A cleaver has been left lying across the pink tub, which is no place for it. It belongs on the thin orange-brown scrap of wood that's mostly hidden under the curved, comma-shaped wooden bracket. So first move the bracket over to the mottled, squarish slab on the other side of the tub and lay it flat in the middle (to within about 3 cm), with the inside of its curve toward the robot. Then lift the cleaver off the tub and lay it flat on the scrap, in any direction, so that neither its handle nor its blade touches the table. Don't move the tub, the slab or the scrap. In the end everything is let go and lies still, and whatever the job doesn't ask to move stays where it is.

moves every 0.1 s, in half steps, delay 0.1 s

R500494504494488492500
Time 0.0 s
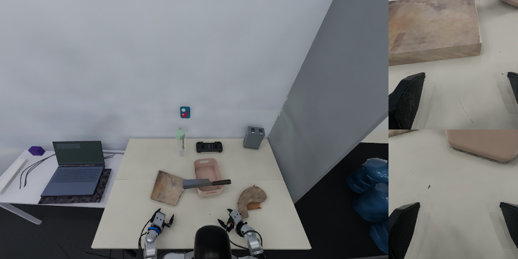C545 R545764333439544566575506566081e579742258 L464765338534536587592505462081e459743252

R500488506485476485500
R502486508481468479500
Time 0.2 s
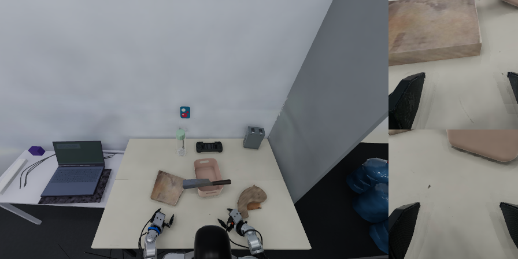C545 R546762335437551558569503572081e583740263 L464765338534536587592505462081e459743252

R502488502477466481500
R508492502477466481500
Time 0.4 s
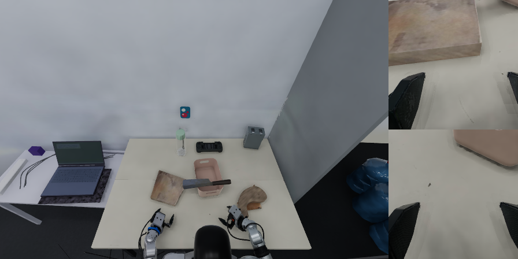C545 R545761335435556551563502578081e585737268 L464765338534536587592505462081e459743252

R512494503477468479500
R516494505481468477500
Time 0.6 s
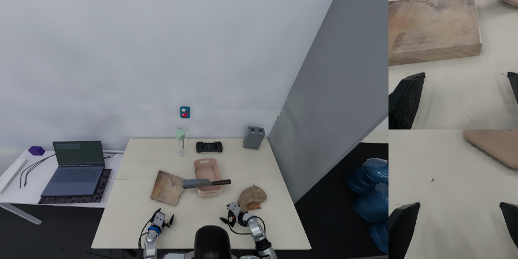C545 R546760336434565537551504586081e588732275 L464765338534536587592505462081e459743252

R518496507483470477500
R525496509485470475500
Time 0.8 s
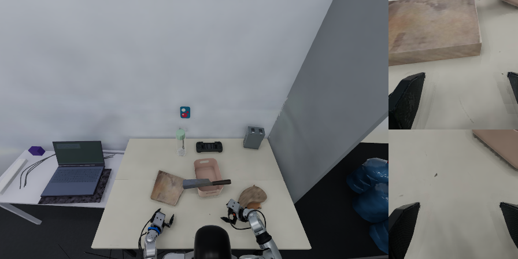C545 R547759336434570529545505589081e589729279 L464765338534536587592505462081e459743252

R527496513489470473500
R531494512490468470500
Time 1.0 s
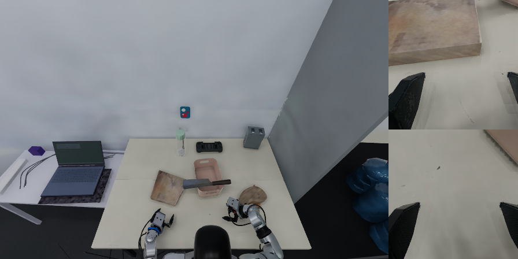C545 R549759337438577517533505594081e590724285 L464765338534536587592505462081e459743252

R531494514492468470500
R535494516494470470500
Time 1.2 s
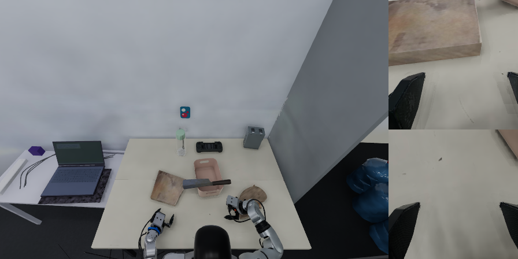C545 R550758338443582508522505597081e589721290 L464765338534536587592505462081e459743252

R537494516494470470500
R539492516496470468500
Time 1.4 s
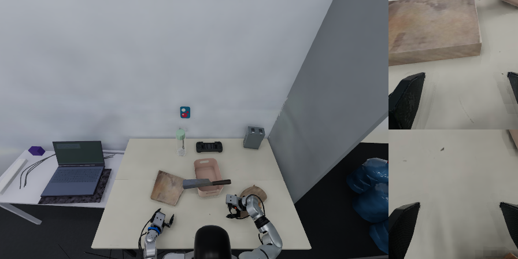C545 R552758338448586503515506599081e588719292 L464765338534536587592505462081e459743252

R539492518500470468500
R537492520502468470500e490456531
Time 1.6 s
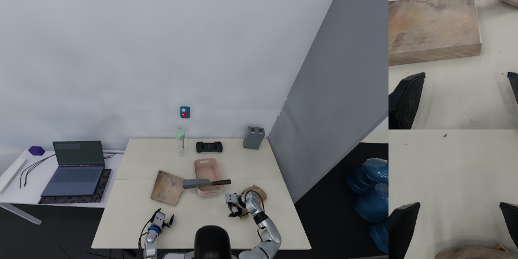C545 R555758339457590497505506600081e587716295 L464765338534536587592505462081e459743252

R535490520502468470500e490454531
R537490518502468472500
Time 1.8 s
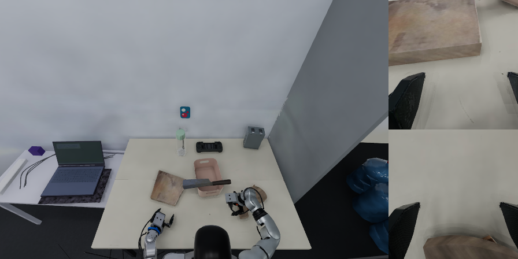C545 R558757341467594494494504600081e586713298 L464765338534536587592505462081e459743252

R535492516503470474500
R537488520508470472500
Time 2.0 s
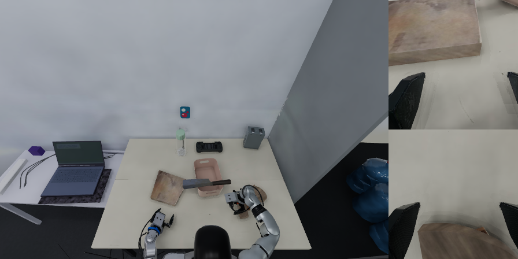C545 R561758342477597490482506598081e585710301 L464765338534536587592505462081e459743252

R535484524510468471500
R535484524512468471500e493464514
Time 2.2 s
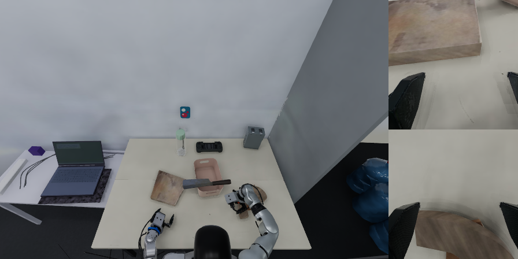C545 R564757343487599490472506596081e584708302 L464765338534536587592505462081e459743252

R535484526514468471500e495460512
R535486522515468473500
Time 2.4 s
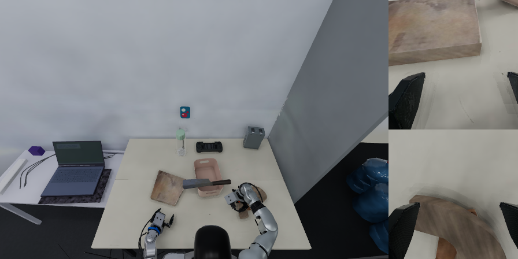C545 R566756344495600492464506593081e583707303 L464765338534536587592505462081e459743252

R535488520515470477500
R537484526519470477500
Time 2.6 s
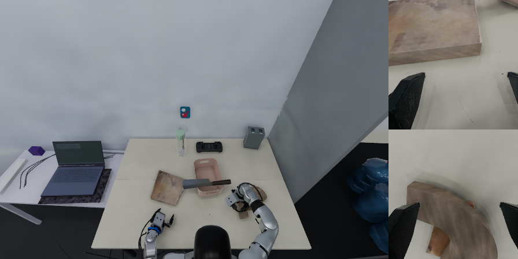C545 R569757345504600495452507588081e583705303 L464765338534536587592505462081e459743252

R538480530523470475500
R534478530523470477500
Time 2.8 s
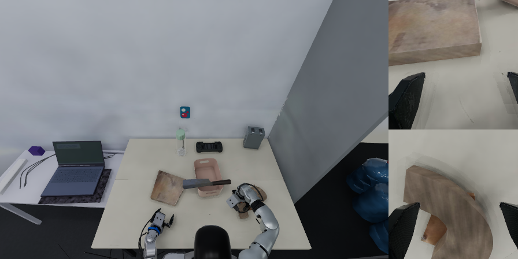C545 R571757346510600498446506584081e584704303 L464765338534536587592505462081e459743252

R530478528521474481500e506470496
R523478527519480485500e504470496
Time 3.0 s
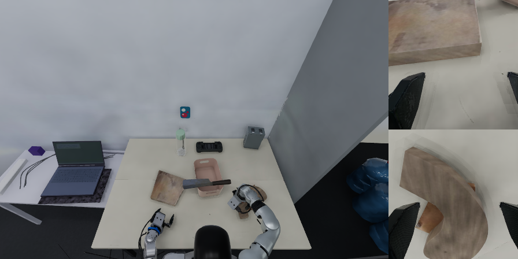C545 R573756347516599505438506579081e584702302 L464765338534536587592505462081e459743252

R517482517512490491500
R515486515512492493500
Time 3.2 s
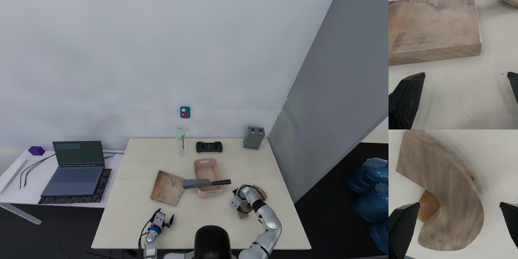C545 R575756348519598508434507575081e585701302 L464765338534536587592505462081e459743252

R517482521516490493500
R521478525518486491500
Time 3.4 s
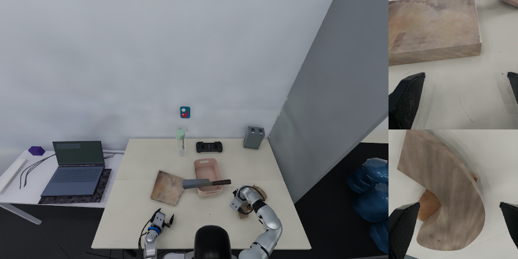C545 R576756348520597511432506573081e585700301 L464765338534536587592505462081e459743252

R519480523518486491500
R515480519514492493500
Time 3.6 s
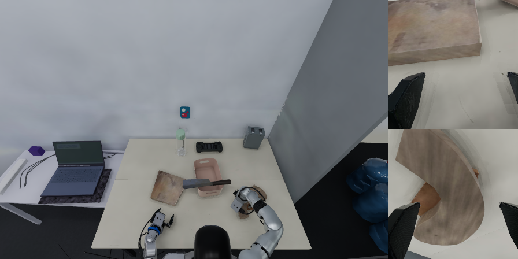C545 R577756349522596515428506569081e586700301 L464765338534536587592505462081e459743252

R509480518512498497500
R507482516508502500500
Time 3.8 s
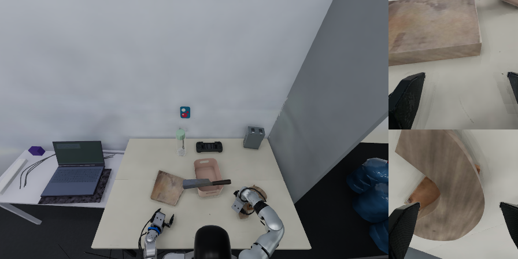C545 R577756349523596517426506567081e586700300 L464765338534536587592505462081e459743252

R507482516508504500500
R507482516506504500500
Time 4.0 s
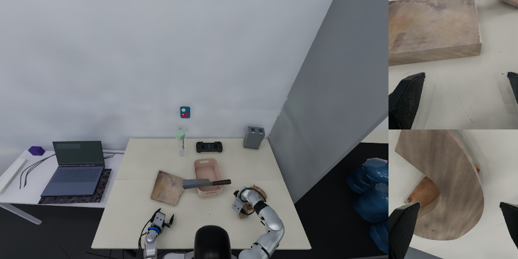C545 R577756349523596517426506567081e586700300 L464765338534536587592505462081e459743252

R505482516508504500500
R505486512506504502500
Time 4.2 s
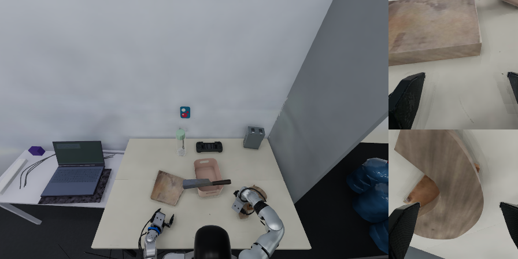C545 R577755350523596518427505568081e586699300 L464765338534536587592505462081e459743252

R500490508
R500492506
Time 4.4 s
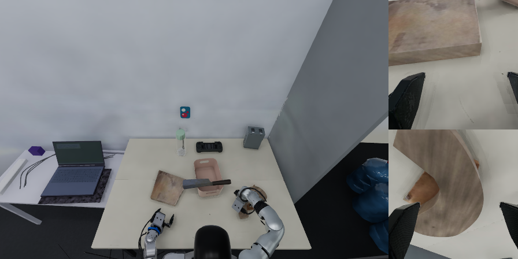C545 R578755350523596519427505568081e586699300 L464765338534536587592505462081e459743252

R500494504
hold
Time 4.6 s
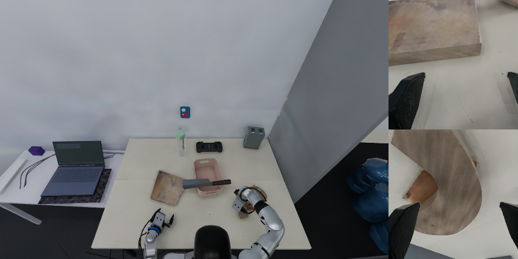C545 R578754351523595519427504568081e586699300 L464765338534536587592505462081e459743252

hold
hold
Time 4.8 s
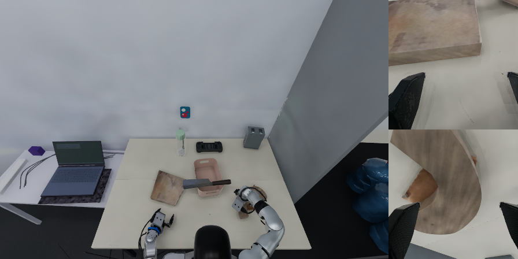C545 R578754351523595519427504568081e586699301 L464765338534536587592505462081e459743252

hold
R509526514500504500500
R519550527500510500500
R521552523498510498500
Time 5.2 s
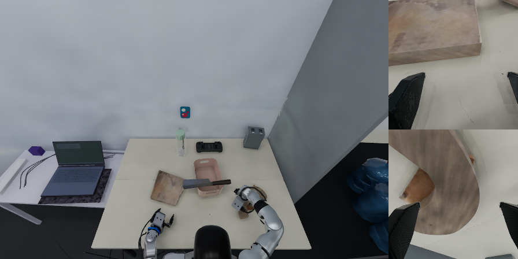C545 R578758354522596520429501571081e584702303 L464765338534536587592505462081e459743252

R523550509498506496500
R518548503
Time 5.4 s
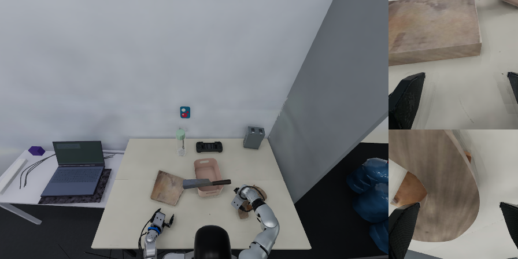C545 R580761356523595520431501572081e582704304 L464765338534536587592505462081e459743252

R512546499
R510538499
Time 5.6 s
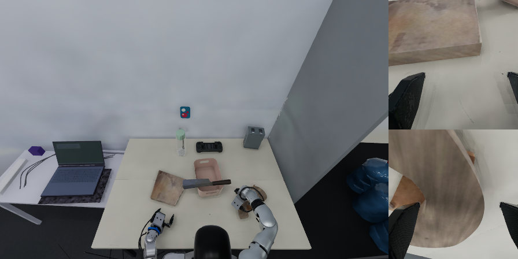C545 R580764356523595520431501572081e582705304 L464765338534536587592505462081e459743252

R510528497
R506522496496498496500
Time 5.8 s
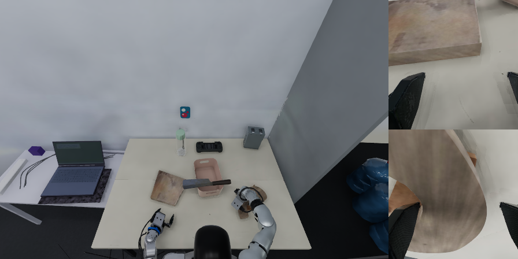C545 R581766357523595520431501573081e581706305 L464765338534536587592505462081e459743252

R506516492496498496460
R504514492496498496460
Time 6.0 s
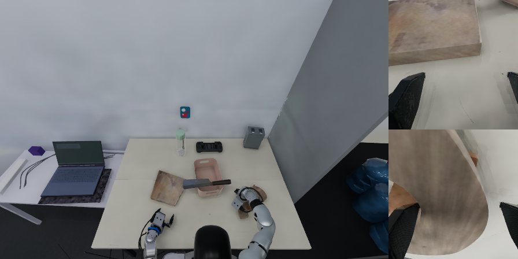C545 R581766357524595519431502573067e580706305 L464765338534536587592505462081e459743252

R500510494496498498460
R500510494496498498460
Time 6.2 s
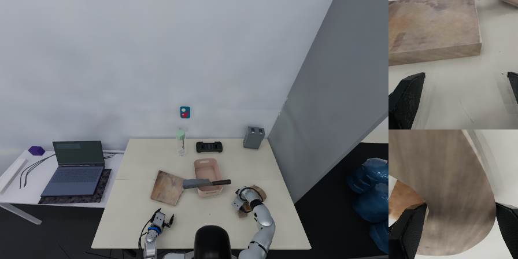C545 R581767357524595519431502573067e580706305 L464765338534536587592505462081e459743252

R500510494496498498460
R499494490
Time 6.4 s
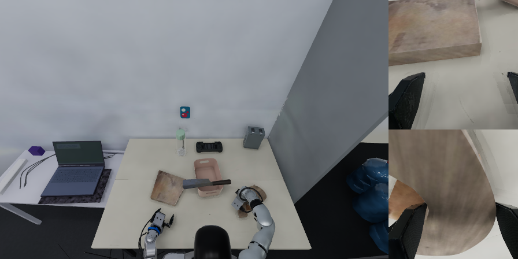C545 R581766357524595519431502573067e580706305 L464765338534536587592505462081e459743252

R499476486
R497462474
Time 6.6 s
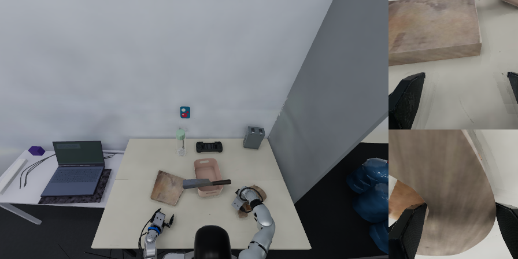C545 R582765355524595518430504572067e582705304 L464765338534536587592505462081e459743252

R497450472
R491462482
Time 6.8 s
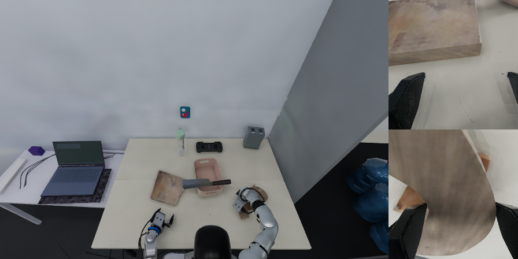C545 R583762352525595517431505572067e584703302 L464765338534536587592505462081e459743252

R488480495
R492492502
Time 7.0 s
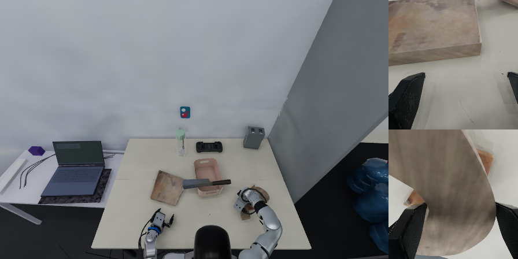C545 R581760351525595518430505572067e585702301 L464765338534536587592505462081e459743252

R498492504
R500492504
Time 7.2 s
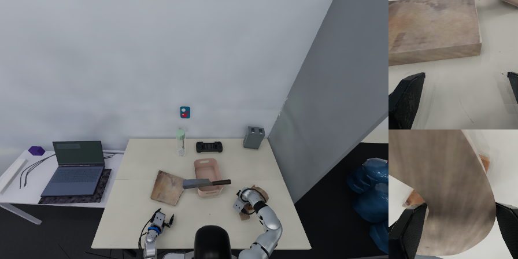C545 R581760351525595518430505571067e585702301 L464765338534536587592505462081e459743252

R498492504
R498494502
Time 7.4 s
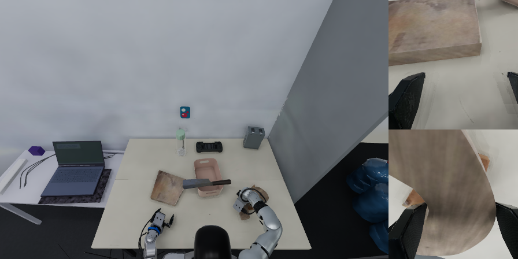C545 R581760352524595518430504572067e585702301 L464765338534536587592505462081e459743252

hold
hold
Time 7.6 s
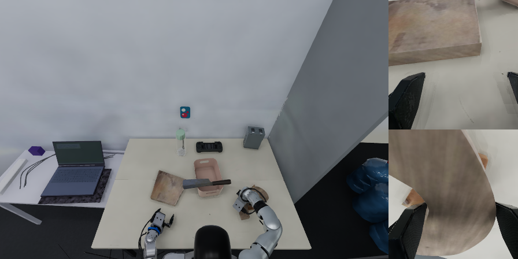C545 R581760352524595518431504572067e585702301 L464765338534536587592505462081e459743252

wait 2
R494498496500512500490 L530492498498508500500
R487498491500522500490 L558482495496514500500
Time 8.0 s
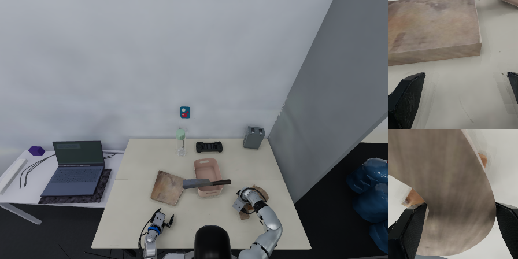C545 R581759352525595518432504573067e585702301 L465765338534536587592505461081e459743252

R485500491500526500490 L568480494496516500500
R481502489500528502490 L572482492496518500500
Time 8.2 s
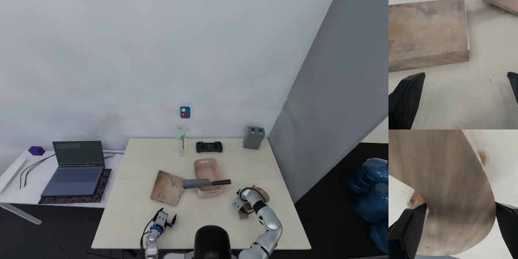C545 R580758351527595516438504579067e585702301 L471763338539537584590504457081e459743252

R481504487500530502490 L578482492494520500500
R483504487500528500490 L572482492494518500500
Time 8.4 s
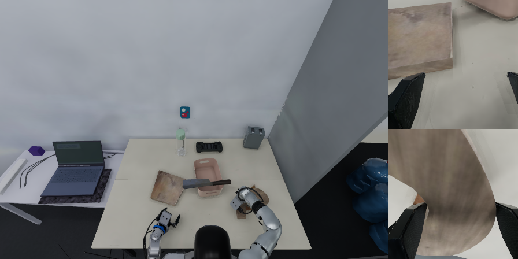C545 R579758350528595514446503584067e585702302 L477761337543538582588503452081e458743253

R481506485498528500490 L574484492494518500500
R479506485498528500490 L578486492494520500500
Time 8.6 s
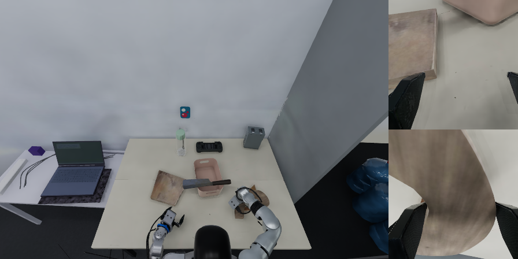C545 R578758350529595512454503588067e584703302 L483759337547539579585503448081e458743254

R483506487498526502490 L572486492496520500500
R483506487498528500490 L574488490494520502500
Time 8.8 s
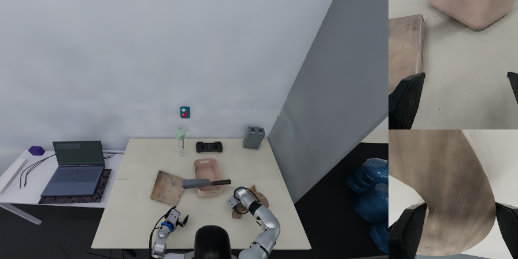C545 R576758348530595509463503593067e583703303 L491757336553540575581503442081e458744257

R481504485498530500490e485492515 L578490490494520502500
R481504487498526500490e485488513 L569492488494518502500
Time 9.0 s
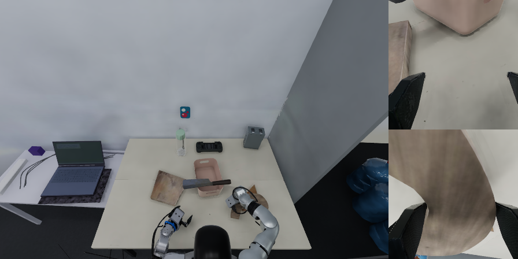C545 R574758348530595506470503595067e582703304 L496756336556540573578503438081e458745260

R485506485498528498490 L571496486492518500500
R485510483498530498490 L579494488492520500500
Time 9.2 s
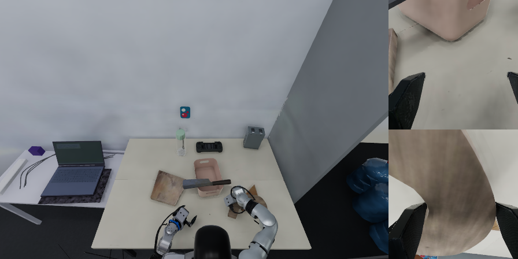C545 R573758347530595504478503598067e581702305 L501755336559542569575502434081e459746263

R487506487498526498490 L574494490494518500500
R485502489500526498490 L573500486492520502500
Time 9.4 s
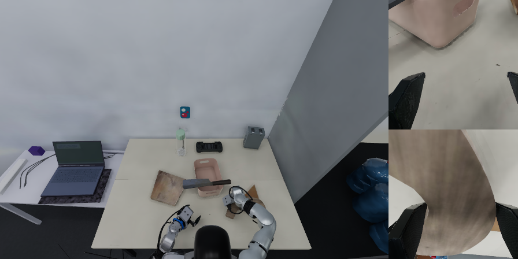C545 R571758345530595500487504599067e579702306 L508754335563542566572502430081e461747267

R483502487500528498490e477488515 L579500486492522502500
R485502489500526498490e479484515 L571500486494520502500
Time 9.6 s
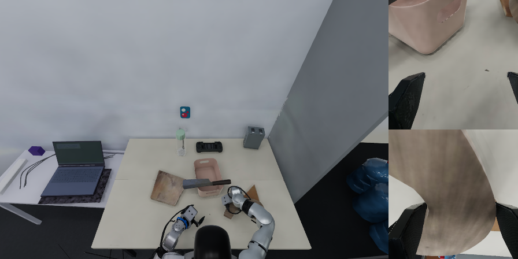C545 R569757345530595498497503600067e577701308 L516753335567543560566502425081e463748273

R487504485498528498490 L571504484492520502500
R489510485496528498490 L569506486492518502500
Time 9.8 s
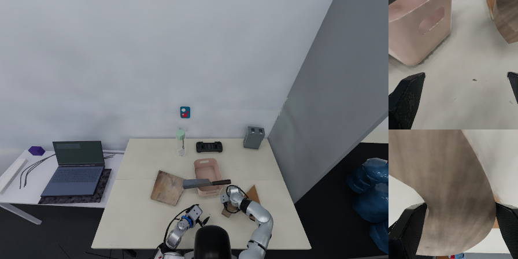C545 R568758343530595495505504600067e576701309 L521753334569545556562501422081e466748277

R491504488498526498490 L569504488492518502500
R496502494500516498490 L544508490494512502500
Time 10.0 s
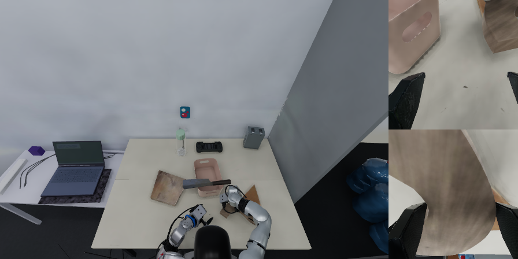C545 R567758342529595492513504599067e575701309 L527753333572546552559500419081e468748280

R496502494500514498490e484486507 L536508492496510502500
R494502496500512498490e482484509 L536504492496510502500
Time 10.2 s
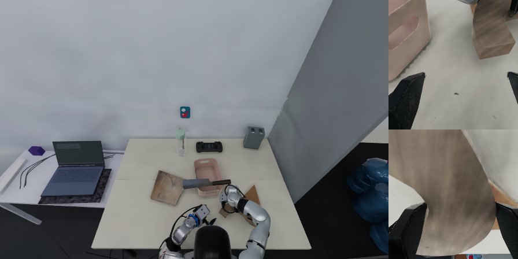C545 R567757342529595492516504599067e574700310 L528753333572547551558499418081e470749281

R494504492498512496490 L538500494498510502500
R500508492498510496490 L532502494498510502500
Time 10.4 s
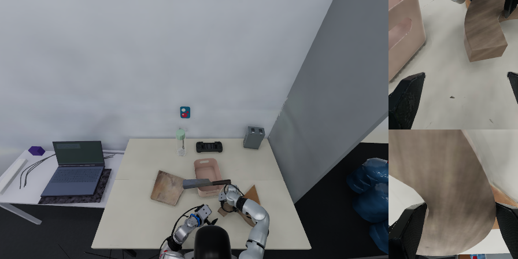C545 R565757342528595490520504598067e572699310 L531753333574547549555499417081e471748283

R500506496500508496490 L528502495498508502500e505494520
R500504498500506496490 L526500495498508502500
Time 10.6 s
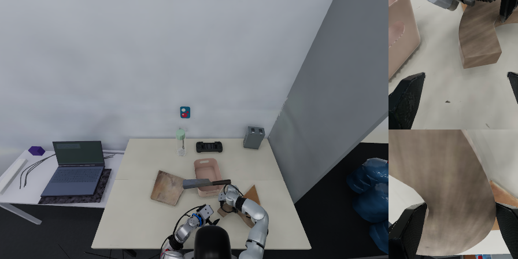C545 R565757341528595489523505597067e572699311 L533753333574548548555500416081e472748284

R498502498500506496490 L528500491498508500500
R498502498500506498490 L522502495498508500500
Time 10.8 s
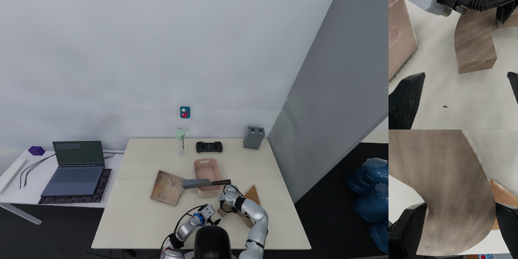C545 R565757341528595488525504597067e571699311 L535753333574548546553499415081e472748286

R498502498500506498490 L524500495498508500500
Re490490505 L520496495500506500500
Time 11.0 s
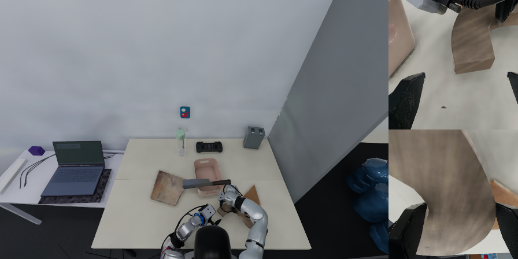C545 R565757341528595488527504596067e571699311 L536754333575549545552499415081e473748286

Re490490505 L514496493
R504504498 L508498496
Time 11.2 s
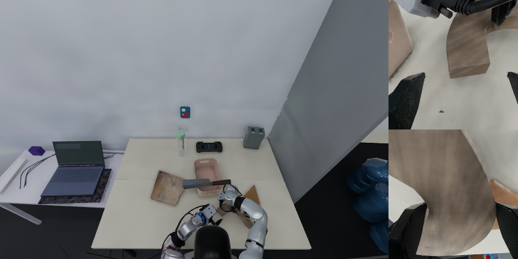C545 R564757341527595488528504596067e570698311 L536754332575549545551499414081e473747287

R506508498 L508496496
R504506500 L508496496
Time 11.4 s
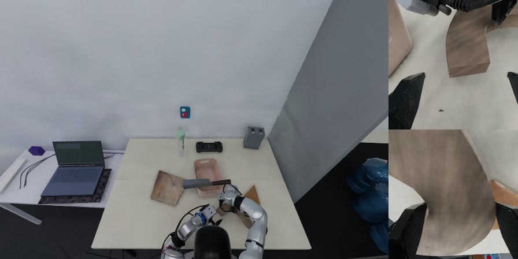C545 R564757341528595487528505596067e570698311 L536754332575549545552499414081e473747287

R504504502 L508496496
R504502502 L506496498
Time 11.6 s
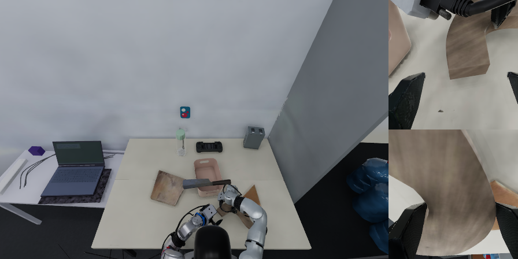C545 R565758341529595487528504596067e570698311 L537754332575549544551499414081e473747287

L504498498
hold
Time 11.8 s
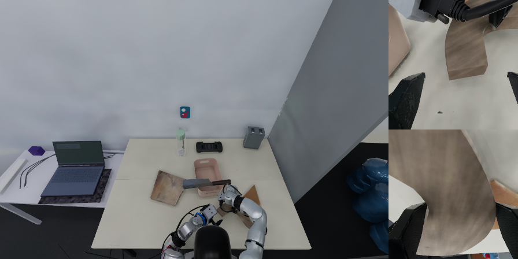C545 R565758341529595488527504596067e570698311 L537753332576549544551499414081e473747287

hold
hold
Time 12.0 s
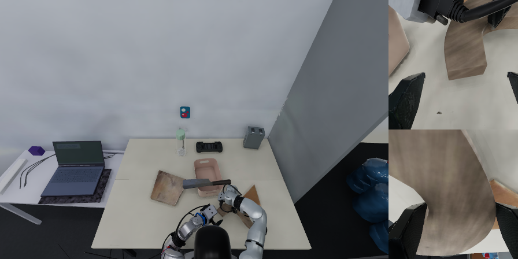C545 R565758341529595488527504596067e570698311 L538754332576549544550499414080e474748287

hold
L519508509500496498492
L531516516500492496492
L533520520502492496500
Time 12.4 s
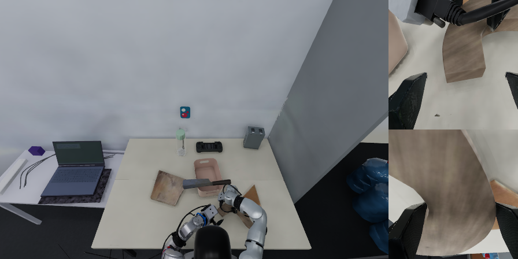C545 R565758341529595487528504596067e570698311 L541754332576548544551497414074e475748287

L523518523504494500500
L519516519
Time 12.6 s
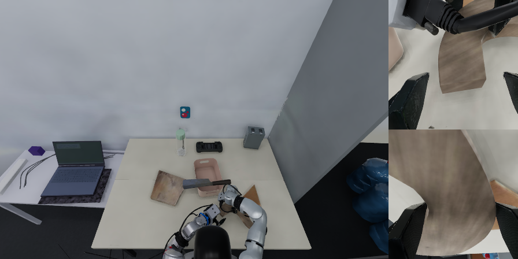C545 R565758341529595487528504596067e570698311 L543756334576547546553497415074e478748287

L517512517
L515510515
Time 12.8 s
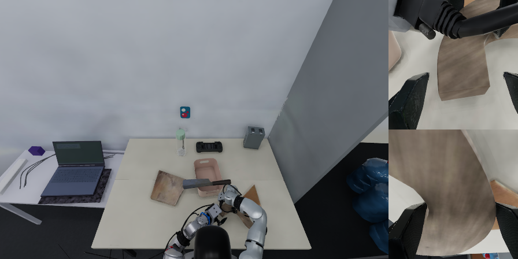C545 R565758341529595487528504596067e570698311 L545757335576547546553498415074e478748288

L509506510
L507506510
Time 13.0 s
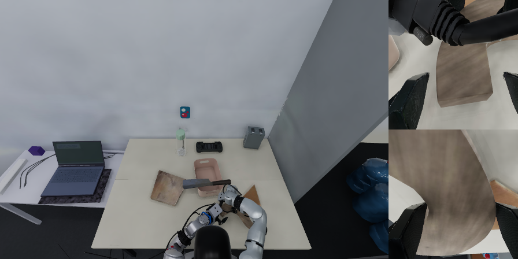C545 R565758341529595487528504596067e570698311 L546758336576547546553497415074e479748288

L509506512
L509506512
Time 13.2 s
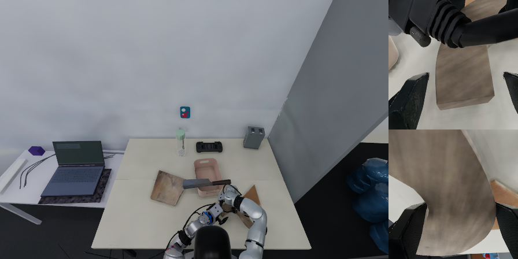C545 R565758341529595487528504596067e570698311 L547759336575547546553498415074e480748288

L509504510
L506504508
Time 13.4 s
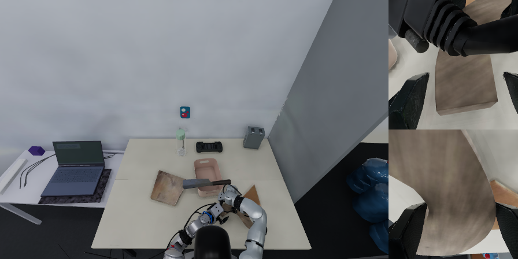C545 R565758341529595487528504596067e570698311 L547759337575547546553497415074e480748289

L504502508502498500460
L500500506502498500460
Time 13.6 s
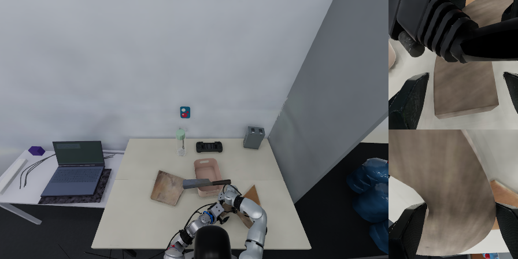C545 R565758341529595487528504596067e570698311 L548760337575547546553497415059e481748289

L500498504502498500460
L502498502502500500460
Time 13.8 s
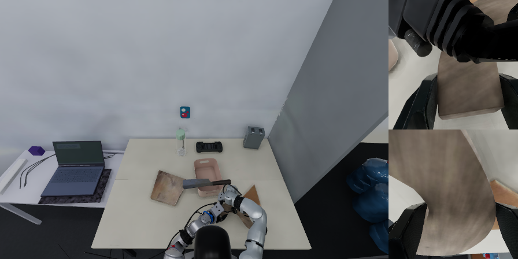C545 R565758341529595487528504596067e570698311 L547760338575547547554498416051e481748289

L502498502502500500460
L500496502502500500460
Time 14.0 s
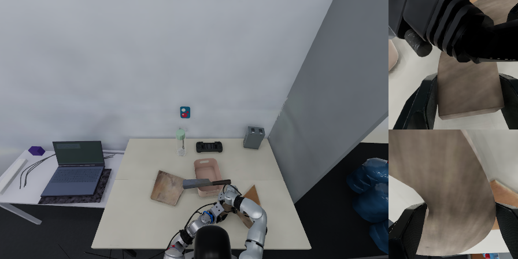C545 R565758341529595487528504596067e570698311 L548760338575547547554498416051e481748289

L500496500
hold
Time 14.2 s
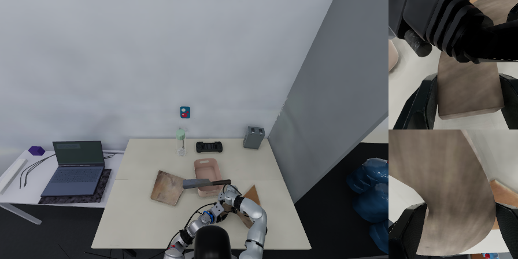C545 R565758341529595487528504596067e570698311 L548760338575547547554498416051e481748289

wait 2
R500500500500500500515
R500500500500500500515
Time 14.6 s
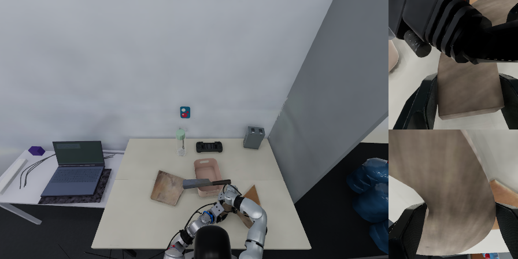C545 R565758341529595487528504596068e570698311 L547760338574547547554499416051e481748289

R500500500500500500512
L502494502
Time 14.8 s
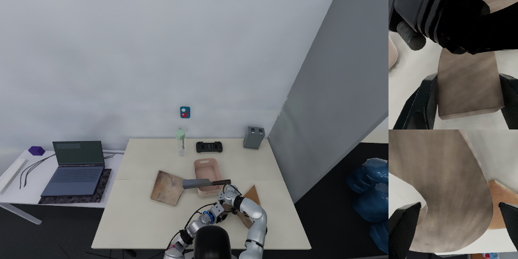C545 R565758341529595488528504596080e570698311 L547760337574548547554499416051e481748289

L502496502
L502496502
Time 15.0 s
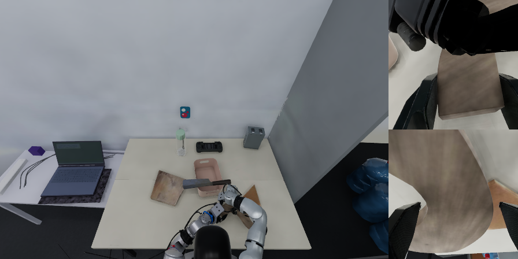C545 R565758341529595488528504596080e570698311 L548760338574547547554499416051e481748289

hold
R518478495494516502500
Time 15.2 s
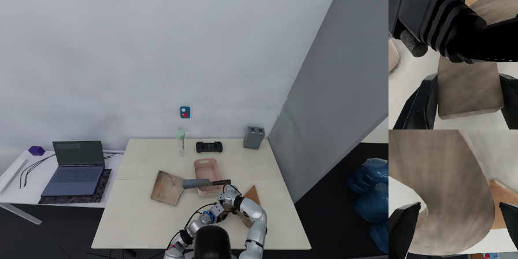C545 R565758341529595488528504596080e570697311 L548759338575547547554499416051e481748289

R538454492490530505500
R544438502490526503500 L482500499
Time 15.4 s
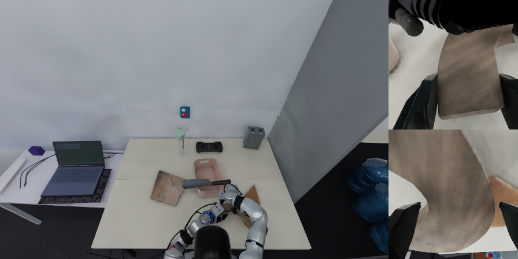C545 R568754341527595484535506593080e571695311 L548759338575547547554499416051e481748289

R539436510492514502500 L466500498498498500490
R527454511496504500500 L468498498
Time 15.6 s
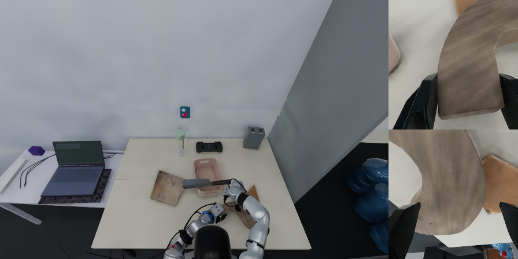C545 R571747342524595480541509591080e571692310 L544760338573547549555500417051e478748288

R513456515504500502500e492462494 L460494494498498498490
R497450520510494503500e490456493 L444496493498496498490
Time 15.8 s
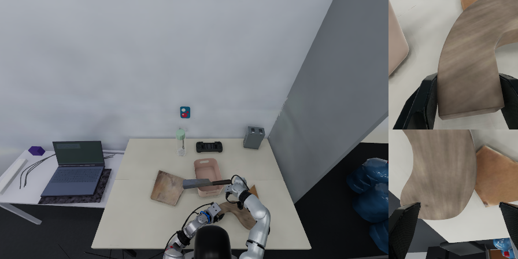C545 R573743343525595481541507591080e571689310 L542759338574547548555499417051e476748287

R485462517515492509500 L423496492500494500490
R483484511517490511500 L421494492500494498490
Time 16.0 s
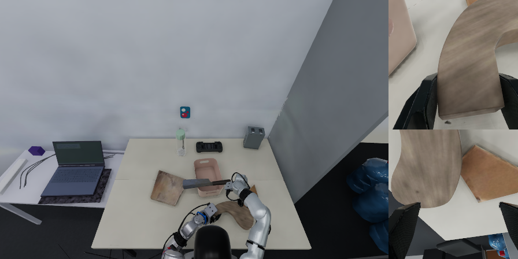C545 R571739346523596487539503592080e571686309 L535760337572548550558500418051e472748284

R478490509519488513500 L422490494500494496490
R478492509515490511500 L450488497
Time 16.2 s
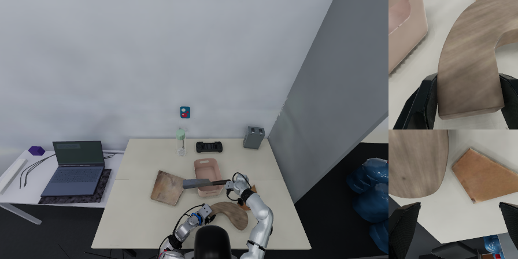C545 R570738346519598494535499594080e573684307 L526760336570548552560499420051e466747281

R476492509515490511494 L450488499502496496490
R475490511517488513494e511484485 L438492497500496498490
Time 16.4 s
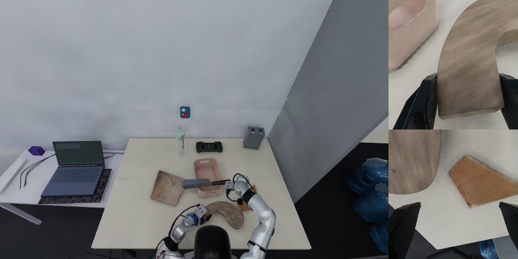C545 R569737347517598497533497594078e574683306 L524759336571547552560498420051e464747279

R473488511521486515500e517484483 L418496498500494500490
R478494505513488511500 L444494501500494498490
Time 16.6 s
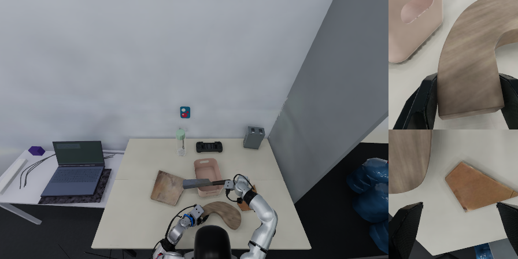C545 R567735348513599505530491595075e575682305 L516760336569548554562499421051e460746276

R478500503513488511500 L446490501502494496490
R472494509515486515500 L434492502500494496490
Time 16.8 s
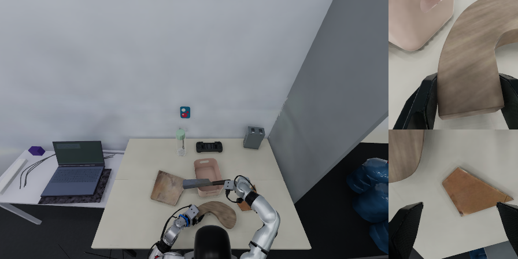C545 R566735349511599509528489595075e577681304 L513759336569547555563498422051e457745273

R470492510519484517500 L416496503500492498490
R476496507513488513500 L440494505500494498490
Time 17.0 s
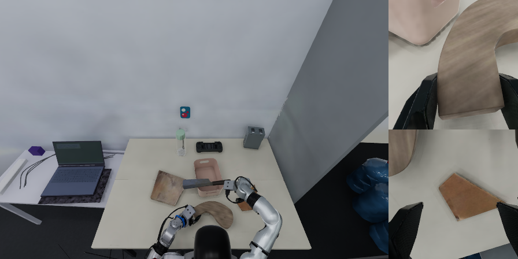C545 R564734350506599515525484595075e578681302 L506759336568547556564498423051e455743270

R474496505513486513495 L438496507500492498490
R472494509515484515495 L428498508500492500490
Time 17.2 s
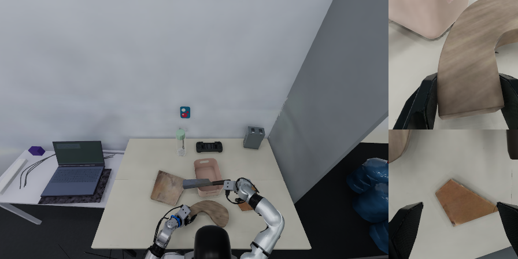C545 R563734350502598519523481596073e580681301 L502758336568546557565498424051e453742268

R468492510517482517500 L410502509498488500490
R474496507511486513500 L434500508500492500490
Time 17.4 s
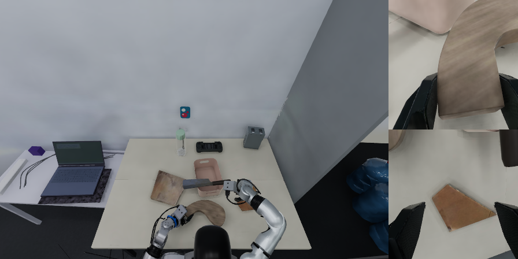C545 R561733351496597525519476595071e582682300 L493758337566546559568498427051e451740266

R482500503504492508500 L435498512500492498490
R490502501502496504500 L427500512498490500490
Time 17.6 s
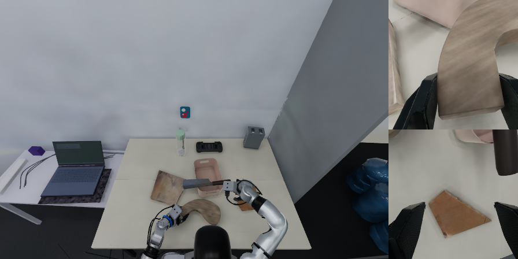C545 R560732352494596526517475595071e582682299 L491758337566545560568498427051e450739265

R492502498 L407502517498486500490
R492504498 L433500512498490500490
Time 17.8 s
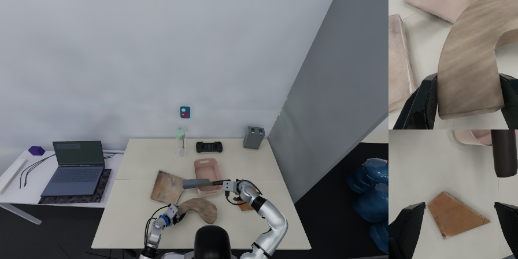C545 R560732352494596527517475595071e582682299 L484759338564546562570498429051e449738264

R494504498 L433498516500488500490
R496502500 L425500518498488500490
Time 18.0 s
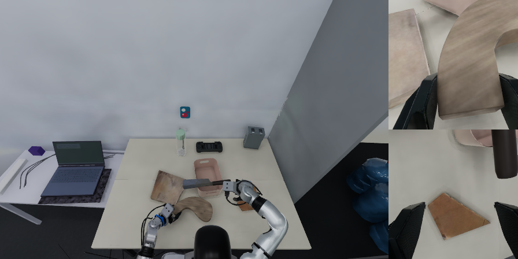C545 R560733352493596526517475595071e582682299 L480758340563546563572498430051e448737264

L407500525498484500490
L431500520498488500490
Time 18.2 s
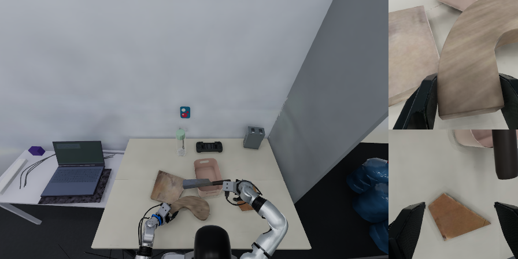C545 R559733352493596526517475595071e582682299 L471759342560546566575498434051e447736265

L433496526500486500490
L428496532500484500490
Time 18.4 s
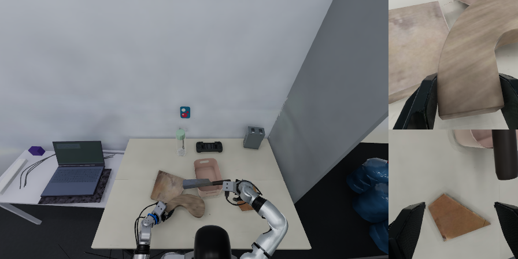C545 R559733352493596526517475595071e582682299 L469759343559546566575497434051e447736266

L410498541500480502490
L408500545498478502490
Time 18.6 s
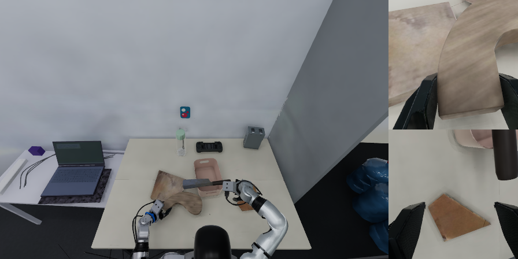C545 R559733352493596526517475595071e582682299 L463759347556545569579497438051e446736269

L410500549498478502490
L413502551496478502490
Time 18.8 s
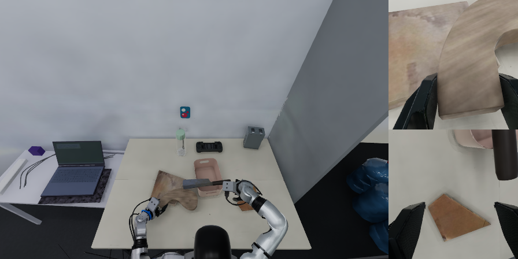C545 R559733352493596526517475595071e582682299 L457759352552545573582498443051e446735273

L437504529496484502490
L441504527496484502490
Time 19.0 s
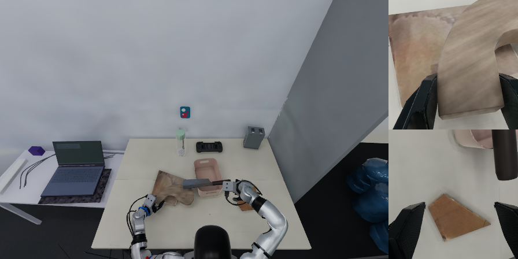C545 R559733352492596526517475595071e582682299 L451760356548546575585498447051e446734278

L444500531498484502490
L438496539498482502490
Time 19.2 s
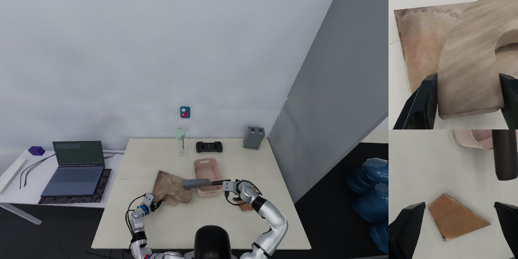C545 R559733352492596526517475595071e582682299 L449760359546545576586498449051e447733281

L443500529498484502490
L451500521496486500490
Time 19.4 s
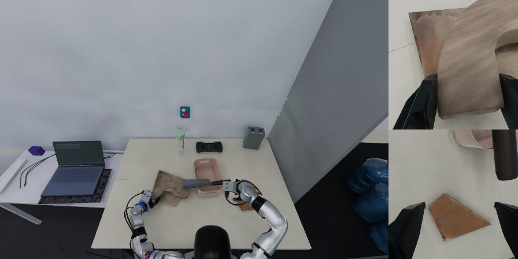C545 R559733352492596526517475595071e582682299 L445760362543546578588498452051e447732284

L463498512498490500490
L472504507498494500490
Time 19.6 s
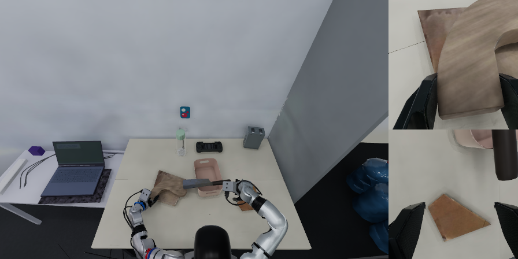C545 R559733352492596526517475595071e582682299 L443761364542546578589497454051e448731287

L478506505
L482508507
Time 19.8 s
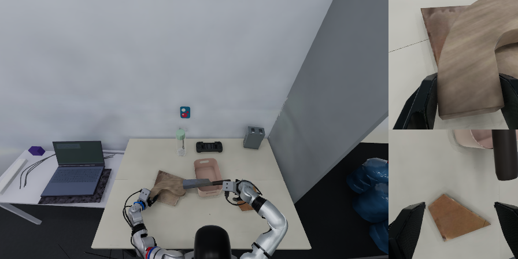C545 R559733352492596526517475595071e582682299 L442762364541547578589498455051e448730289

L486508505
L486510503
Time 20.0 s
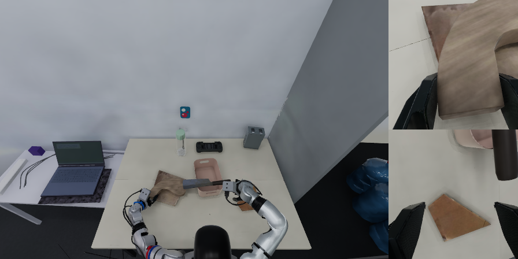C545 R559733352492596526517475595071e582682299 L442763365541547578589498454051e449730290

L486510501
L488506501
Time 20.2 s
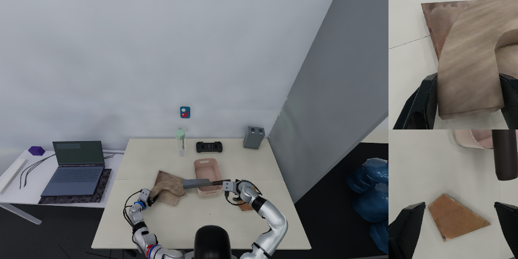C545 R559733352492596526517475595071e582682299 L442765365541547578589498454051e450730291

L486500499
L488498499
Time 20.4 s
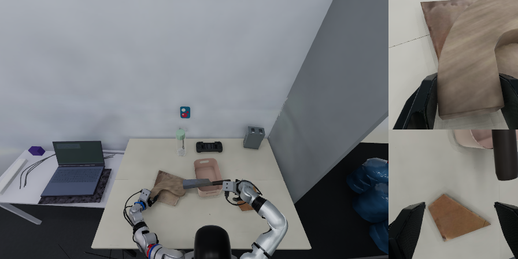C545 R559733352492596526517475595071e582682299 L442765365541546579589499454051e450730292

L488498499
L488498499
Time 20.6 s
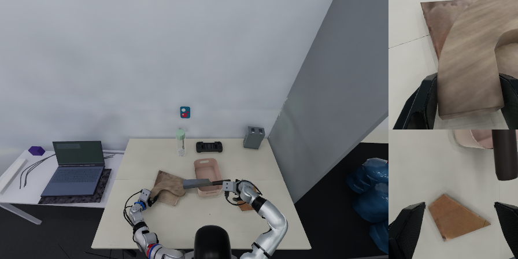C545 R559733352492596526517475595071e582682299 L442765365541546579589499454051e450730292

L488498499
L488498499
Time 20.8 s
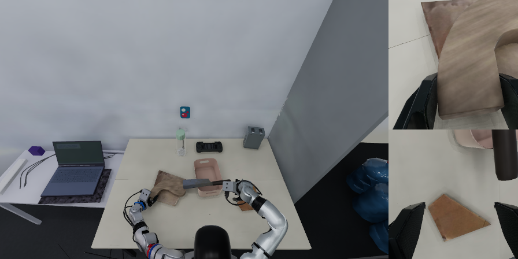C545 R559733352492596526517475595071e582682299 L442765365541546579589498455051e450730292

L490498499
L492498498
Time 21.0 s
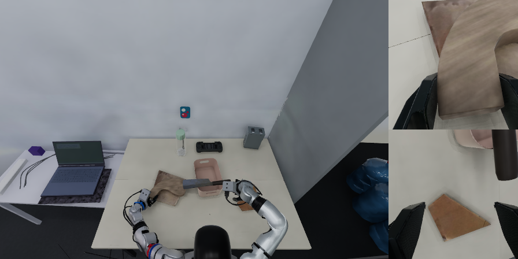C545 R559733352492596526517475595071e582682299 L442765365541547578589498455051e450730292

L494498498
L496498498
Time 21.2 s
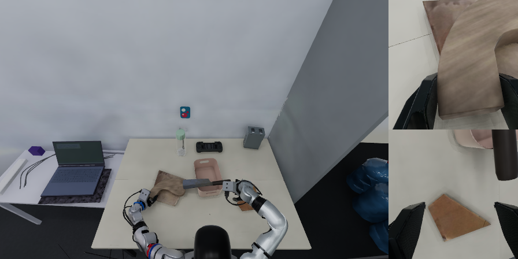C545 R559733352492596526517475595071e582682299 L441765365541547578589498455051e450730292

hold
hold
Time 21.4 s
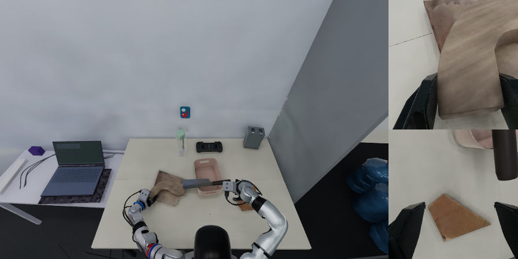C545 R559733352492596526517475595071e582682299 L441765365540547579589498455051e449730292

hold
hold
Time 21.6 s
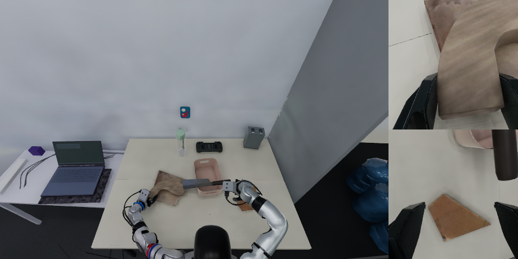C545 R559733352492596526517475595071e582682299 L441765365540547579590497456051e449730292

L500500500500500500518
L500500500500500500518
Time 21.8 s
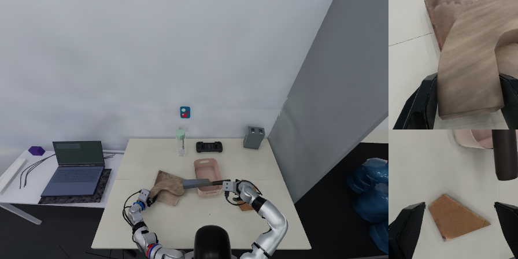C545 R559733352492596526517475595070e582682299 L441765365540547579590497456052e449730292

L500500500500500502514
hold
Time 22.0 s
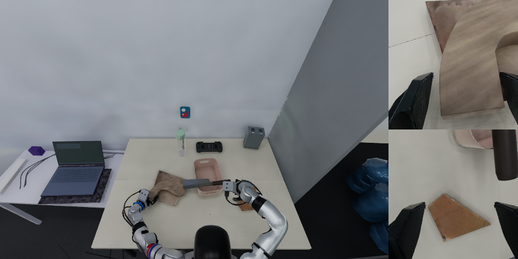C545 R559733352492596526517475595070e582682299 L441764365540546579590498456067e449730291

L502504500
L502506498
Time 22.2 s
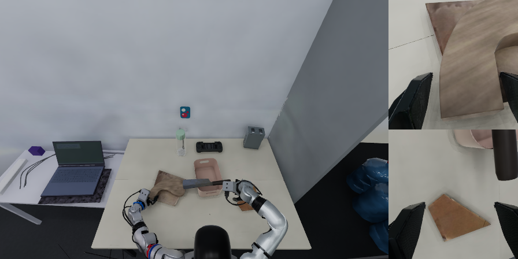C545 R559733352492596526517475595070e582682299 L441764365540546579590498456067e449730291

L502506498
R479500515500492502492 L495480488
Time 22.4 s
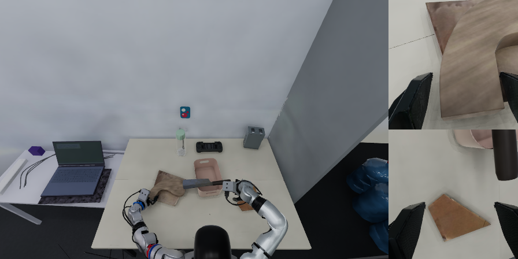C545 R559733352492596526517475595070e582682300 L441764365540547579590498456067e449730291

R458498530502486504492 L491454478
R446498541504480506489 L510442463508486496505
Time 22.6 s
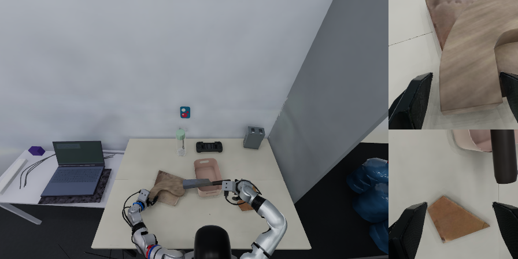C545 R555733353490596525513476596063e580683302 L439763362539549578590498456067e447730287

R450494545506482506492 L532444456516472493505
R456492544506482504489 L548442455520468493507
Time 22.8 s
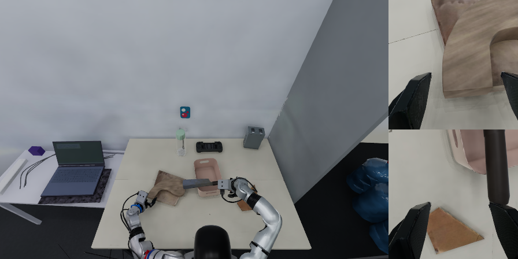C545 R549734358485596526506475597054e576684305 L442760356531547583594498466072e446734275

R462492540506486504492 L540436468522470495505
R472492534506488502500 L529446474518476497500
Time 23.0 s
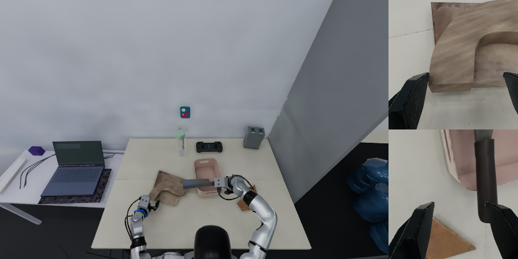C545 R545733361483595526502474597049e573685307 L445756354526543587596498472075e448737270

R485494521504494502500 L511466483512484499500
R489494517502494500492 L507476484508486500505
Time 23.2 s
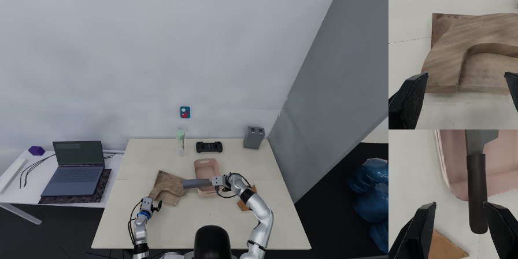C545 R543733363482595527500473596049e571686308 L447753352522539589597498477076e449738267

R489496515502494500492 L507484482506486500505
R487496515502494500500 L509486479506486500500
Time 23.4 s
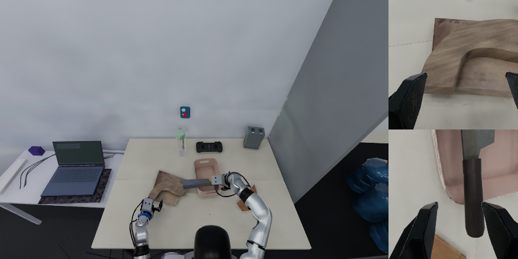C545 R541733364480595526498473596041e570686309 L449752351518537591598499482080e451740264

R493496514502496500500 L505486482506488500500
R493496512502496500500 L503488484504490500500
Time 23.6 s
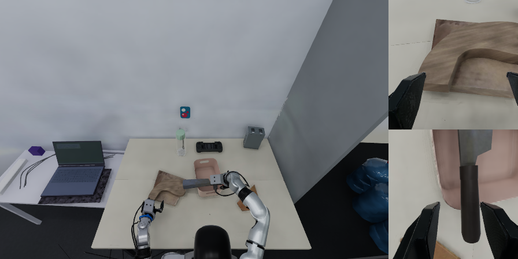C545 R540733365480594526497473596041e569687310 L449751350515536592599499484080e452740263

R495496510502496500500 L503490484502490500500
R495496510502496500500 L505492484502490500500
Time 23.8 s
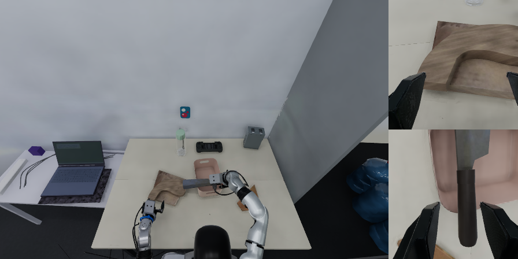C545 R539733366479594526496472596041e567687311 L450750349513535593599499486080e453741262

R493496510 L505494484502490500500
R496496508 L501496488502492500500
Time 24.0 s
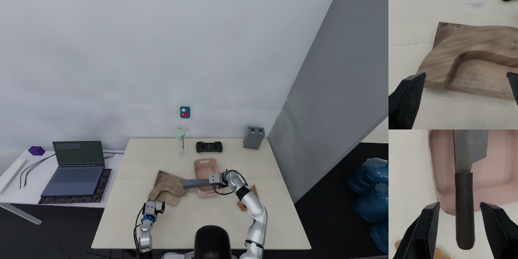C545 R538733366478594526495472596041e566688311 L451749348511534593599499489080e454742261

R502496504 L498500492
R504496502 L496502494
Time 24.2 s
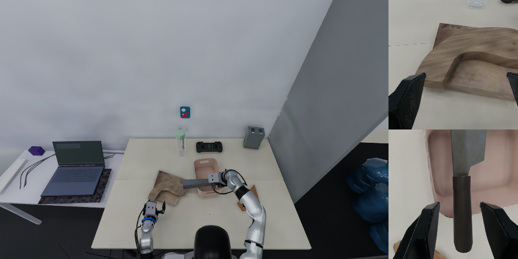C545 R538733367478594526495472596041e566688311 L451749347510534594599499490080e454742261

R504498502 L494504494
R504498502 L496504494
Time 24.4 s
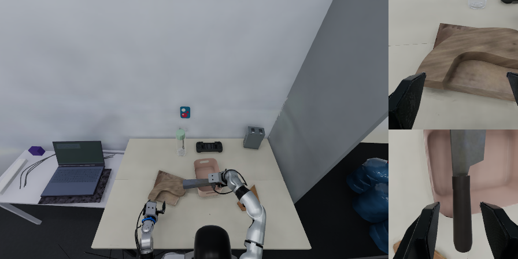C545 R538733367478594526495472596041e566688311 L451749347510534594600499490080e454742260

R504496502 L496504496
L496500498
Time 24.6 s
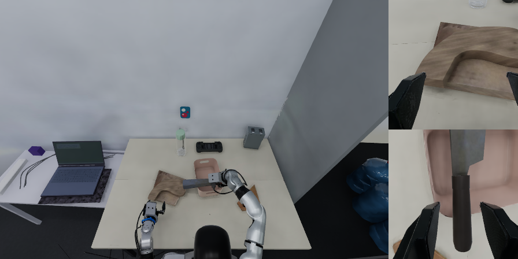C545 R538733367478594526495472596041e566688311 L451749347509534594600499491080e454742260

hold
hold
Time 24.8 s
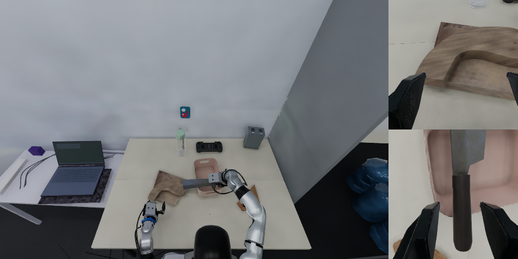C545 R538733367478594526495472596041e566688311 L450749347509534594600499491080e454742260

hold
hold
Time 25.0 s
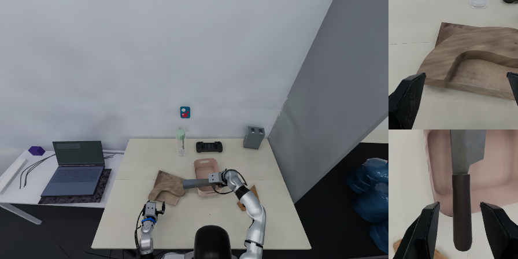C545 R538733367479594527494472596041e565688311 L450749347509534594600499491080e454742260

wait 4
R499528512502502500500
R495554522504504500500
R493562526
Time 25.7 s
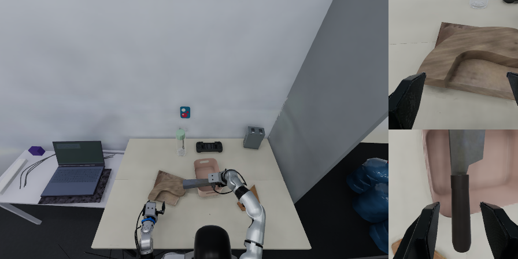C545 R538736369479594527495471596041e564690312 L450749347509534594600499491080e454742260

R495554522
R497538516
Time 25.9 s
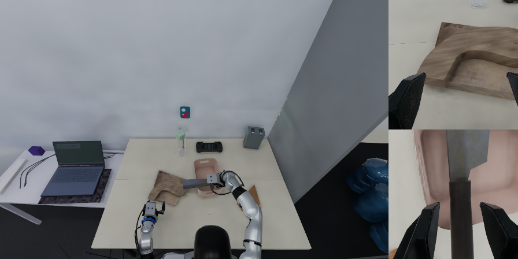C545 R536742371479594528496470595041e562694313 L450749347509534594600499491080e454742260

R499530510
R500520506
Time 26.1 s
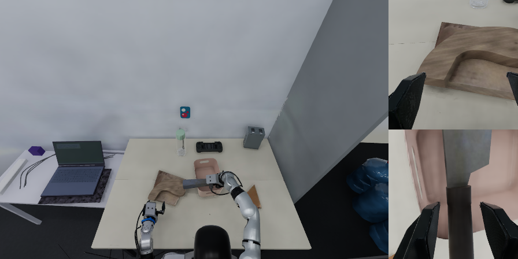C545 R536744372479593529496470595041e561695314 L450749347509534594600499491080e454742260

R502516504
R502512500498500500460
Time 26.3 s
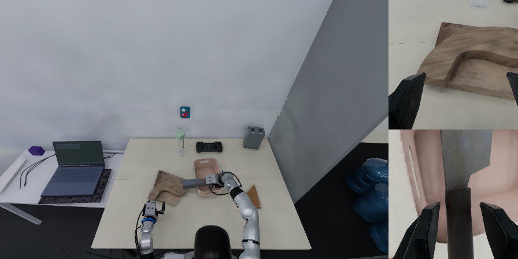C545 R536744372479593529496470595041e560696314 L450749347509534594600499491080e454742260

R502510498498500500460
R502508500500500500474
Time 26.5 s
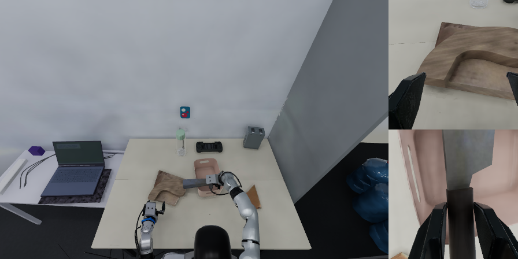C545 R536745372479593528496470595027e560696314 L450749347509534594600499491080e454742260

R500508498500500500474
R502508498500500500474
R502490496
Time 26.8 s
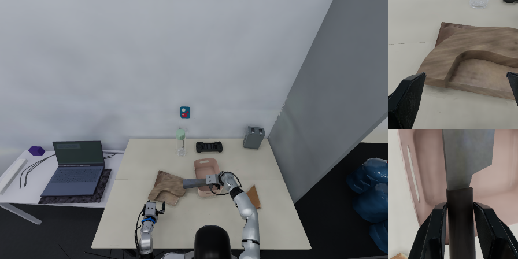C545 R536745372479593529495469595027e560696314 L450749347509534594600499491080e454742260

R502470494
R503450488
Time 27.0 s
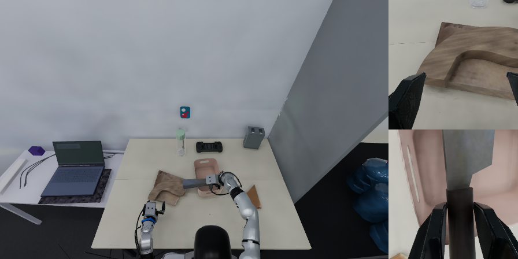C545 R536744371479594528495471596027e561695314 L450749347509534594600499491080e454742260

R503428488
R500438496
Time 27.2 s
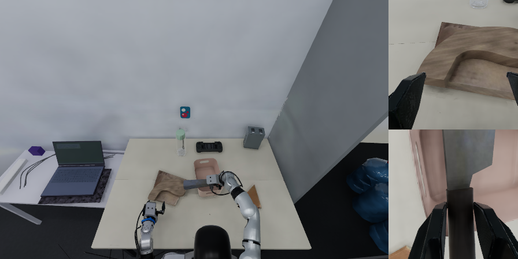C545 R538740370481594527495472596026e562693313 L450749347509534594600499491080e454742260

R492464498
R490480501
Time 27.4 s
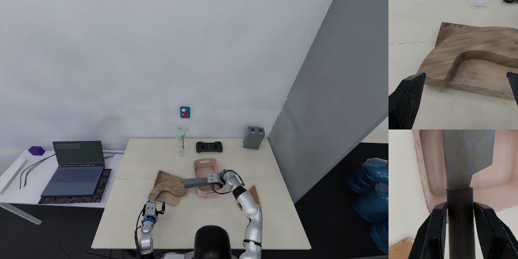C545 R538738369481594527495472596026e563691313 L450749347509534594600499491080e454742260

R492480504
R492480504
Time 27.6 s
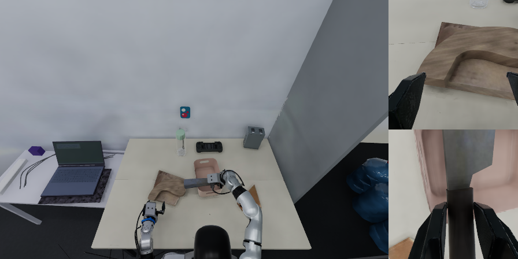C545 R538738369481595526495472596026e563691313 L450749347509534594600499491080e454742260

R494478506
R494482504
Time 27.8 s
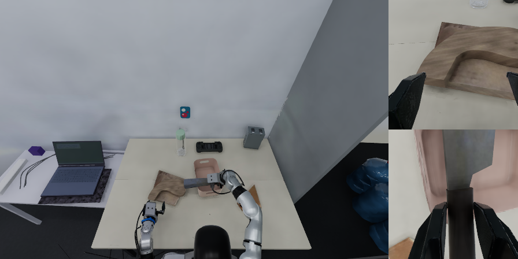C545 R538737369480594527495471596026e563691313 L450749347509534594600499491080e454742260

R496488504
R496492502
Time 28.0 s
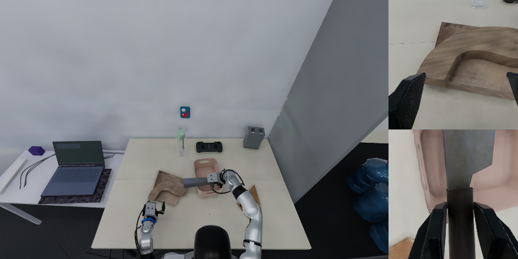C545 R537736370480594528495471596026e563690313 L450749347509534594600499491080e454742260

R498496502
hold
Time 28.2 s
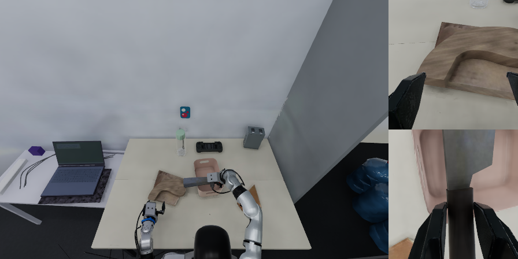C545 R537736370479594528495470595026e563690313 L450749347509534594600499491080e454742260

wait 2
R530496496498512500490
R560494491496522500490
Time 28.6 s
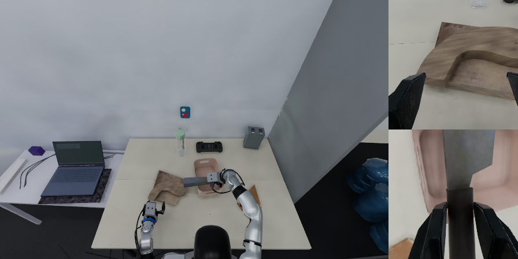C545 R538735370479594528497470595026e564690312 L450749347509534594600499491080e454742260

R579494488496528500490
R549502489496518500490
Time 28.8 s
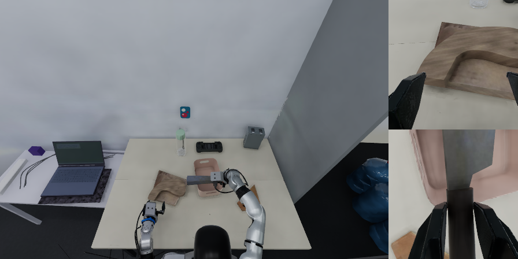C545 R546734369482594530507471595026e568689311 L450749347509534594600499491080e454742260

R547506487496516500490
R559506485494520500490
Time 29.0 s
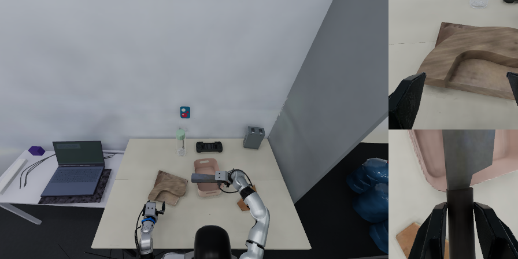C545 R549733369482594530510471595026e571688309 L450749347509534594600499491080e454742260

R581504484494528500490
R555510487494520500490
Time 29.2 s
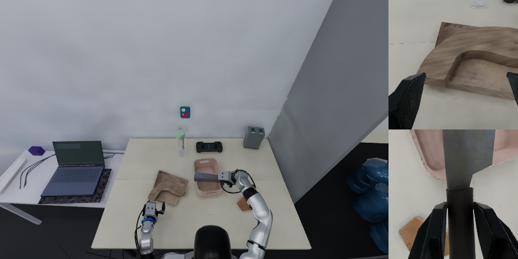C545 R557732368485594532520471594026e573687308 L450749347509534594600499491080e454742260

R553514483494518500490
R561516481494522500490
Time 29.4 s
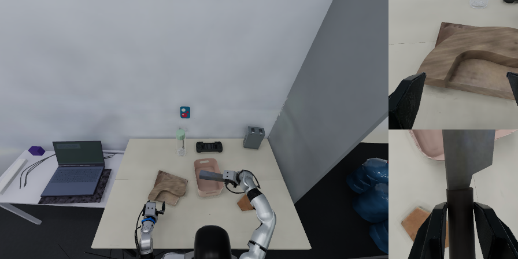C545 R560732367485594532524472593026e576687306 L450749347509534594600499491080e454742260

R583514482494528500490
R555514487494520500490
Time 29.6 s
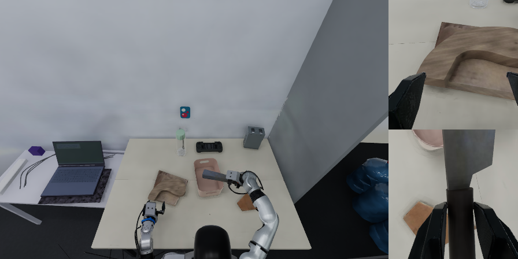C545 R568732366488594533533473590026e578687305 L450749347509534594600499491080e454742260

R553518485494518500490
R563522481494522502490
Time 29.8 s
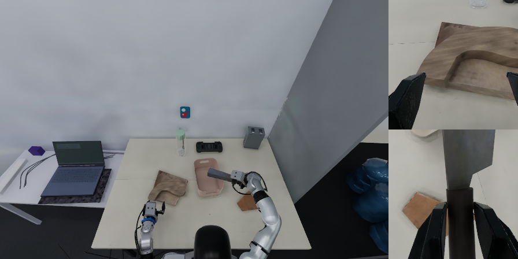C545 R571732365489594533537473589026e580687303 L450749347509534594600499491080e454742260

R583526476492528502490
R557522483494520500490
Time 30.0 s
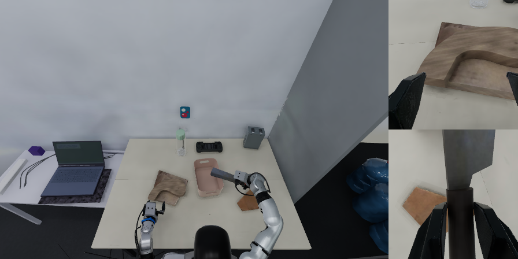C545 R579733363491594533545474586026e582688302 L450749347509534594600499491080e454742260

R551528483494518500490
R555538477494518502490
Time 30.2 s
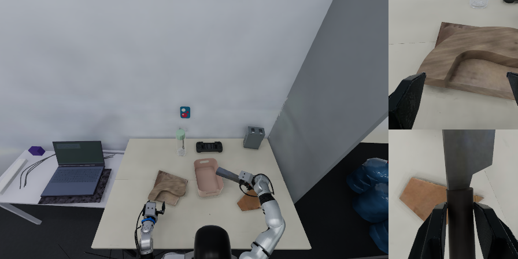C545 R582734363492594533549475584026e583688301 L450749347509534594600499491080e454742260

R575546474494524502490
R551534481496516502490
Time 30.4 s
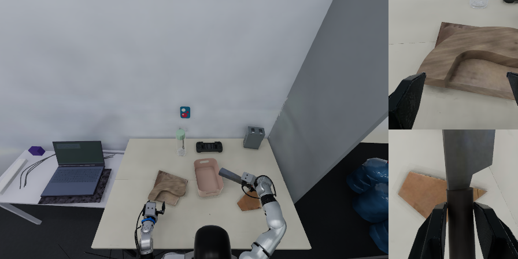C545 R589738360494595532556477580026e585690300 L450749347509534594600499491080e454742260

R531546482498512500490
R525562479498510502490
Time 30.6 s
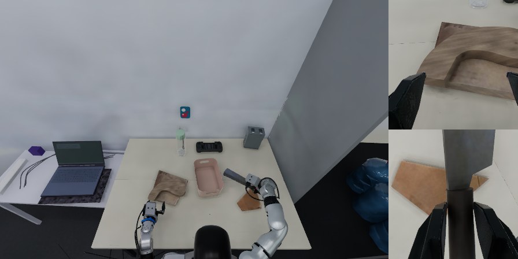C545 R592740360495594533558476578026e586691299 L450749347509534594600499491080e454742260

R528580470496512502490
R519556479496508502490
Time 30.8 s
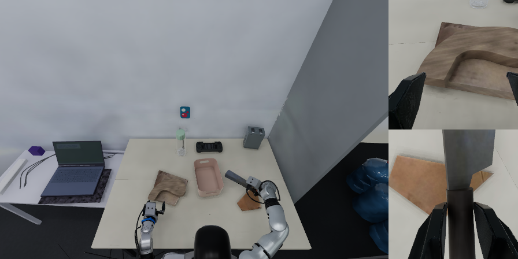C545 R596748356497595531563478575026e588694298 L450749347509534594600499491080e454742260

R507554484498506502490e513532489
R503560484e511534489
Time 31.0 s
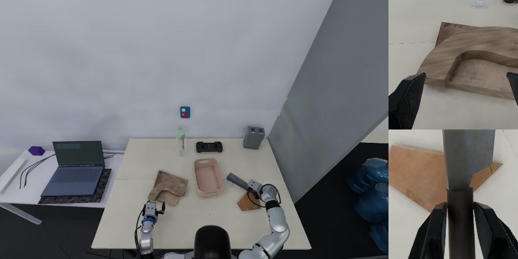C545 R596751356496595532564478574026e589696297 L450749347509534594600499491080e454742260

R507564480498504498490
R505550486500504498490
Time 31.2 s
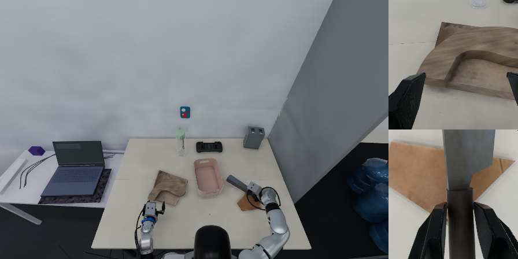C545 R597757354497595531565478573026e590699296 L450749347509534594600499491080e454742260

R499536490
R495536490
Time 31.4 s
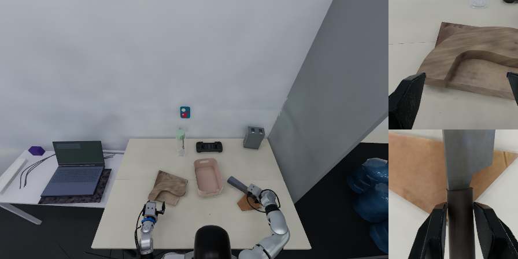C545 R597760353498595532566478572026e590700296 L450749347509534594600499491080e454742260

R496534494
R498534494
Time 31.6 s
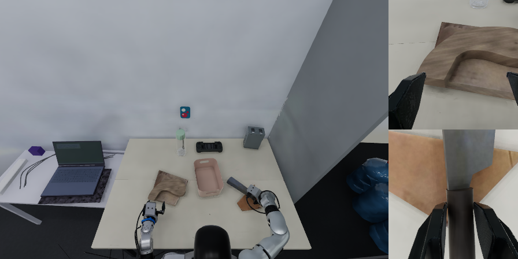C545 R597762353497595532566478572026e590701296 L450749347509534594600499491080e454742260

R500530494
R500528492
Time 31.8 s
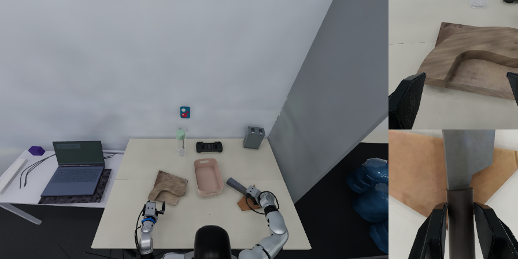C545 R597764353497595532566478572026e590702296 L450749347509534594600499491080e454742260

R500522492
R500524492
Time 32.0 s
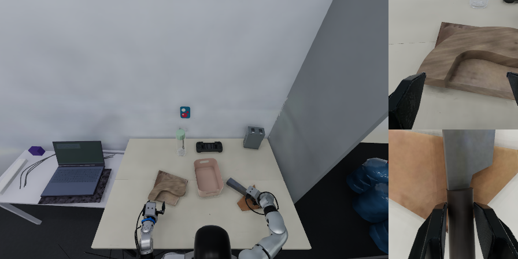C545 R597765353497595532566478572026e589703297 L450749347509534594600499491080e454742260

R500526492
R499526490
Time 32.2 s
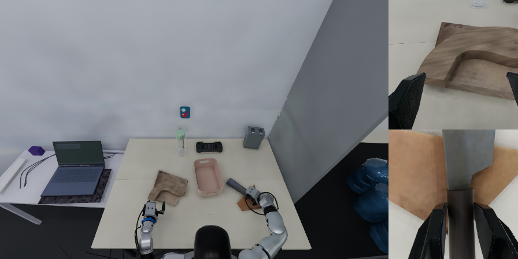C545 R597766353497595532566478572026e589704297 L450749347509534594600499491080e454742260

R500520492
R500514492
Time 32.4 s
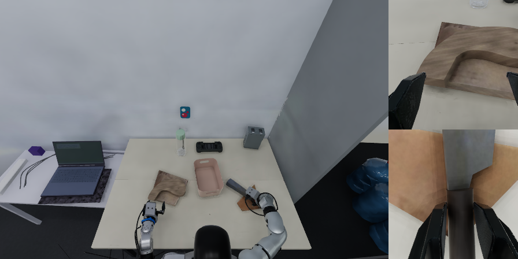C545 R597767353497595532566478572026e589704297 L450749347509534594600499491080e454742260

R500512492
R499512490
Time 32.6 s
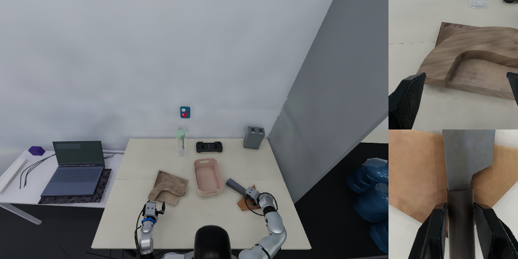C545 R597767353497595532566477572026e589704297 L450749347509534594600499491080e454742260

R501512490
R500510492
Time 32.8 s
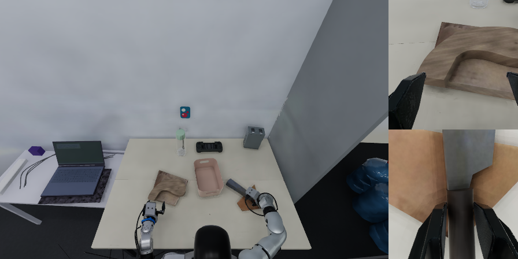C545 R597768353497595532566478572026e589705297 L450749347509534594600499491080e454742260

R500506496
R500506496
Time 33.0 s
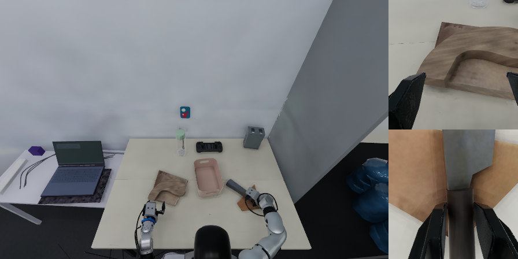C545 R597768353497595532566478572026e589705297 L450749347509534594600499491080e454742260

R500506494
R500504496
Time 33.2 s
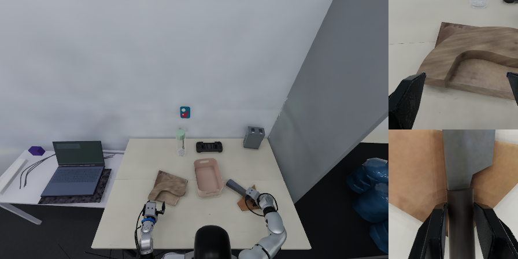C545 R597768353497595532566478572026e589705297 L450749347509534594600499491080e454742260

R500504496
R500504496
R500504496
R498504496
R500504496
R500504496
R500504496
R498504496
R500502496
R502502498
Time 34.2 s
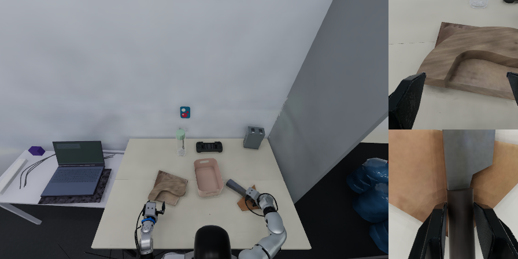C545 R597768353497595532566478572026e589705297 L450749347509534594600499491080e454742260

R502502498
hold
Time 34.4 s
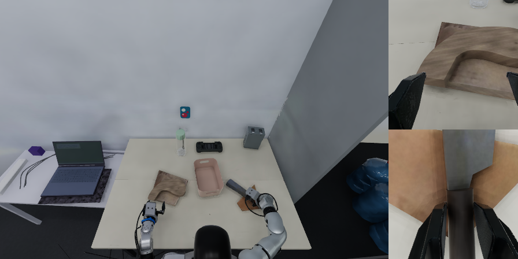C545 R597768353497595532566478572026e589705297 L450749347509534594600499491080e454742260

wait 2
R500502498500500500514
R500502498500500500512
R500502500500500500510
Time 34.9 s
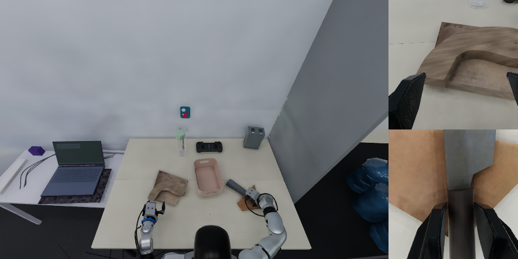C545 R597768353497595532566477572036e589705297 L450749347509534594600499491080e454742260

hold
hold
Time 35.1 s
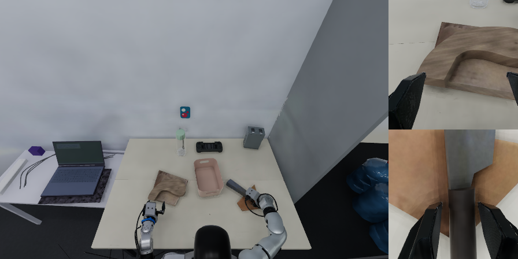C545 R597768353497595532566478572037e589705297 L450749347509534594600499491080e454742260

hold
R500486496500500500520
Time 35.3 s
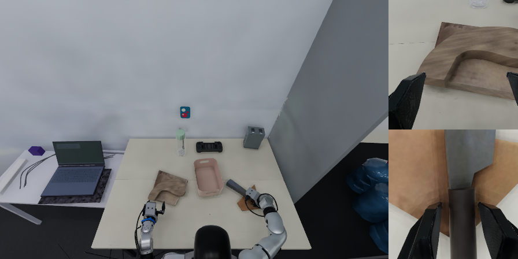C545 R597768352497595532566478572042e589705296 L450749347509534594600499491080e454742260

R500472494500500500520
R497448484500500500521
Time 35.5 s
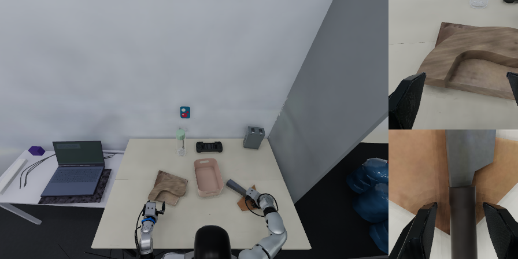C545 R597767351496595529566480573056e590703296 L450749347509534594600499491080e454742260

R503424482504500498512
R500414472504500500513
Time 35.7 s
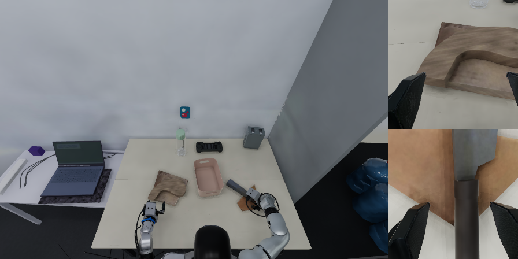C545 R598759348498595530566479572069e592698292 L450749347509534594600499491080e454742260

R494418466504498500508
R492418462504500500510
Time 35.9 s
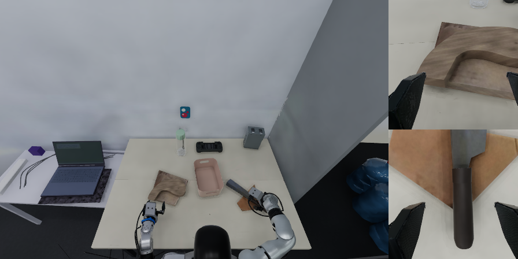C545 R598754345498595530566479572074e594695289 L450749347509534594600499491080e454742260

R490418460504498500507
R491446476
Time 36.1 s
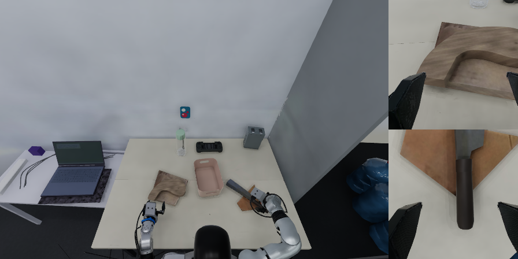C545 R598747340498595530566479572080e595690283 L450749347509534594600499491080e454742260

R494472494
R496486508
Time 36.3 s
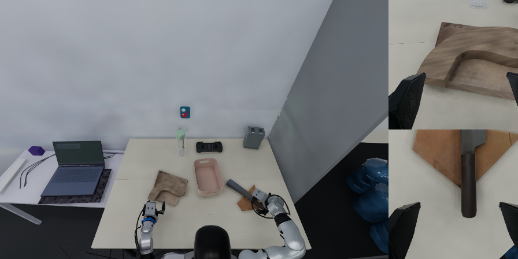C545 R597746339497596529566480573080e596690282 L450749347509534594600499491080e454742260

R501484510506502500500
R503484512506502500500
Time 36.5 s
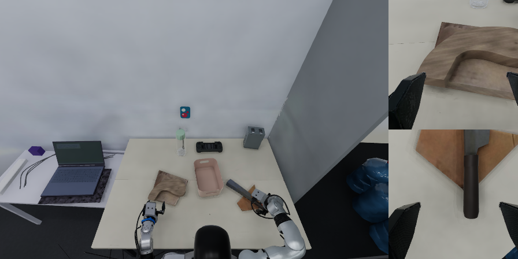C545 R597746339497596528566481573080e595690282 L450749347509534594600499491080e454742260

R501484512508500500500
R503488510506500500500
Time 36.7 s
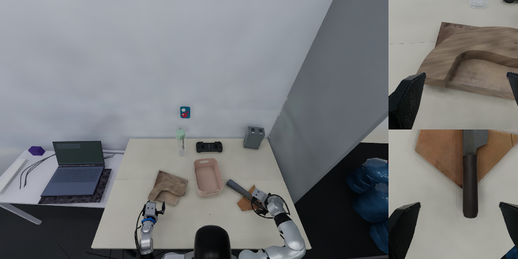C545 R597745339497596529566480572080e595689282 L450749347509534594600499491080e454742260

R500492508
R502496504
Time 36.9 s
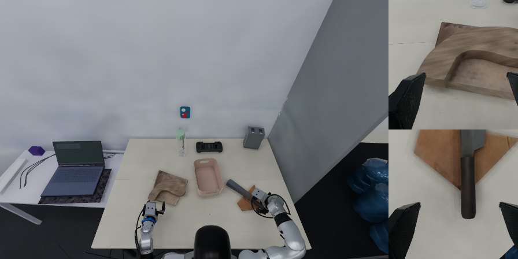C545 R597744340497595531566479572080e595689282 L450749347509534594600499491080e454742260

hold
hold
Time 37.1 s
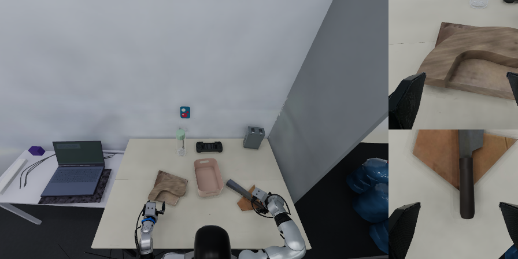C545 R597744340497595531566479572080e595689282 L450749347509534594600499491080e454742260

hold
hold
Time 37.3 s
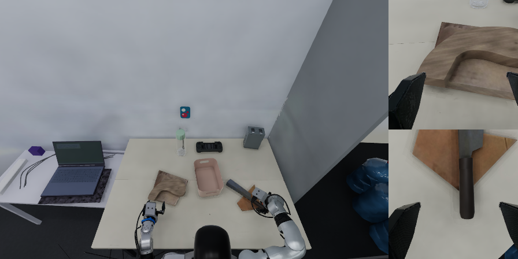C545 R597744340497595531566479572080e595689282 L450749347509534594600499491080e454742260

hold
hold
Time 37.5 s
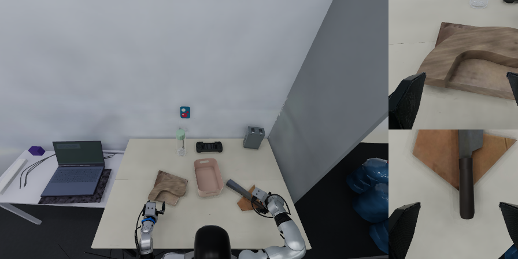C545 R597744340497595531566479572080e595689282 L450749347509534594600499491080e454742260

hold
hold
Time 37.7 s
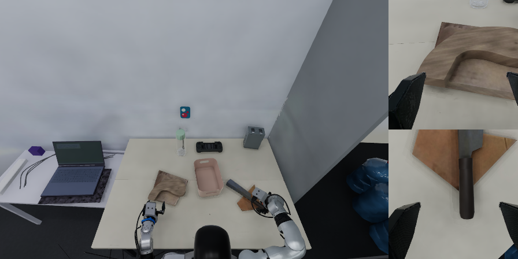C545 R597744340497595531566479572080e595689282 L450749347509534594600499491080e454742260

hold
hold
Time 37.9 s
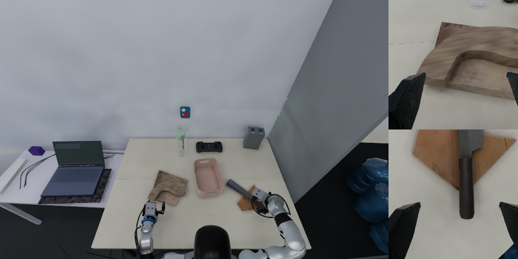C545 R597744340497595531566479572080e595689282 L450749347509534594600499491080e454742260

hold
hold
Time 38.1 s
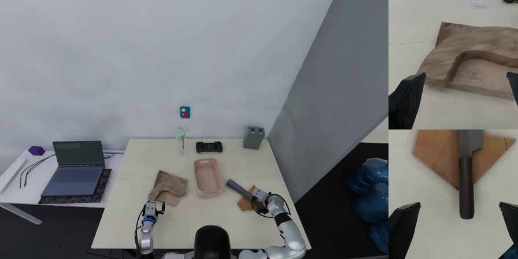C545 R597744340497595531566479572080e595689282 L450749347509534594600499491080e454742260

done
